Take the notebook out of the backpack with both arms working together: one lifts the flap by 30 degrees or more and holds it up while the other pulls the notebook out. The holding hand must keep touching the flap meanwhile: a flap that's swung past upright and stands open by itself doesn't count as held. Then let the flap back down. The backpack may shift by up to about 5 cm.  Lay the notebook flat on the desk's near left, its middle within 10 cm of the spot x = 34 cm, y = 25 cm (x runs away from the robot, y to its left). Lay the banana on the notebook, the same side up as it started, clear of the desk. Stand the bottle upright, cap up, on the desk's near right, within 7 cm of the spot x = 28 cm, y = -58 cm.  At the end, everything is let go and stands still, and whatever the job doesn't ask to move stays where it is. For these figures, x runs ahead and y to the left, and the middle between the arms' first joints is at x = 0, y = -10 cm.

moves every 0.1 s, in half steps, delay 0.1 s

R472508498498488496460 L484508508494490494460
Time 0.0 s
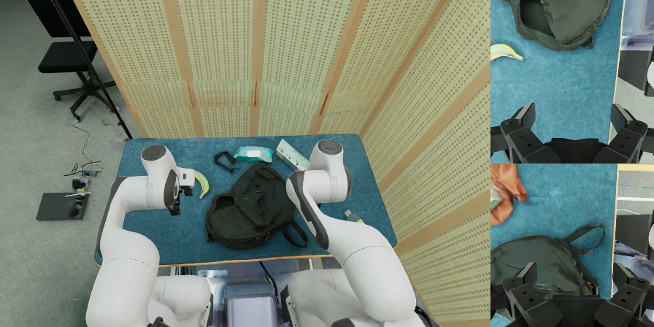C557 R564736361503600498503498400085e566651244 L437736357501600499506499400085e442651240

R444516499496476490460 L468516514488480490460
R440518499496478490464 L466516518488482488460
R444518503496480490473 L470514518490482490460
R446514503494476492483 L472512516488480488460
R444514501496480492493 L468514512488482490466
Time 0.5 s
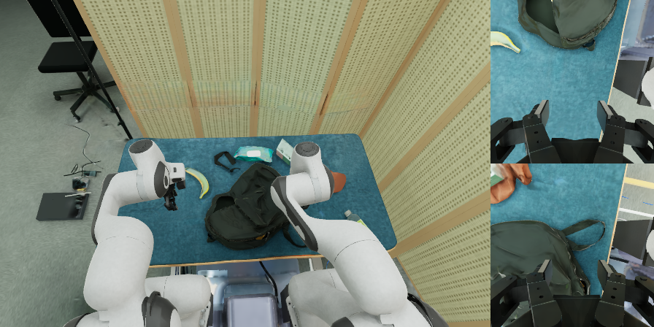C557 R552740360510599496521494402048e567649247 L430739360510599492522490403051e441647250

R444516501496480490500 L468514520488482488475
R446516501496476490500 L472514518488480488484
R446516501496478492500 L470512514490482490492
R442516501496480492500 L466516518490482490500
R446514503496476490500 L472514518488480488500
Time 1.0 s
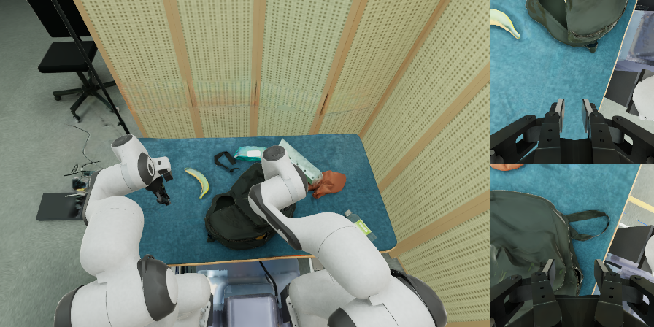C557 R537744359519598495540488409045e566646255 L422744364521596484536477410021e439644265

R444514501496478490500 L470512514488482488500
R442516501496480490500 L466514518488482488500
R446516503494476490500 L472512518488480488500
R446516501494480492500 L470512516490482490500
R442516501496480490500 L468516518490482490500
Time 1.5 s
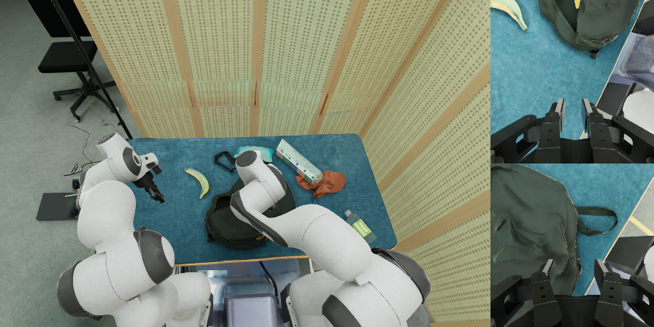C557 R522748359528596497557481420045e563644264 L413747368534592479549464421021e435643278

R446514503496476490500 L470514518488480488500
R444514499496478490500 L468512514488482488500
R444516499494480490500 L466514518488482488500
R446514505494476490500 L472512520488480488500
R444514501496480492500 L470512516490482490500
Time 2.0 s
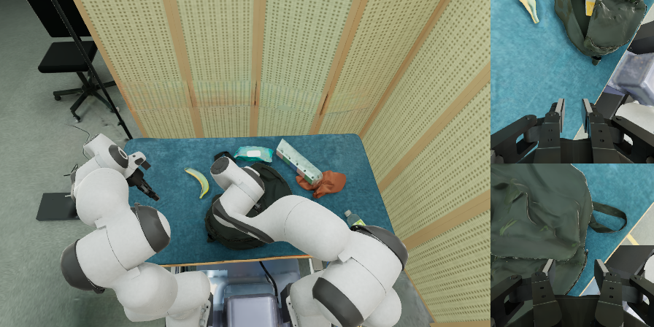C557 R509752359536593499570472434045e557643276 L406751371546586477558451434021e431645292

R444514499496480490500 L466516518490482488500
R444514503496476488500 L470512520488480488500
R444514501496478490500 L468512518490482488500
R442516501496480490500 L468516518490484490500
R446514503496476490500 L472514518488480488500
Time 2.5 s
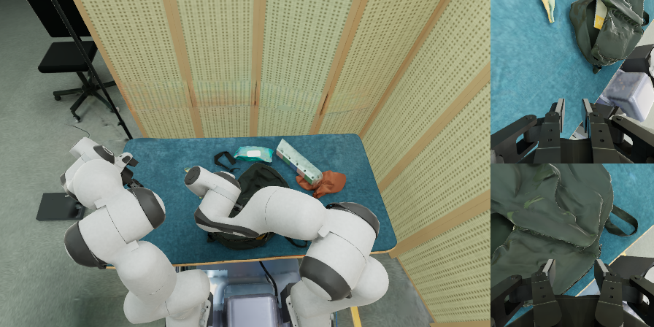C557 R494756358543590504579464451045e550645289 L398756375558579478563440450021e425650305

R444514501496478492500 L470512516488482488500
R442518499496480490500 L464514518490482488500
R444514505496476488500 L466512522488480488500
R444512501496480490500 L470512518490482490500
R444516499496480492500 L468516516490482488500
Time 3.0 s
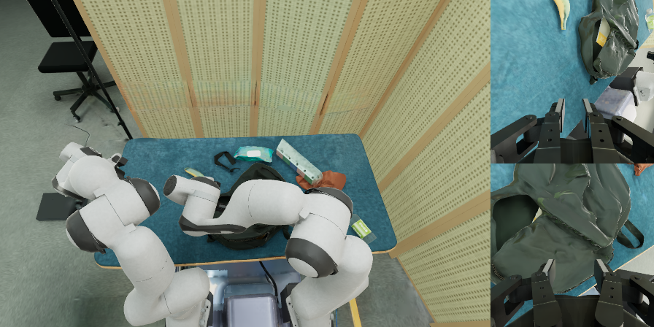C557 R479760358549586511584456470045e543649301 L390759380569570482563429468021e418657315

R444514505494476490500 L468514520488478488500
R444514501496478490500 L468510518490482488500
R442518501496480490500 L466516518488482488500
R442518505496476490500 L468514522486478488500
R450516501496480490500 L470512518490482490500
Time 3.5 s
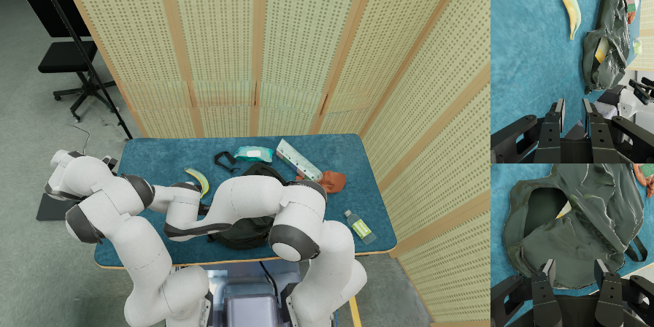C557 R465764358553583517585448489045e533657311 L382763384578561488560421488021e410666323

R454532499494478488500 L482506508496494496500
R458540504490474486500 L500496504
R468532504494482490500 L504494504
R478540502494486488500
R488538504492484488500 L498502496
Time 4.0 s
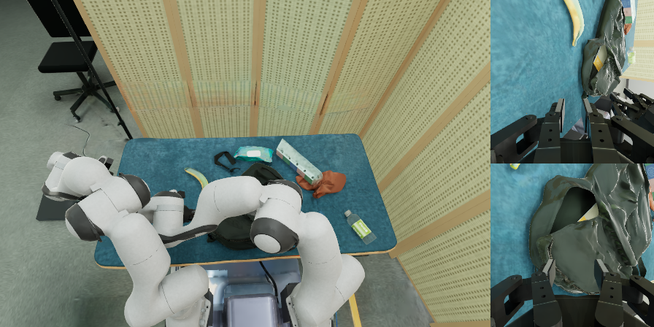C557 R455772358557579523580440509045e522667317 L379764386580559490558419493021e407670325

R484548500492484486500
R486546500494486488500
R492528504496490492500
R494520504496492494500
R496520502496494494500
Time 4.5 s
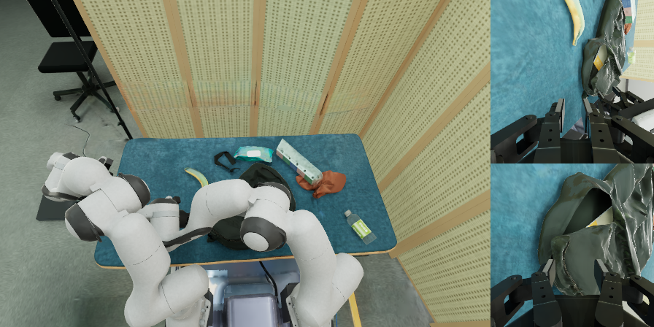C557 R453782358561575525572434522045e515675320 L379764385580559490558419493021e406670325

R496520500496494494500
R496516500498494496500
R498512504498496496500
R498514502498496496500
R496516502498496496500
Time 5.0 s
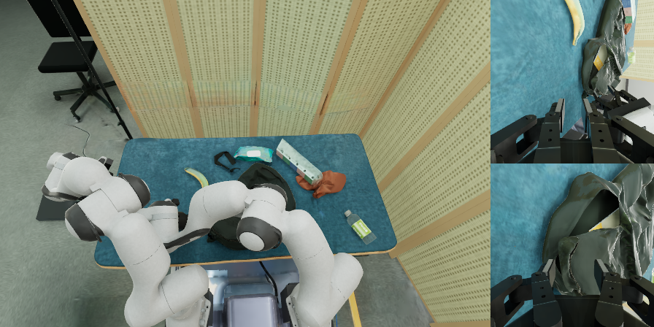C557 R452786358562574526569432527045e513678321 L379764385580559490558419493021e406670325

R496510500
hold
hold
hold
hold
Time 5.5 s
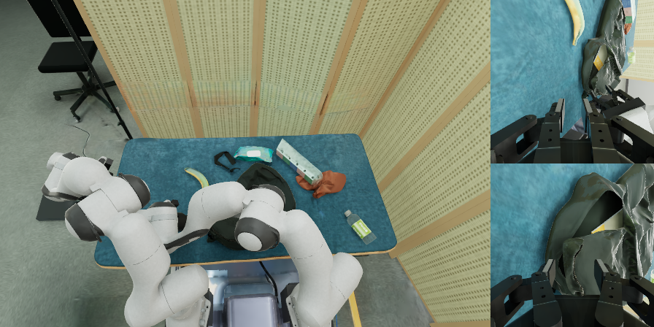C557 R452788358563573527567432528045e512680321 L379764385580559490558419493021e406670325

hold
R512514506
R522526512
R526532514500502500500
R514520508
R506510504
R506510504
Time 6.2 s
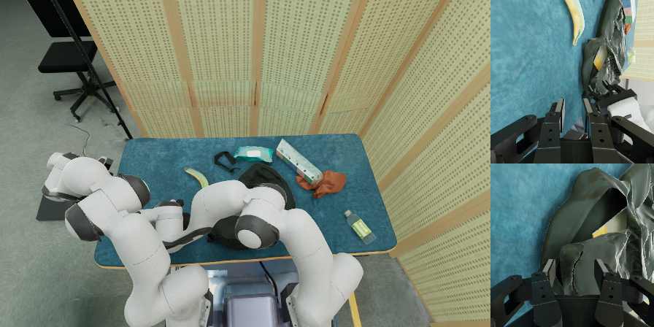C557 R456792360564572526567431528045e513680323 L379764385580559490558419493021e406670325

R512514506500502502500
R512516506
R508512504
R508512502
R506510502
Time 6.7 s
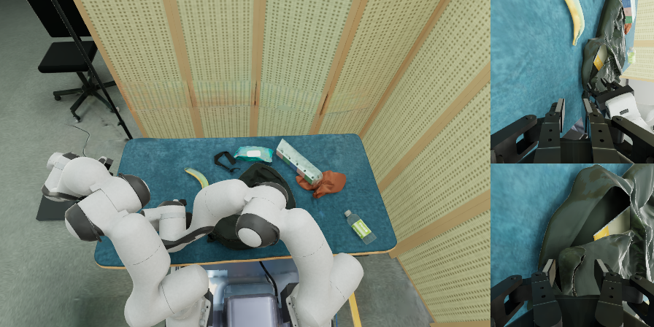C557 R458795361564573525567431527045e513680324 L379764385580559490558419493021e406670325

R506508504500502500460
R502504502500502500460
R500502500500500500460
R500504498500500502467
R502514500498500502476
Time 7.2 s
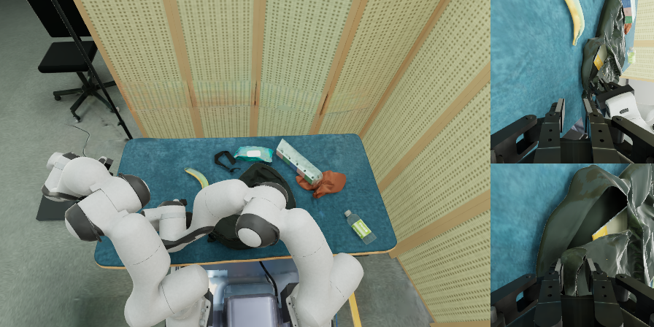C557 R459795362564572526567431526023e513680324 L379764385580559490558419493021e406670325

R504516500498500502478
R504514500498500502478
R504514500498500502479
R504514500
R504514502
R504514502
R504514502
R504514502
R504514502
R504514502
R506484502
R508454502
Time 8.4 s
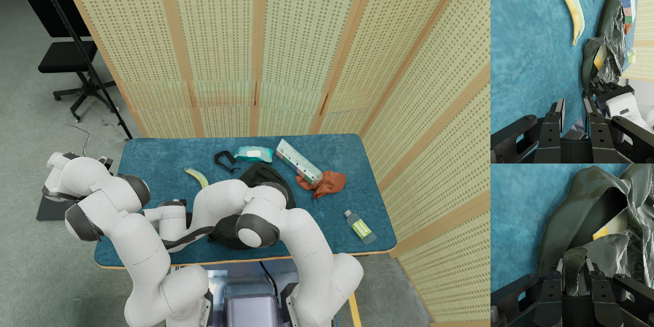C557 R458794362564572526567431527021e514680324 L379764385580559490558419493021e406670325

R508452502
R514446504498502502482
R518448506496502502484
R520444506496502502484
R518448506490500508485 L528506490500498500500
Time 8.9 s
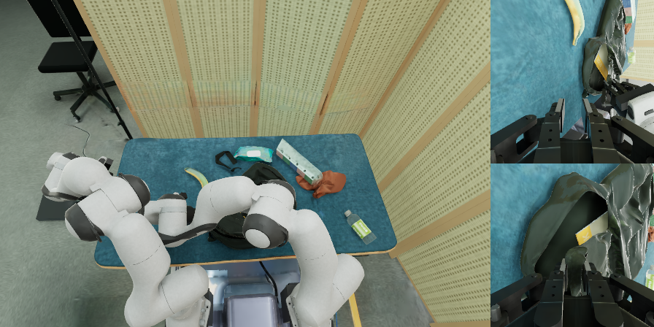C557 R461781364563574524569433528015e519672321 L379764385580559490558419493021e407669325

R516464504484498514490 L556512479500494500500
R518466508480498520490 L576516473502492500500
R516474506488500512490 L550510483502494500500
R512472504488498510490 L542508484502496500500
R512470504486498514490 L550512481500494502500
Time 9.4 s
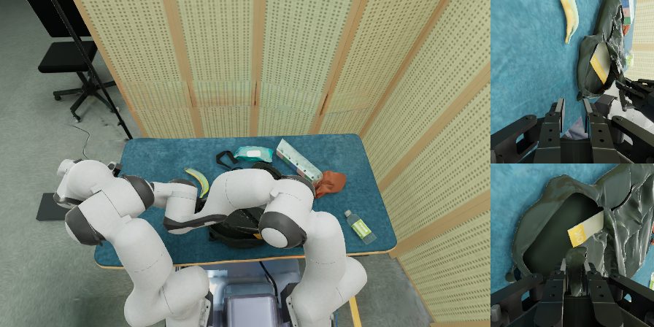C557 R464772366554583516575444535015e530663319 L390767381581558493558418495021e413662320

R518454512480498520490 L574516473500492502500
R518464512488500514490 L552508483
R514474504488498510490 L544508484
R514472506486498514490 L550510481502494500500
R524450516480498520490 L574516473502492500500
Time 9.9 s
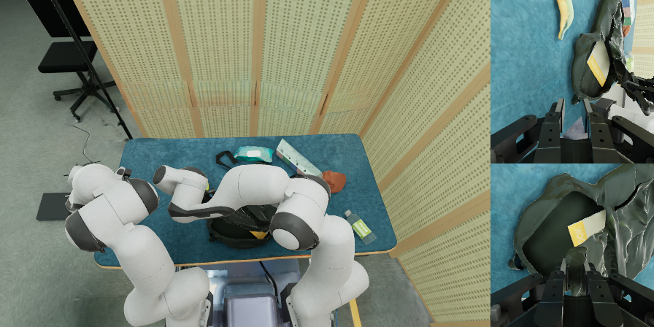C557 R467764368544590506580458543015e537657316 L403769376581558495558419497021e418657314

R522460514488500512490 L550510481502494502500
R516472508488498510490 L544508484500496502500
R516474510484498514490 L552510483500494500500
R530452524480500520490 L576516473500494500500
R524462520488500512490 L550512481
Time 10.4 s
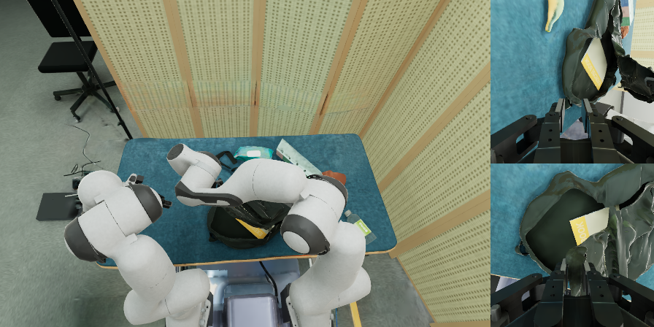C557 R472753373531595493584476548015e544653312 L418772370582558499558418499021e423651307

R518474510488498510490 L542508486500494502500
R518474512484498512490 L550510483500492500500
R534454530480498520490 L574516471500492500500
R528466524488500512490 L550510481
R520476516488498510490 L542508488
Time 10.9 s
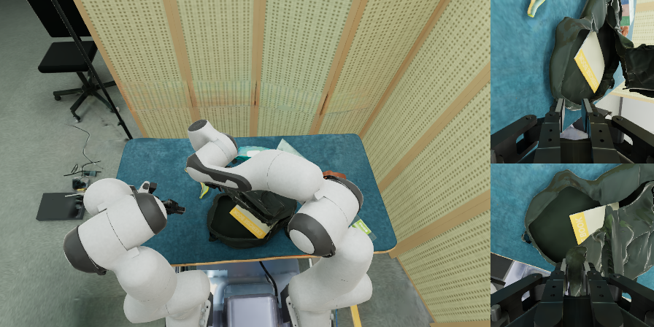C557 R479744379519596481586494551015e550651310 L431775365582558503558418502021e427648300

R522476518486498512490 L552512485500496502500
R538460534480498518490 L576520475500494502500
R528472528488500512490 L550514481500494504500
R520482518488498512490 L540510488
R522482522486498514490 L548514491500496502500
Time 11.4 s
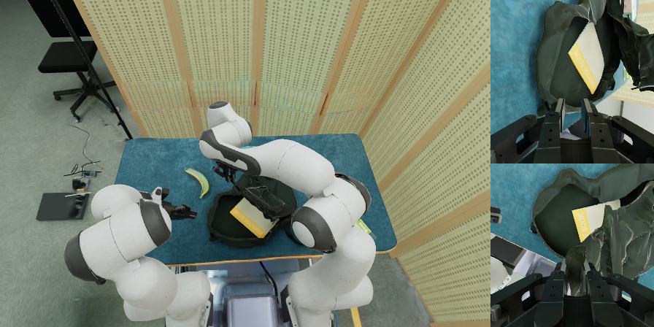C557 R485737384508595470585509552014e553651312 L444777361581559505558419503021e431646295

R540468540480500520490 L576524483500496502500
R530476532486500512490 L550518487
R504496506 L542514494500496504500
R490506492 L548518495500496504500
R496500498 L574528489500498506500
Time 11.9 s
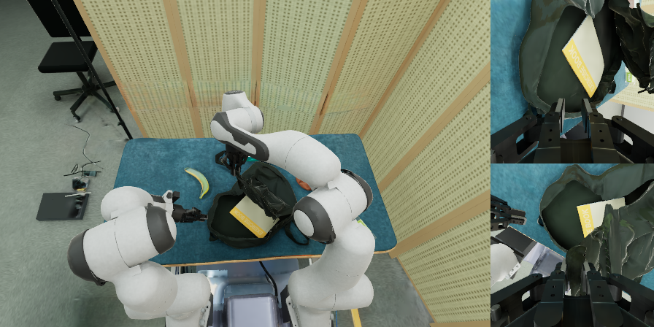C557 R491733389500592460583522551014e555653317 L456781359580560507559420505021e434645293

R504498506 L548520491
L538516500500498506500
L546522499
L568532495500500506500
L548526495
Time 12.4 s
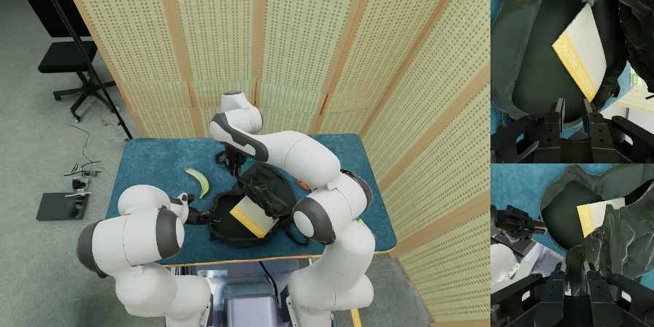C557 R491733389500592460583522551014e555653317 L471787358578562507562422505021e438645295

L528516502500498506500
L526512500
L534516498
L530516498500498504500
L516512502
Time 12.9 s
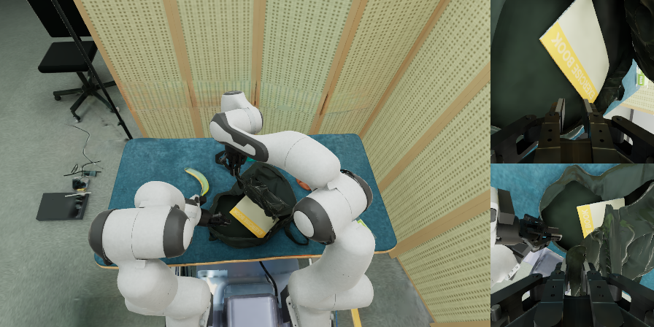C557 R490733389500592461583522551014e555653317 L480791358576565507564424506021e442646298

L514510498
L514510496
L512508498500500504500
L514508498
L514508498
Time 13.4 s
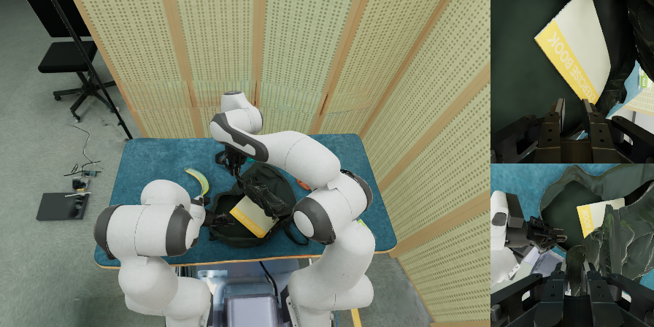C557 R490733389500592461583522551014e555653317 L484792358575566507566425505021e443647300

L506506498
L500504500
hold
hold
L498502496
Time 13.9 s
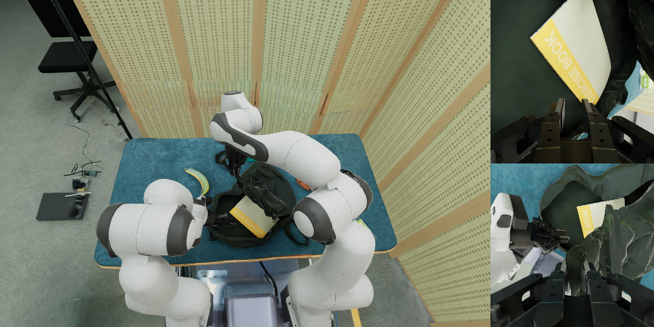C557 R490733389500592461583522551014e555653317 L485793358575566507566425505021e444647301

L498502498
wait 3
L516516508
L530528514500498498500
L536536518
L520524514
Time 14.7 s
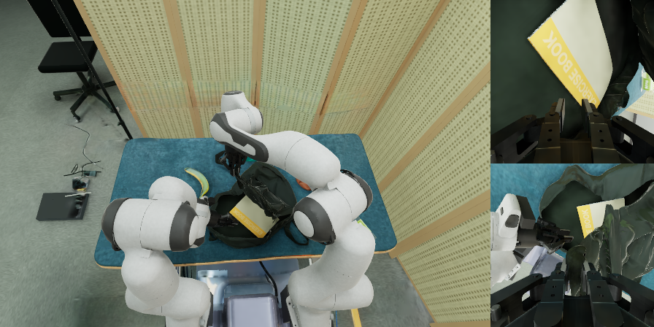C557 R490733389500592461583522551014e555653317 L489797359575566508565425506021e445649305

L510516508
L510516504500500498500
L512522502500500496500
L510518506
L506514504
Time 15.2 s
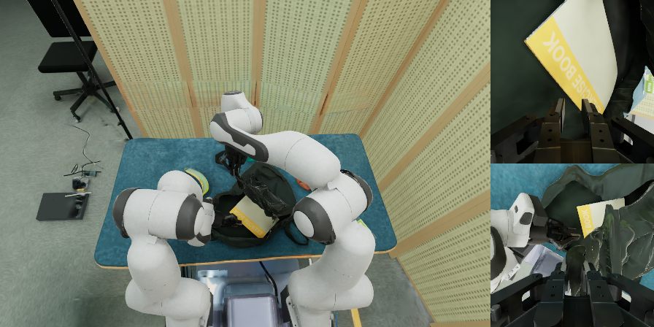C557 R490733389500592461583522551014e555653317 L493802360576565508564424507021e447652312

L504508502
L504510502
L504512502
L502516502
L502512502
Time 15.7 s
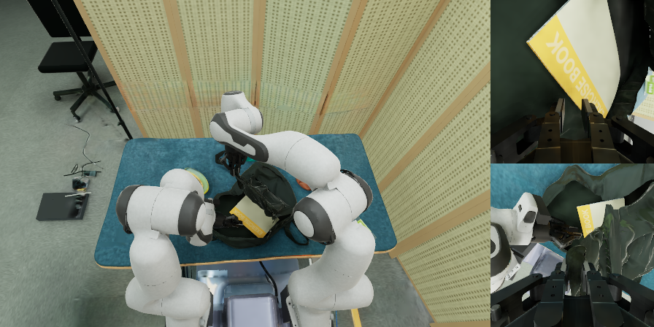C557 R490733389500592461583522551014e555653317 L493804360576564508564424507021e448654315

L500504504
hold
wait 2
L506498508
L512496516
L510498524500496498500
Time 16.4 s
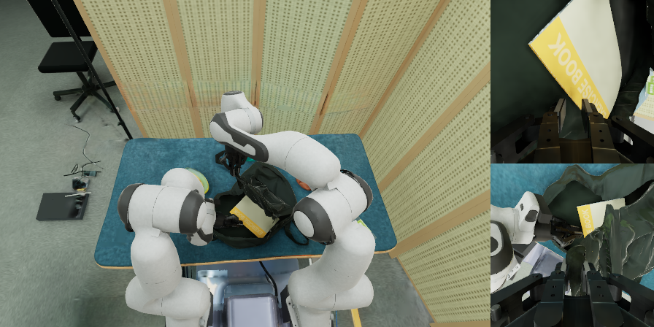C557 R490733389500592461583522551014e555653317 L494805362576564508564423506021e448655317

L504502526500490498500
L498502528500488500500
L500502530500488500500
L502500532500488500500
L504502528500490500500
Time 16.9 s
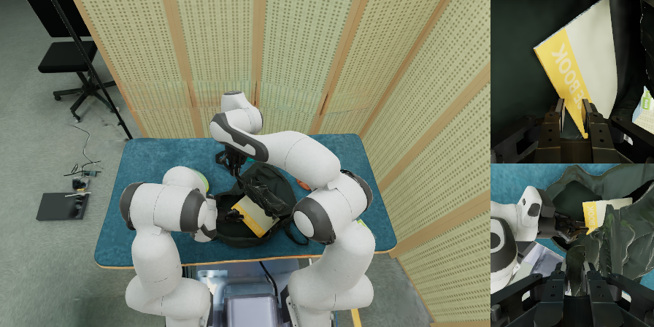C557 R490733389500592461583522551014e555653317 L495804369576563515562423512021e449655318

L504504528500490502500
L506502530498488502500
L508504528498488500500
L506504522500492500500
L504504518500494500500
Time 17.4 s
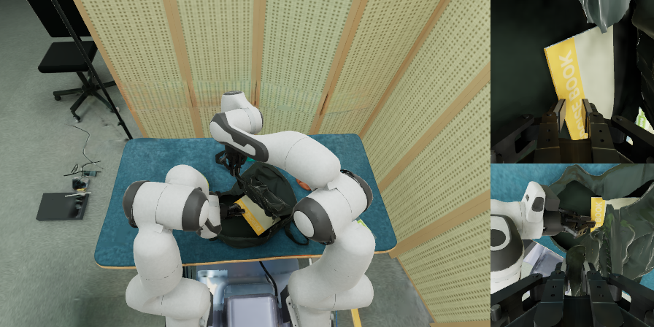C557 R490733389500592461583522551014e555653317 L497804376574563522561423518021e450656320

L502502510
L504502508500496502500
L504502510500494502500
L504502514500494500500
L504502516500494500500
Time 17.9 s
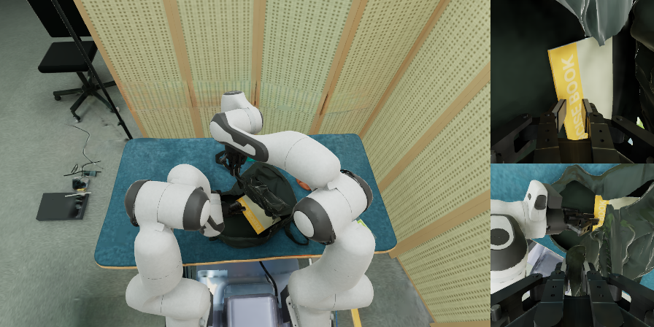C557 R490733389500592461583522551014e555653317 L497804379573564525560423520021e450657320

L502504510
L500504504
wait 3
R502498502 L496500494
R504498504 L492496488
R506496506498500502490 L488498474
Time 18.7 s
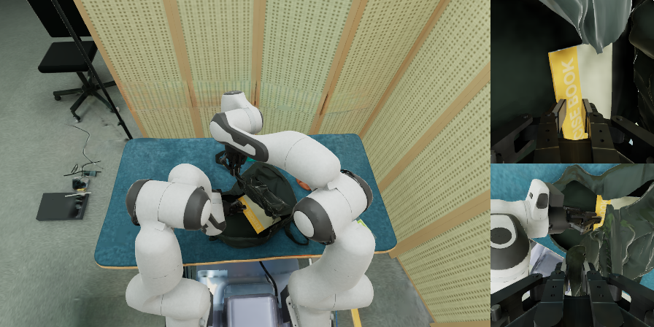C557 R491733389500592461583522551014e555653317 L498804381572564527560423522021e450657321

R506496506 L486500464
R506498506496500504490 L494504476
R504498506 L502506490
R504498506 L510506502
R504496506498500502490 L516504508500498500500
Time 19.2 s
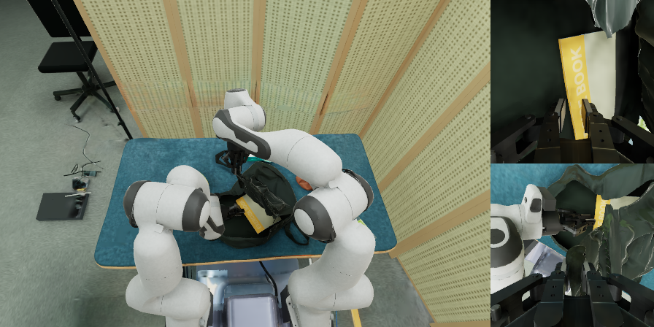C557 R492732391498591459582524551014e556653318 L496805376572564527560423522021e450656319

R504496506 L518500516500496500500
R500500500 L500500500500500500500
R500500500 L500500500500500500500
L490500482
L490502482
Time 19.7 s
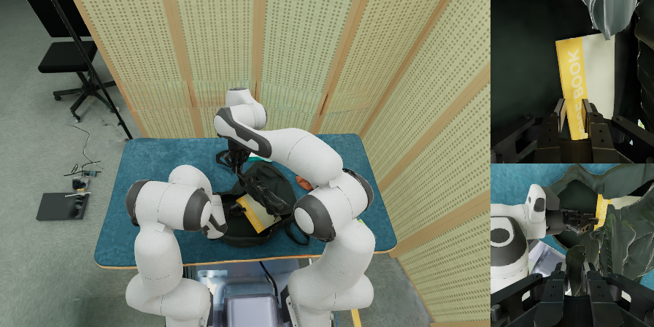C557 R493731391498591458582526551014e556653318 L497805377572564528560423523021e451657320

L494500488
L498498496
hold
hold
hold
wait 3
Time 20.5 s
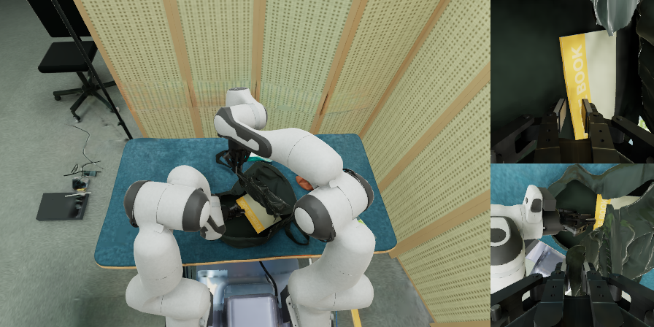C557 R493731391498591458582526551014e556653318 L496805376572564528560423522021e450656319

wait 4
R502498502 L502498500
R504498504498500502490 L502496500498498500500
R504496506 L506496508
R506496506 L510498516500496502500
R504496506498500502490 L512500524500494502500
R506496504496500502490 L512502528500490500500
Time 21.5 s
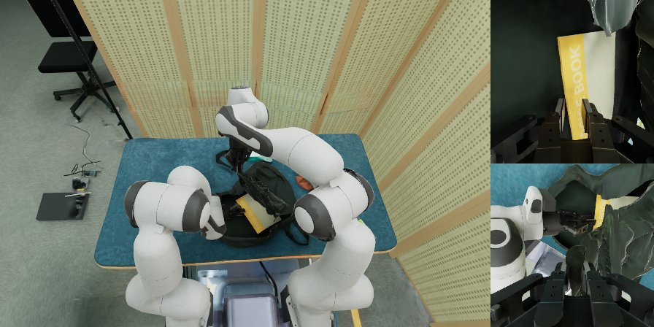C557 R494731392496591458582527550014e557654319 L497804377571564528559423524021e451656319

R506496506 L512502532500488500500
R506496506496498502490 L510500538502488500500
R506496504 L514500540502486502500
R506496504496498502490 L514502538500486500500
R504498504 L514504536500486500500
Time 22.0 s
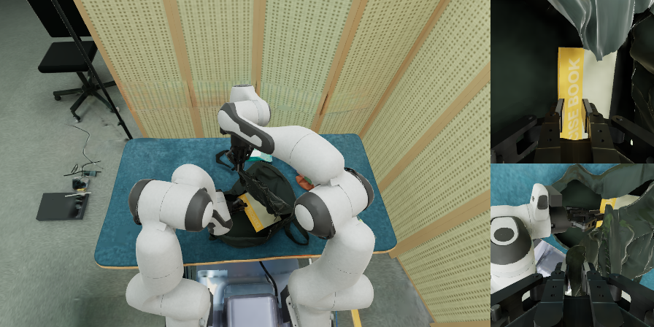C557 R495730393495590456582529550014e557654320 L500804384568564536556423531021e452658321

L514502538502486500500
L516502540502484502500
L520502536500484502500
L522502536500486502500
L520502536502486500500
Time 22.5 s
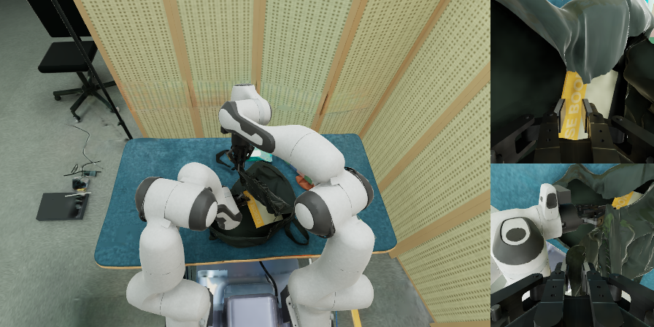C557 R495730394495589455581530550014e557655321 L503804392563564544552424538021e455660323

L518502532502488500500
L518502526500492500500
L516502522500494502500
L510502516
L510502512
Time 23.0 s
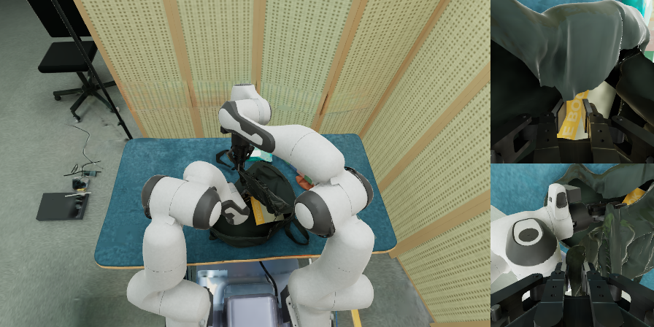C557 R495730394495589455581530550014e557655321 L507804398559565548550424541021e457662325

L510502512
L512502516
L514502516
L512502514
L508502508
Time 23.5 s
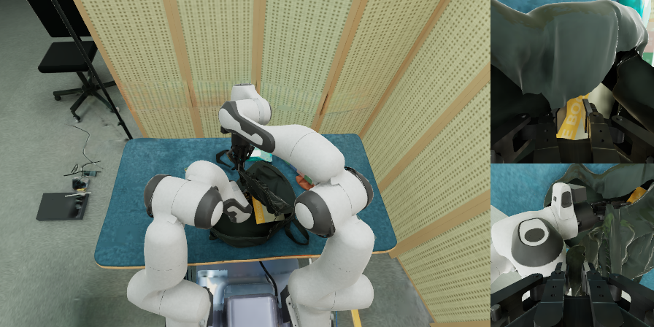C557 R495730394495589455581530550014e557655321 L509805400559565549550424541021e458663326

L504502506
L504500504
L504500504
L504500504
L504500504
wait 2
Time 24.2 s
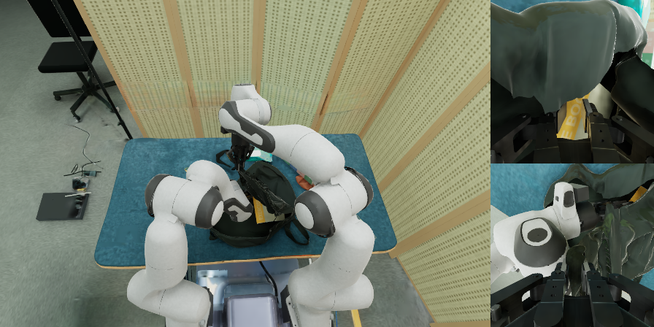C557 R495730394495589455581530550014e557655321 L510805401559565549550424541021e459663326

hold
hold
hold
L484494474
L467490450
L472488456
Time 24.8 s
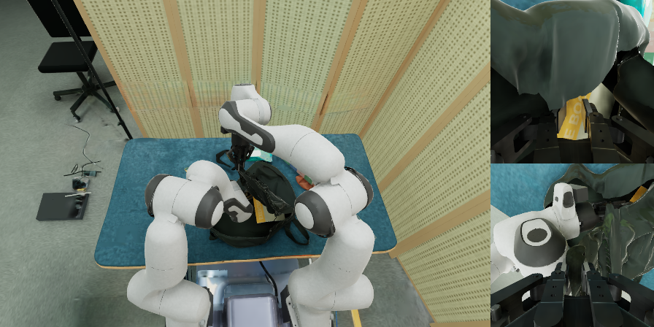C557 R495730394495589455581530550014e557655321 L508805398558565549550424542021e458662325

L489484454502506498500
L509486448502512498500
L507488450500510498500
L507484452500510498500
L515486450500514500500
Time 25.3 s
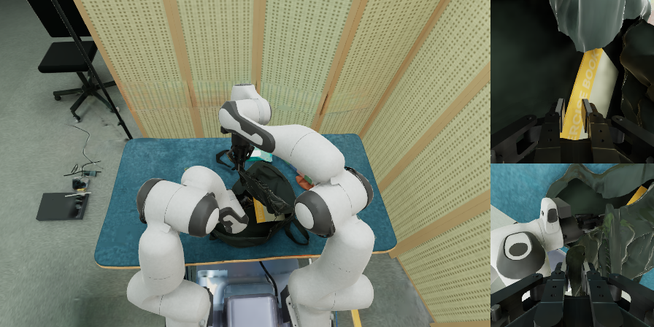C557 R495730394495589455581530550014e557655321 L507802386562564545552424538021e457657318

L519488438500514498500
L517482436500514498500
L515484440500514498500
L515486442500514500500
L521486440500514498500
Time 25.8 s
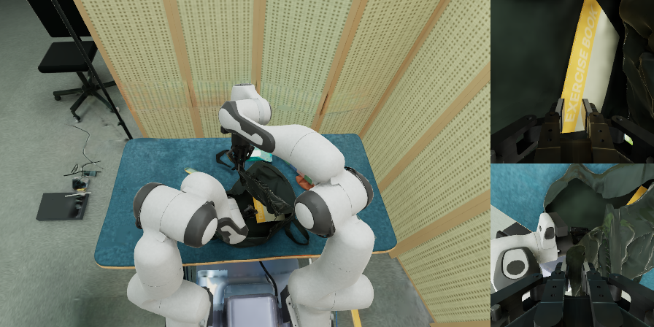C557 R495730394495589455581530550014e557655321 L512800371567565537557424531021e457653312

L523488438500516498500
L519492444500514498500
L524500458500512500500
L530506472500510500500
L536512472500510500500
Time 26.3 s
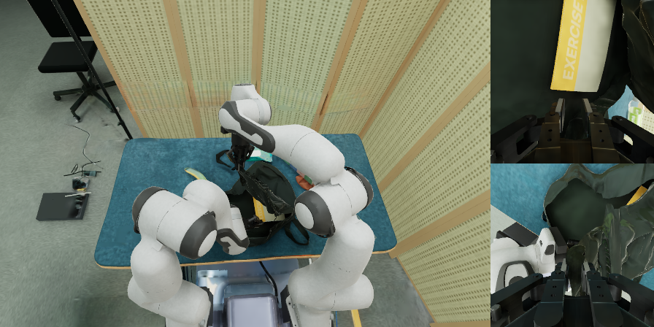C557 R495730394495589455581530550014e557655321 L518799358571564528560424524021e458651307

L520506486
L512508500
L514512504
L518516504
L514512504
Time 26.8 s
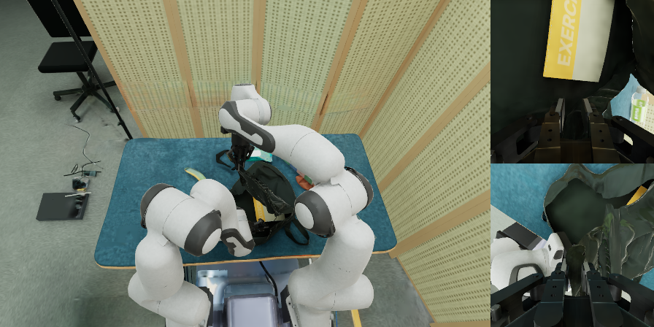C557 R495730394495589455581530550014e557655321 L524801356572564526560424522021e460653310

L508508504
L506504502
L504508502
L502510500
L502514502
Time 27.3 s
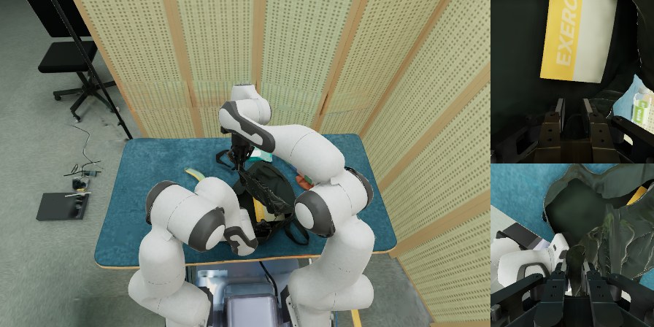C557 R495730394495589455581530550014e557655321 L526804356572565526561424522021e462655313

L502508502
L500500500
hold
hold
hold
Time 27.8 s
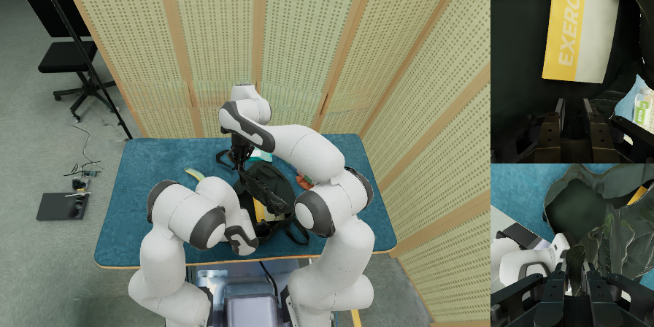C557 R495730394495589455581530550014e557655321 L527804356572565526561424522021e463656314

L498498508
L498496514
L500496524500496500500
L500500524500492500500
L500500522500490500500
L498500520500492500500
L492498520500488500500
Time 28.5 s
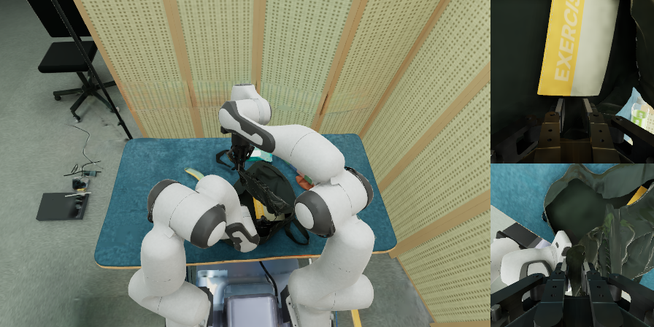C557 R495730394495589455581530550014e557655321 L527804361571564530559423525021e463656315

L488500518500486500500
L482500518500482502500
L478500522500480502500
L478498524502482500500
L480498522502486500500
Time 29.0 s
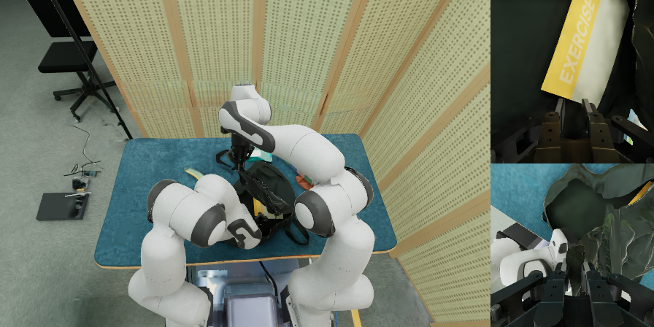C557 R495730394495589455581530550014e557655321 L523804366565565539555424534021e462656315

L484498516502492500500
L488498512500492500500
L488498514500492500500
L486498516500492500500
L486498516502492500500
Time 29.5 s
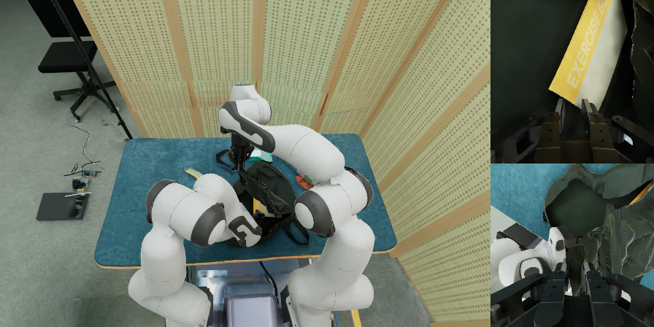C557 R495730394495589455581530550014e557655321 L520804370562564545552424538021e462656315

L494502508
L500506502
L500506500
L500504500e512502498
Le510500496
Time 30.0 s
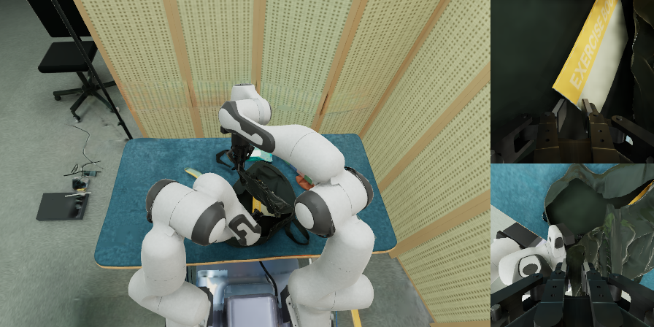C557 R495730394495589455581530550014e557655321 L519805371561564547551423539021e462657316

hold
hold
hold
hold
hold
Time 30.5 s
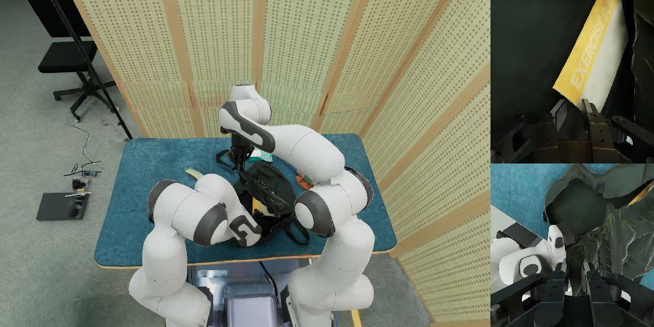C557 R495730394495589455581530550014e557655321 L519805371561564547551423539021e463657315

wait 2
L500498500
L500496500502500498500
L504496502
L508498504
L510500506
L512502506
L512502504
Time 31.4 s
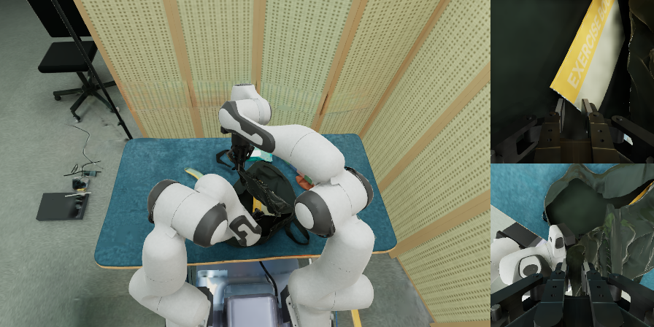C557 R495730394495589455581530550014e557655321 L520804372562563548550422538021e463657315

L512502504
L514502506
L514502506
L510502502
L504502500e512502496
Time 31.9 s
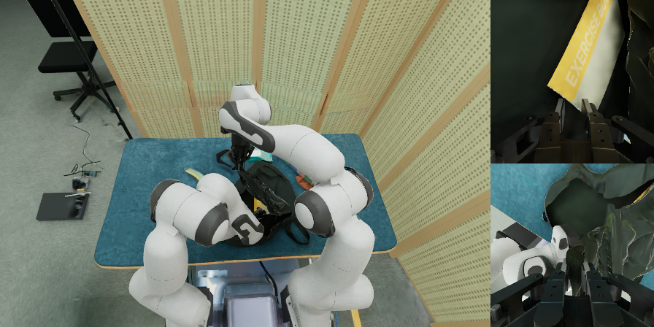C557 R495730394495589455581530550014e557655321 L522804373562563547550422538021e464658316

Le510500496
hold
hold
hold
L502502500500500500479
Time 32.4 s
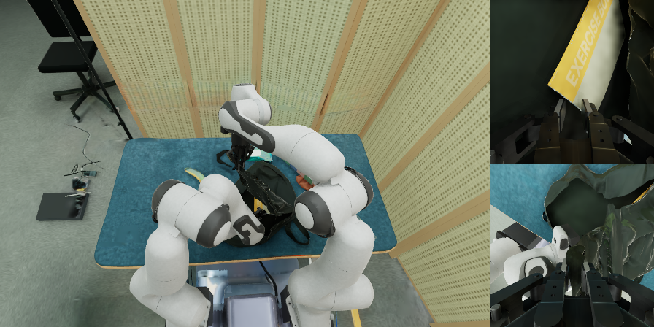C557 R495730394495589455581530550014e557655321 L522804373561563547550422539021e465658315

L502504500500500500479
L502504500500500500482
L500502500500500500490
L500502500500500500490
L500502500500500500490
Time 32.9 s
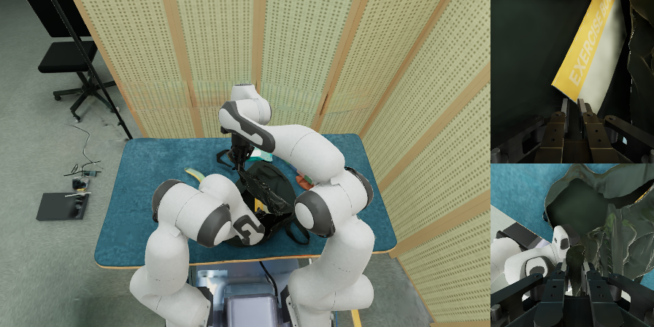C557 R495730394495589455581530550014e557655321 L523805373561563547550422539010e465658315

L482494492500506500490
L464486484502512498490
L448480477502514496490
L446478475502512496490
L454478475500514496491
L456478476500518496491
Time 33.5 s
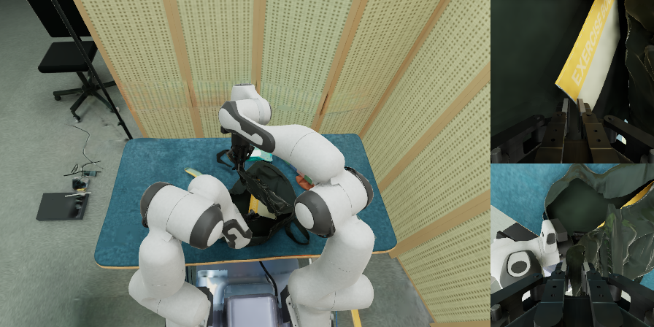C557 R495730394495589455581530550014e557655321 L514802369567561542552421532009e459654312

L448476475502526494491
L444476473502532494492
L442472473500536492492
L442470473500538492492
L442466471500538490493
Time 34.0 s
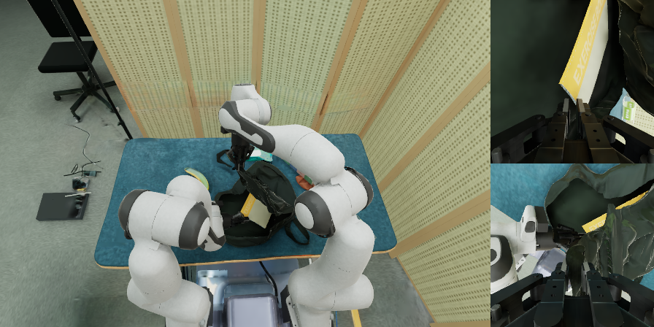C557 R495730394495589455581530550014e557655321 L501796363578558524555418516007e451650308

L442462471500536490493
L444452471498536488493
L442446473498536488493
L464466484498520492493
L486488492498506498493
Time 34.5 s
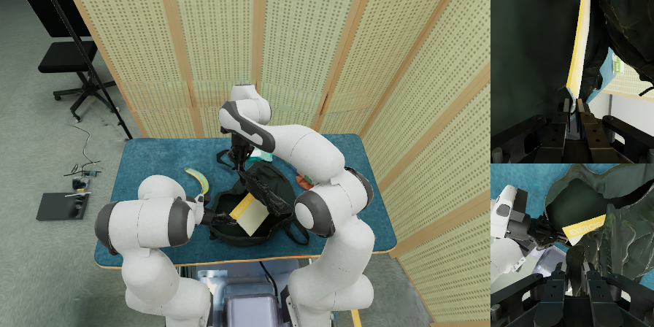C557 R495730394495589455581530550014e557655321 L486786356587550498550413499006e442648304

L510504494
L506500498
hold
hold
L476482492500504496494
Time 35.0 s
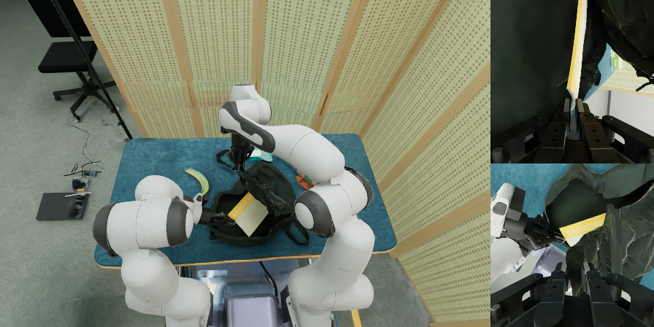C557 R495730394495589455581530550014e557655321 L486786356587550497550413499006e441648304

L452464487500506492494
L444458487500506490494
L446462491500498490494
L450468493500492492494
L438464493500486490494
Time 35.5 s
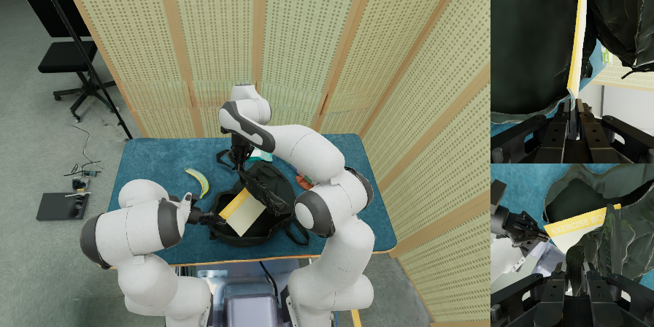C557 R495730394495589455581530550014e557655321 L475778354590544496544410498006e437646299

L458474492500492494494
L462482492500494496494
L454486495500492498494
L426480493500488496494
L422482487500492494494
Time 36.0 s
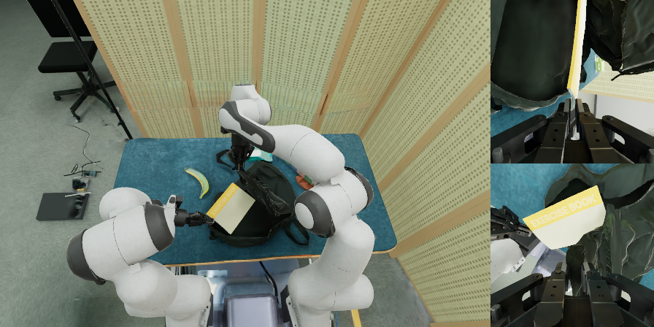C557 R495730394495589455581530550014e557655321 L462773353591541505540409502006e432645294

L432492487500496496494
L432498491500496498494
L456498492
L454496491500498500494
L448498491500498500494
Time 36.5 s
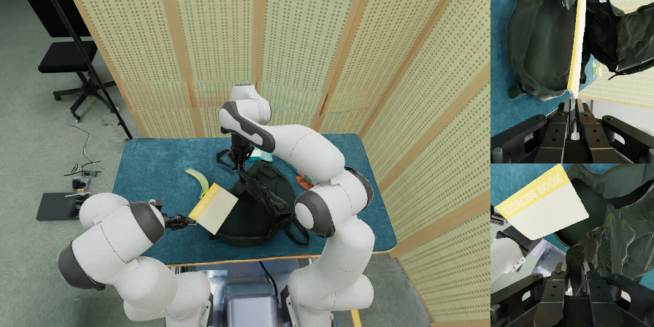C557 R495730394495589455581530550014e557655321 L445772350592539510539408504006e428646293

L424498489500494498494
L450496489
R484512482508502494490 L456500490500498498494
R468524466516502486490 L448500493
R455532454520502482490 L422498489500496500494
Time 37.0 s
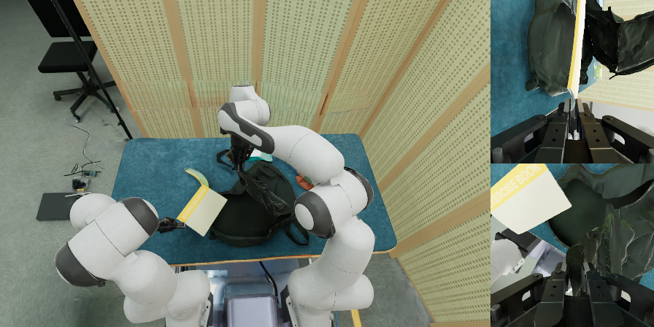C557 R494731392497590457582526550014e557654320 L432772348591539513538408506006e424647296

R470518470512500490490 L450496491
R478520482512502492490 L458498492500496498494
R478526484516504488490 L450500491
R460536464520502482490 L422498487502494498494
R468522470514500488490 L448494491
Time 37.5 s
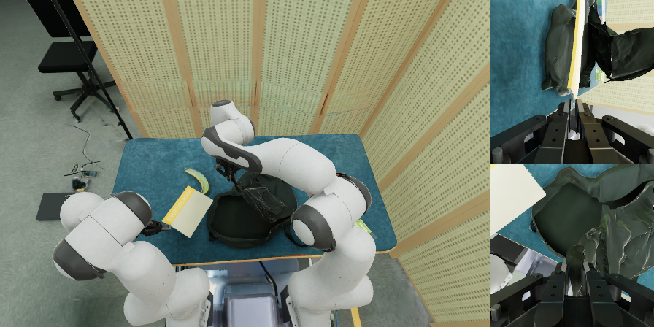C557 R485738384509595470585508552014e553651312 L416772345591538517538408508006e419650300

R478522482514502490490 L458502494500498498494
R478532486518504486490 L450510495498498500494
R464544468520502482490 L430512491
R456548462522500482490 L434518491500498500494
R466548476522504482490 L442528495
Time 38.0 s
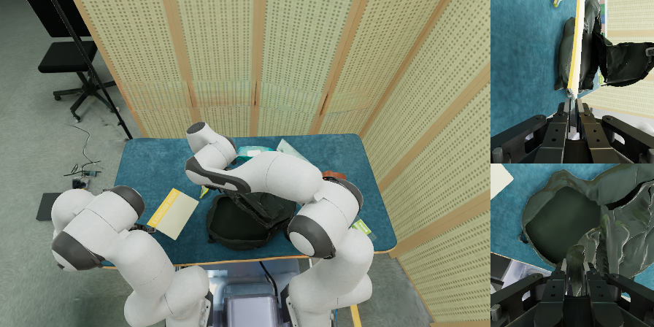C557 R477746376523596484585488551014e548651309 L401774343590539520538408509006e413655307

R472546484518504484490 L452532499
R466550478518502484490 L454538501502500500494
R468550480522502482490 L456546502500500504494e462536526
R472546482520502484490 L462544502e466532520
R470552482520502484490 L474546502500500506494
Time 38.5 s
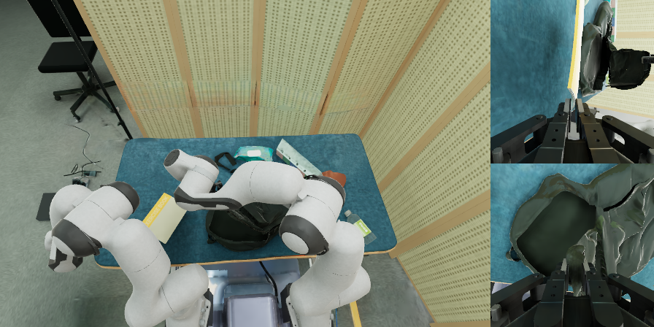C557 R470759369538592500582466545014e541654313 L389784342589541520540409510006e405663315

R476552490522504480490 L482550502500500508494
R478546488518502482490 L488544502498500508494
R474550486520502482490 L492548500498500508494
R480548492524504480490 L488554502498500512494
R482538494518502484490 L492544500498500510494
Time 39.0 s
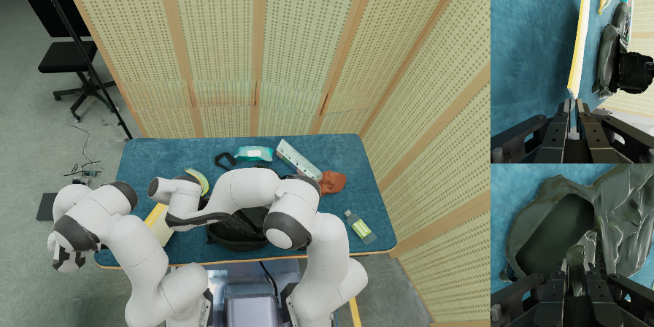C557 R465771366553583515576445536014e530662318 L385795341586547520546412511006e401669320

R480550488516500484490 L496540500496500512494
R486546500520504484490 L492540502496500518494
R488536498516502486490 L494534500498500514494
R482546490506500496517 L502514498
R488532500500502504517
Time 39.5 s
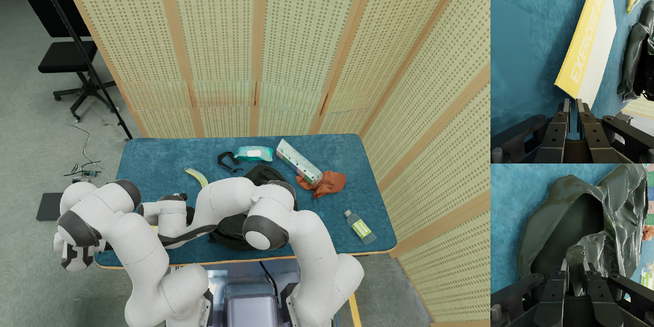C557 R461783362565572525567430527014e518673321 L383804341581556518554417513006e401671322

R488536502500502504517
R490538494500500500508
R490528496
R494518500
R496516502
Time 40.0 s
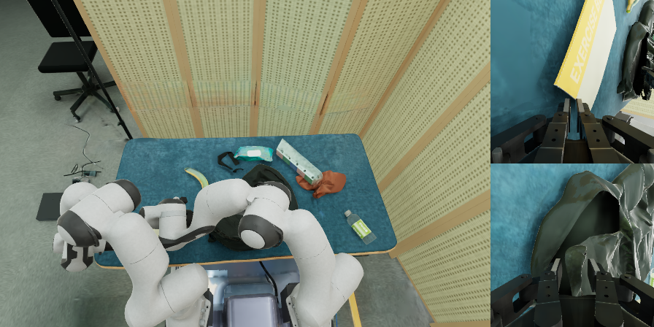C557 R460790362564573525568431526030e515677322 L383804341581556519554417512006e401671322

R496520502
R494518502
R494516500
R494516500
R496512500
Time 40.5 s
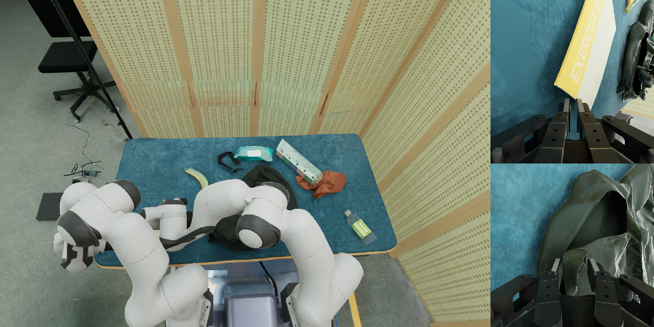C557 R459794362564573525568431526030e514679323 L383804341581556519554417512006e401671322

R496506502
hold
hold
hold
hold
R498500500500500500512 L498502500500500500518
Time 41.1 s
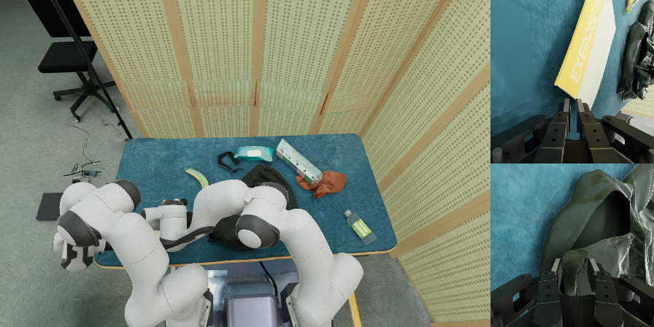C557 R459795362564573525568431526030e513680323 L383804341581556519554417512006e401671322

R496500500500500500512 L498502500500500500518
R480480492500500500509 L480500496500500500516
R466460486 L464498490498500500508
R470434482502506502500 L454490489
R484426486504514504500 L458484490
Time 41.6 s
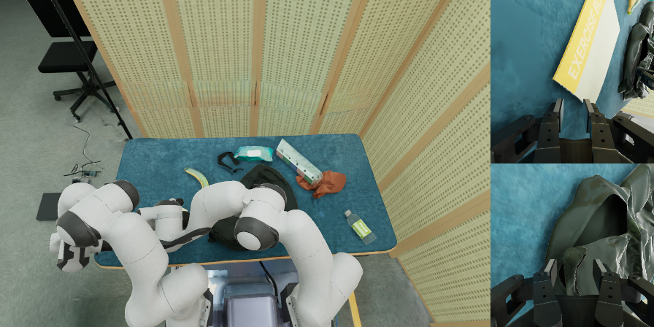C557 R454790361563573525568432525042e513679321 L379804340581556518555417513024e400671322

R514420496508524510500 L476454500500500502540
R528418500512530512500 L488430504498498504540
R544438498512528510540 L520432524494496508540
R546462495510524506540 L542458536492496512535
R546482495508522504540 L559484545490498514527
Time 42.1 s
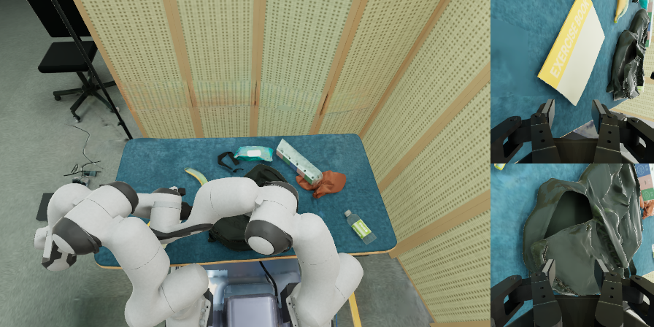C557 R459771360563576519577436503050e520668317 L376790342578559519557419515047e404664316

R526490500504514502531 L534494528494498510518
R540492502506516502521 L520486520496496508510
R558500497508522500512 L518490516496494508500
R570502499508522500500 L530488526496496508500
R566498503508522502500 L534488530494498510500
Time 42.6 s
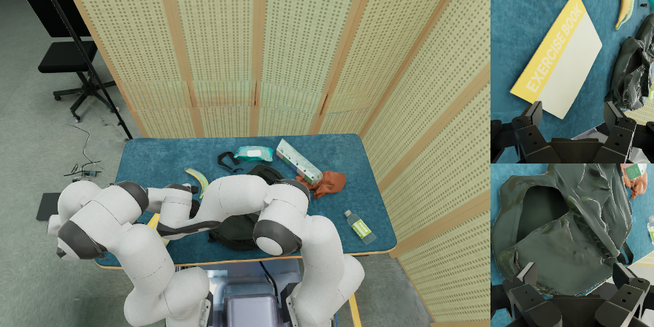C557 R471769360565575513576437485085e526663315 L385787350573566517563425520070e414656311

R564498499510524500500 L526490526494496510500
R568502497508522500500 L526488526494496510500
R566504501508522502500 L530488528496496508500
R568502499510524502500 L526492526494498508500
R566500499510524500500 L526494526494498510500
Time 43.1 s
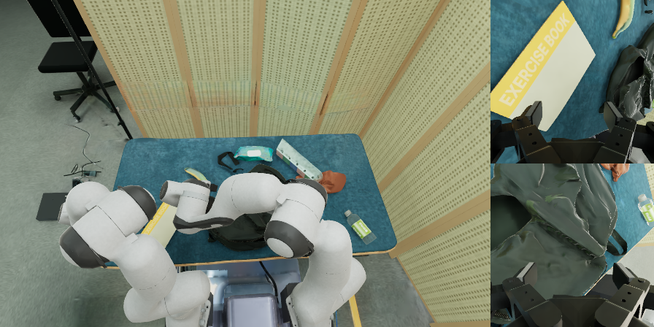C557 R487769361567574505571439464085e534657312 L392784357568572516568431525070e421651305

R566502499508524500500 L526494530494496510500
R568502499508524500500 L528494530496496510500
R566502501508522500500 L526494528496496508500
R566500501510522502500 L526496530496496510500
R566500499510524502500 L524496532496496510500
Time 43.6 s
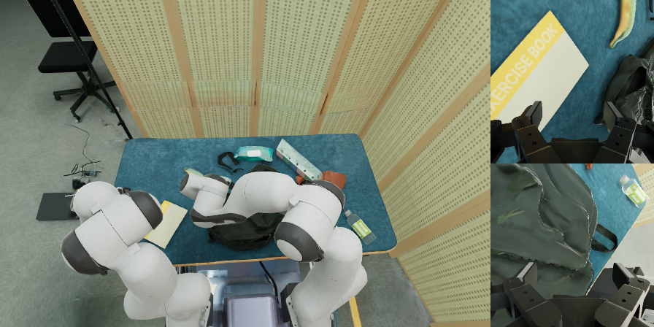C557 R504769362568574497560442445085e541652308 L399782365562577515572437530070e425648301

R566500499508524500500 L524498530496496510500
R568502499508524500500 L526498532496496508500
R566504499510524500500 L524500532496496510500
R564502499510522500500 L524500532496496510500
R566502499510522500500 L524500534496496510500
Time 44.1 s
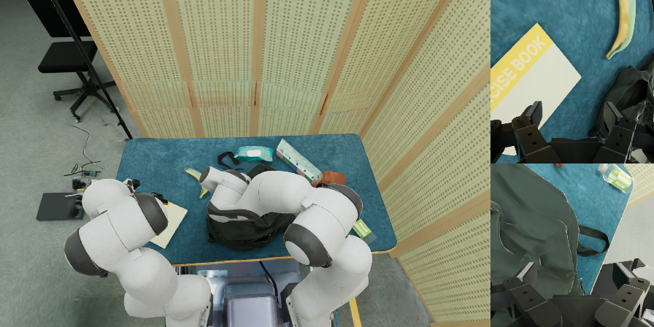C557 R522769363566574488546447428085e547649304 L405781373555582514575444534070e429647299

R564502499510524502500 L524502534496496510500
R564502499508522502500 L520502534496496510500
R566500501508524500500 L522502536496496510500
R566502501510526500500 L522502536496496508500
R564504501510522500500 L520502534496496508500
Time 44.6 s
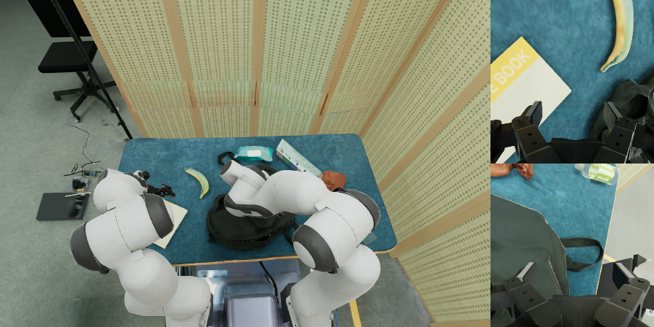C557 R538769364563575481529454416085e553646300 L412781382548587513578451538070e432647301

R566502501510522502500 L522504536496496510500
R566500499510524500500 L520504536496496510500
R564502501508522500500 L522504534496496510500
R566502501508522500500 L520502536496496510500
R566502501510524498500 L520502538496496510500
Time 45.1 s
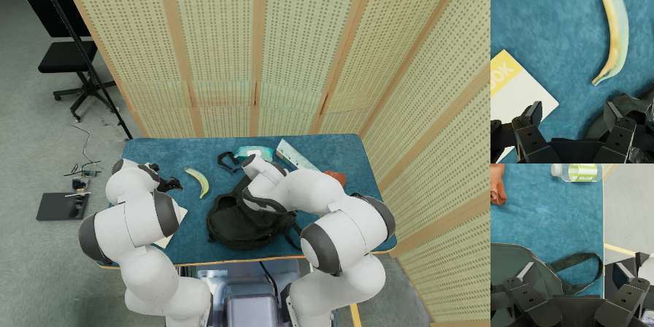C557 R555770365558577473510461408085e558645297 L418782391541590511580458542070e435648304

R564500501510522500500 L522502536496496508500
R566502503510522500500 L522504536496496510500
R566502501510524500500 L520504536496496510500
R564502501510522500500 L522502536496496510500
R566502503510522500500 L522502538496496510500
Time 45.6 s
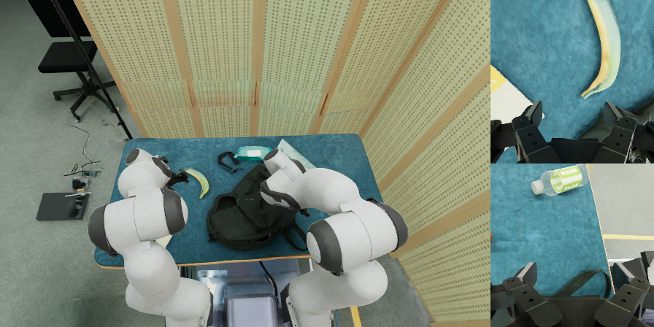C557 R572770365552579468489469406085e562644295 L424782400534594509582466546070e438650308

R566502501510524498500 L520502538496494510500
R564502501508522498500 L522502536496496508500
R566502503510522500500 L522504536496496510500
R566502503510524500500 L520504538496496510500
R564502503510522500500 L522500538498496510500
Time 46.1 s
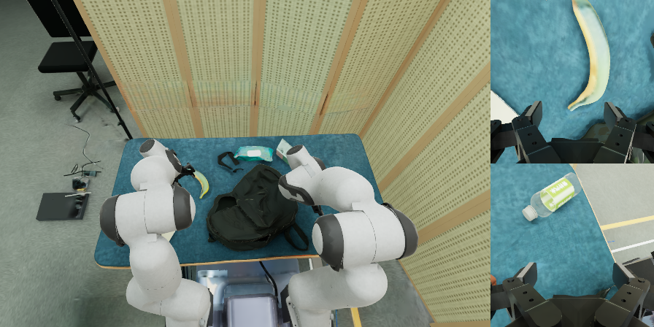C557 R589770366546582464468477408085e565644295 L430782408526596507583474550070e442652313

R566502503508522500500 L522502536496496508500
R562504503510524498500 L520502536496496510500
R562502503508522500500 L522502536496496510500
R566508503508522498500 L522506536496496510500
R564514501508526498500 L518512530496496510500
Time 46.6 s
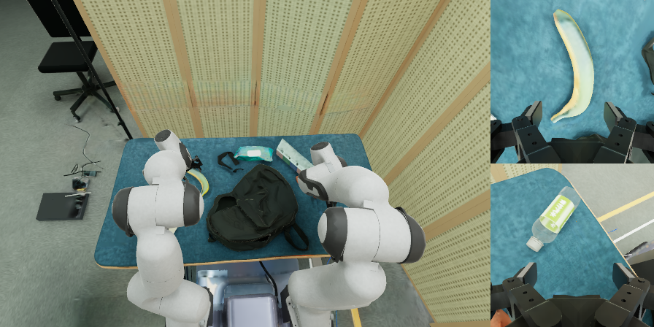C557 R606770367538584462449485415085e569645296 L437783417518598505583482553070e446655318

R554518503508522498500 L512512526496496508500
R552526499506522496500 L514514526496496508500
R550534495506526494500 L514518526496494510500
R544534496504522496500 L512516524498496510500
R542542496504522496500 L510526514498496508500
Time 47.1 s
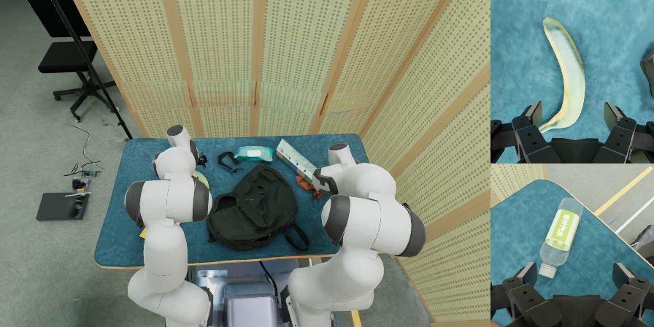C557 R620777366532585459431492428085e573647303 L441787424510599502582490556070e450660324

R532542496502524492500 L500532508498496508500
R530548494500522492500 L496536506498496510500
R520532498500512496500 L504522508500498506500
R514520498502510498500 L502514504500498504500e498506508
R512516496502510498500 L496514502500498504500
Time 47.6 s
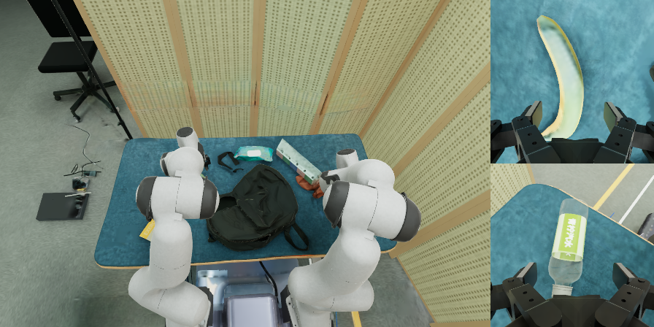C557 R628786365530584455420497440085e576651313 L442793425504600501581496558070e454664329

R516526494500510498500 L496520502
R514526496500510498500 L504518504500498504500
R508518500502508498500 L504512504
R508512500502506498500 L500508504
R508512498502506498500 L498510502500498502500
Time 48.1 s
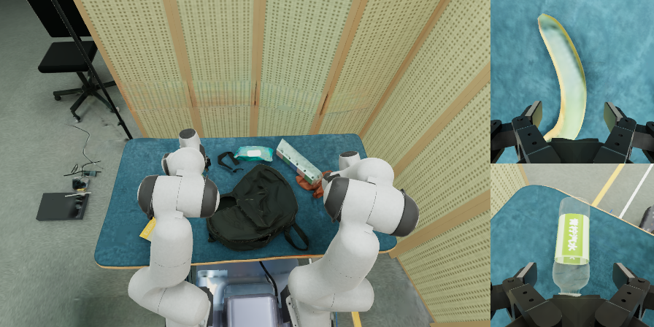C557 R631791364528584454415499447085e578653317 L442797425502600500580499559070e455666330

R508514496500506498500 L498512502
R508514498500506498500 L500512504500498504500
R506510498 L502508504
R502506500 L500502504
hold
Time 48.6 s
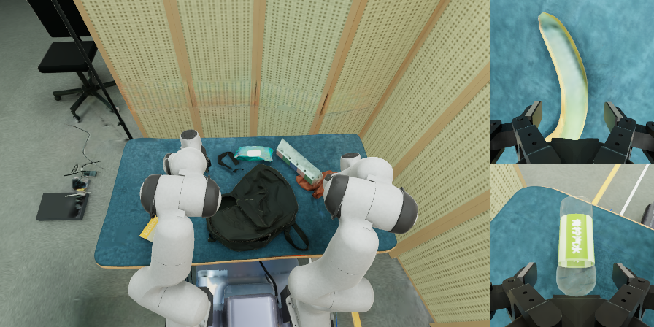C557 R633793364528584453413500450085e579654319 L442799425500600499580501560070e455667331

hold
hold
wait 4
R504516490
R510532480500502500500
R510528484
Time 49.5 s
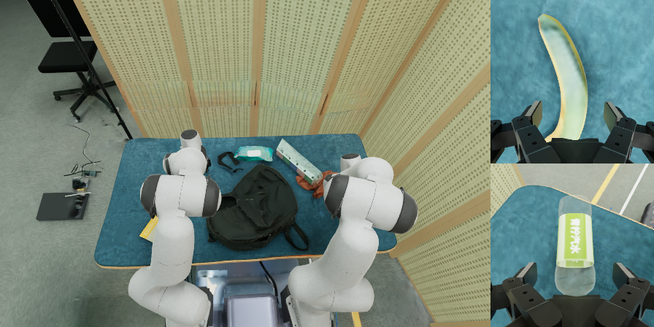C557 R633795362527584453413500451085e579655320 L441799425500600500580500560070e456667332

R512524488 L502516500
R508518492 L502528500
R510524486500502500500 L502532500502502500500
R508518490 L502516502
R508510496 L500508500
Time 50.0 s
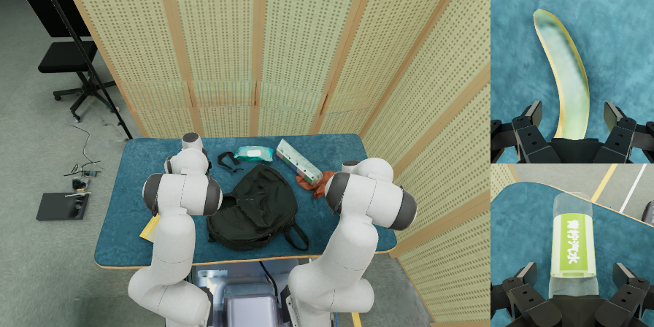C557 R635801359526584452412500452085e581657323 L442804425499600500580501560070e456669334

R504508496 L500510498
R506512492 L500516498
R508516492 L502516500
R508514494 L502514502
R506510494 L502512502
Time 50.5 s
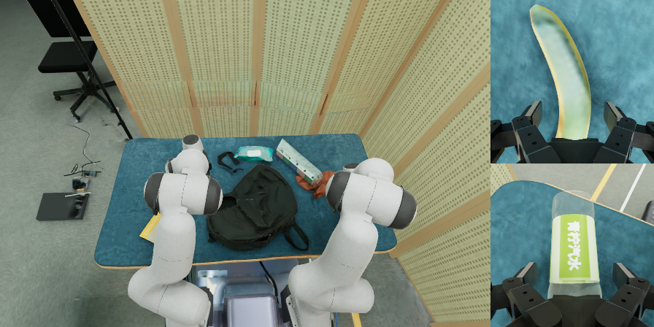C557 R636804357526584453412500452085e582658324 L442807425499600500580500560070e456671335

R504506496500500500460 L500508502500502498460
R504504498500500500460 L500504500500502498460
R504502500500500498460 L500500500502500498460
R502502500500500498460 L502500500500500500460
R502502500500500498460 L502500498500500500460
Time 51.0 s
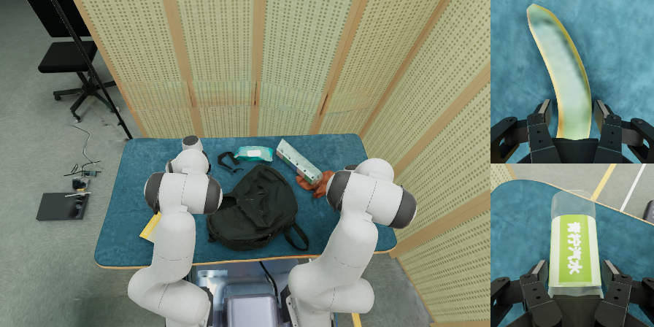C557 R637805356526584453412500452057e582659325 L442808426500600501580500559044e456672336

R502502500498500500460 L500500498500500500460
R502502500498500500460 L500500498500500500466
R502502500498500500460 L500500498500500500467
R500502500500500500460 L500502498500500500467
hold
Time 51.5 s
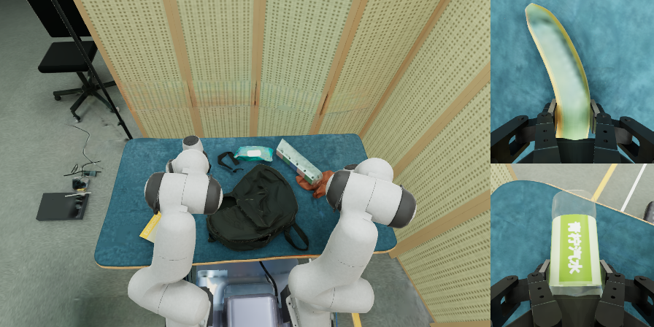C557 R637805356526584452412500452050e582659325 L442808426500600501581500559033e456671335

hold
R498476500502500502490 L500476498
R496452500504500504490 L502452498502502500490
R492436500510494514490 L494436486502508500490
R488436496514488522490 L484440472500514500490
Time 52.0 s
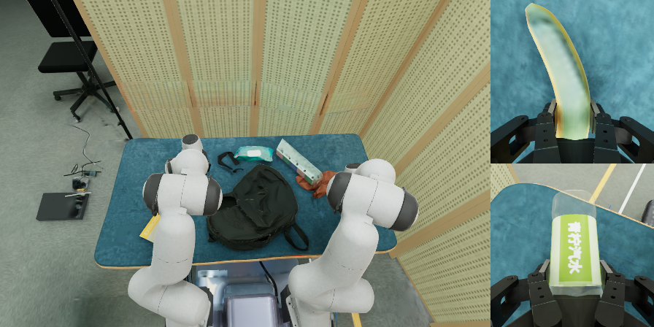C557 R636800357524586454413499451050e581656321 L442803425500600502581499558033e455668333

R486448494518486528490 L474456458498516500490
R486452498520484530490 L476456460500518500490
R484454502520484530490 L478458458500518500490
R484456500520484530490 L475464454500518502490
R482466498520484530490 L469480448500518502490
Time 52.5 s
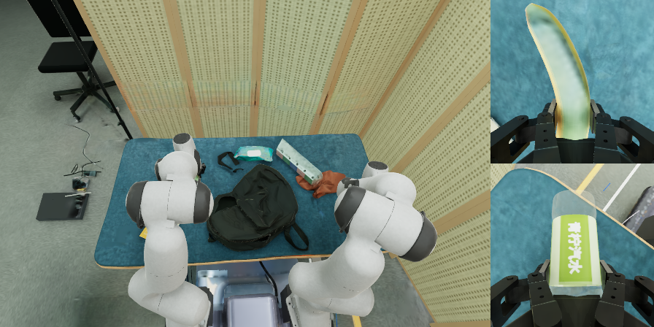C557 R634788357507596471422488439050e580648303 L436791415500600501589499545033e451658322

R482470500520484530490 L467488446502518500490
R482478500520484530490 L465494444502518500490
R480480500520484530490 L465492444502518500490
R480482500520482530490 L467492444502518502490
R480482500520482530490 L467494444502518500490
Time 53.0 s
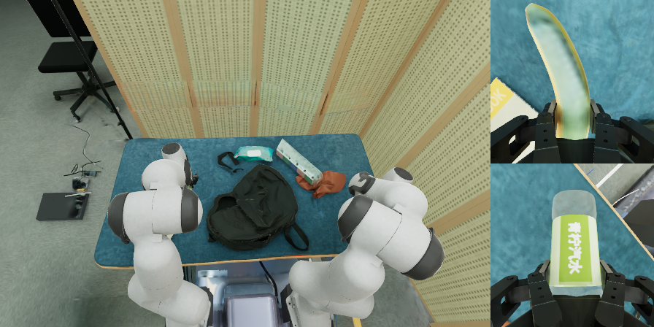C557 R630783357485598488436481426050e580646295 L428789400501600501596499529033e445652312

R480486500520484532490 L465496442500518500490
R482486500520484532490 L463494444500520500490
R482490502520484530490 L463494444502520502468
R482492504520484530490 L465494444502518502468
R480494504520482530490 L465496444502518500468
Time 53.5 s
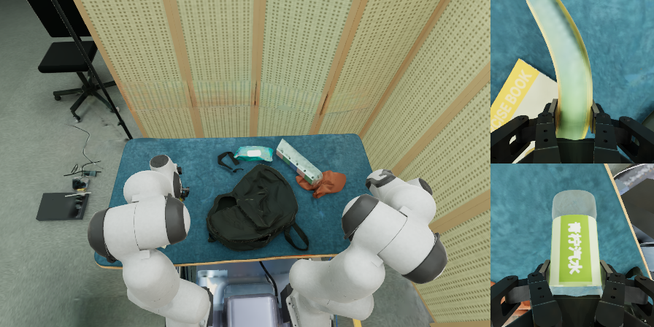C557 R626781357461592502452481414050e582646296 L420789384501600500599499512032e439647302

R484496502520482532490 L465494446502518500490
R484496502520484530490 L465502448502518500469
R484498502520484530490 L469508450502518502470
R482500504520482530490 L472518458502518502470
R482500504520482532490 L472522460502518502490
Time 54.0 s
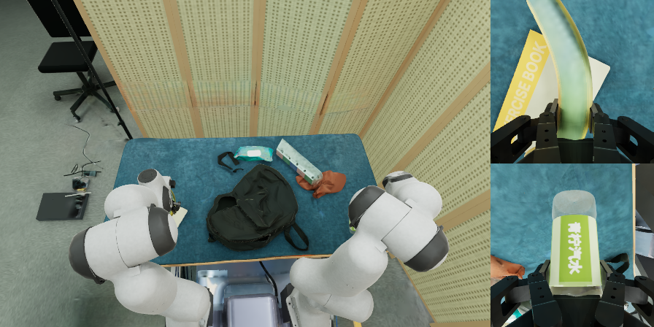C557 R622781356438578509470487406050e588650303 L412791370501600501600499496029e434645294

R484502504522484532490 L478536468502516500490
R486500502520486528490 L482542480502514500490
R490496504512490518490 L490532494500508502490
R490498506510490514490 L494524500500506502490
R488500506512492514490 L494518502
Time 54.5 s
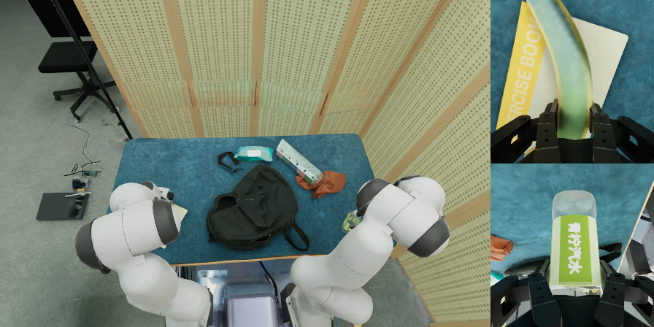C557 R619784356421561511483496402050e597657312 L408799362500600500599500484029e435647299

R492506502510494516490 L490524498502504500490
R498510500506496508490 L496520502
R498504506 L500510508
R494502506 L498508508
R494506504 L496510506
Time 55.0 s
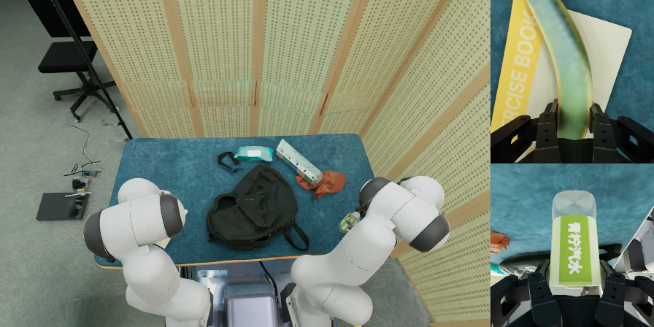C557 R618787356417555511487499401050e601661315 L407804361501600501598500482029e437648305

R496510502 L496512504
R496510504 L496512506
R498502504 L496508506
R498502504 L498506506
R498502504 L498506506
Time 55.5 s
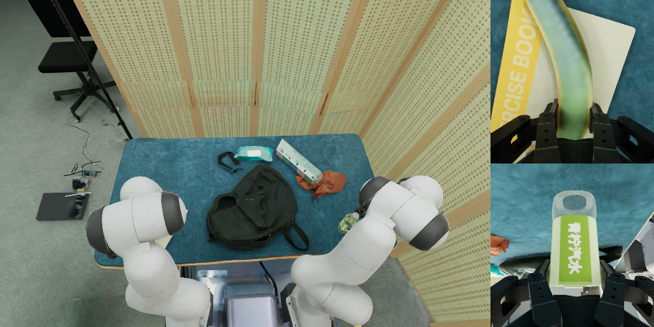C557 R618789356417555511487499401050e602662317 L407805361501600502598499482029e437649307

R496502504 L498504506
R496502504 L498504506
R496502504 L498504506
R496502504 L498504506
R496502504 L498504506
R496502504 L498504506
R496502504 L498504506
R496502504 L498504506
R496502504 L498504506
R496502504 L498504506
R496502504 L498504506
R498502504502498502535 L498502506500502500533
R500500504502498502535 L498502506500502500533
R508494502502498500535 L498486506500502500533
R516482502502500500527 L498470506500500500525
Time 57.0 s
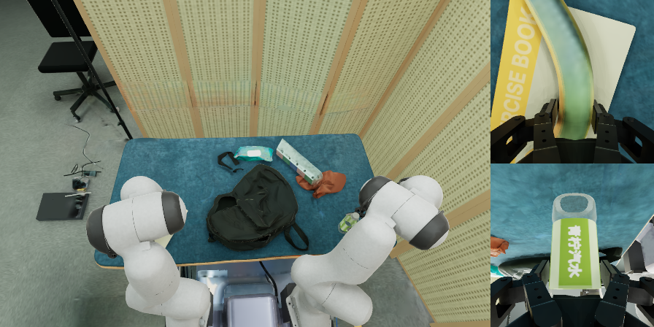C557 R618790356417555510487499401063e603662317 L407805361501600501598499481042e436649305

R528468498502500500518 L500442502500500500516
R534464494500498502509 L500428498500500500508
R536464496 L498420498
R522474500 L498448498
R522474498 L498452498
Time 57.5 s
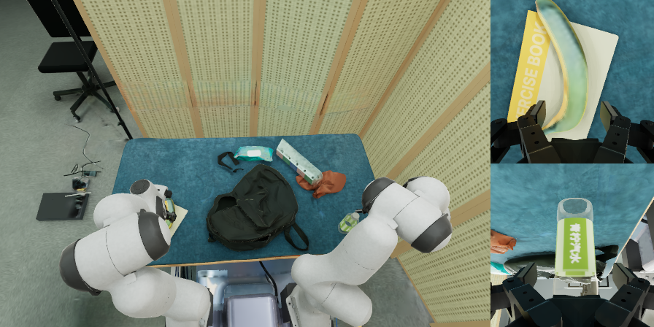C557 R627784356417555511487500401085e604662315 L407791362501600502598499481062e431644287

R526470496 L500446500
R534462496 L500430502
R526466496 L494442498
R512468498 L496478498
R506466500
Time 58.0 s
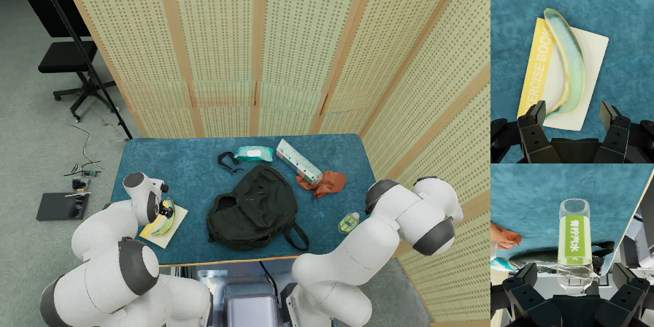C557 R633779355417555511487500401085e606662314 L407779362501600502598499481062e429644271

R508462500
R506466498 L496496504
R504474498
R502478500
R502476500
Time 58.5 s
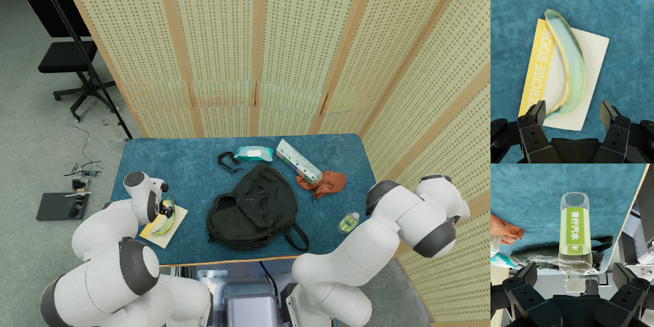C557 R636774355417555511487500401085e605661313 L407778362501600502598500481062e429644271

R502474498
R502476498
R500482498
R496486498
R494490498
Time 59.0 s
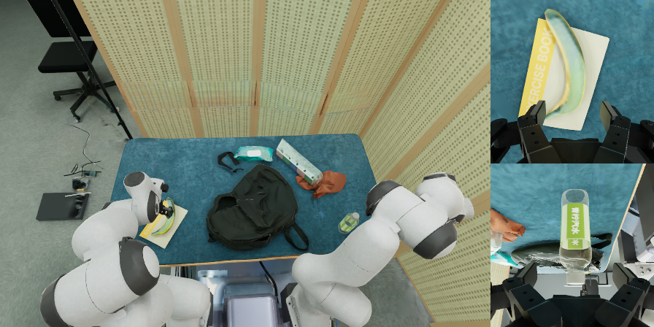C557 R637771354417555511487500401085e605661312 L407778362501600501598500481062e429644271

R496490500
R496490500
R496490500
R496492500
hold
hold
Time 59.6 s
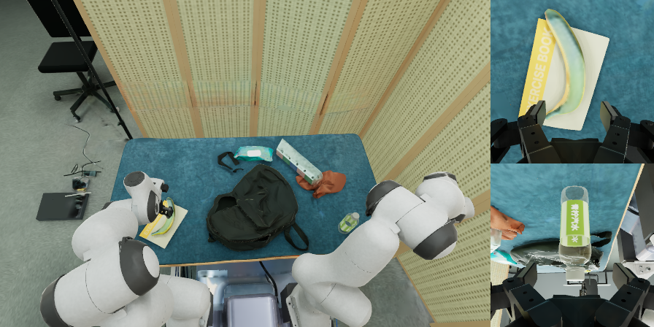C557 R636769354417555510488500401085e605660312 L407778362501600501598500481062e429644271

hold
hold
hold
hold
hold
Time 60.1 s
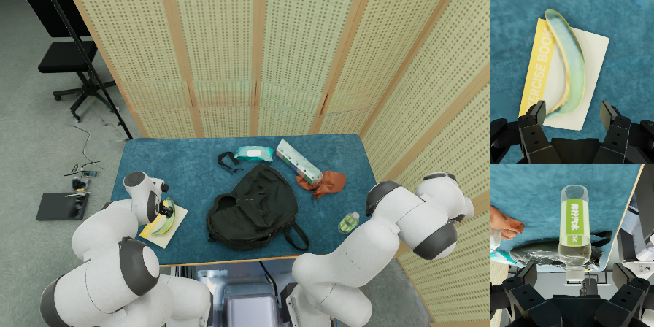C557 R636769354417554510488500401085e604660311 L407778362501600501598500481062e429644271

hold
hold
hold
hold
hold
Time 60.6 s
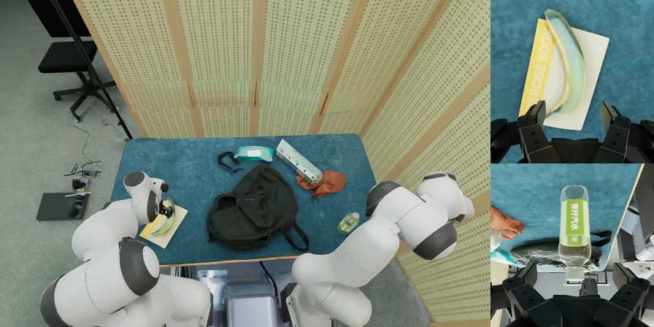C557 R636769354417554510488500401085e604660311 L407778362501600501598500481062e429644271

hold
hold
hold
hold
hold
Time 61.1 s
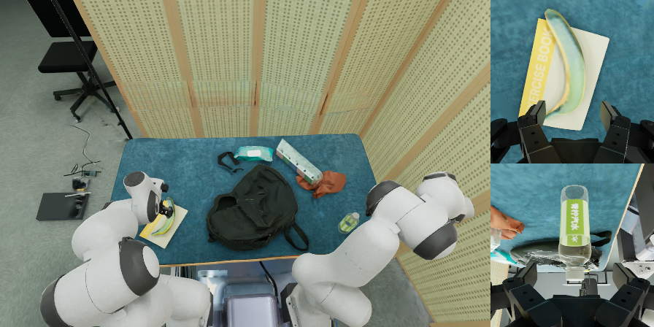C557 R636769354417554510488500401085e604660311 L407778362501600501598500481062e429644271

done
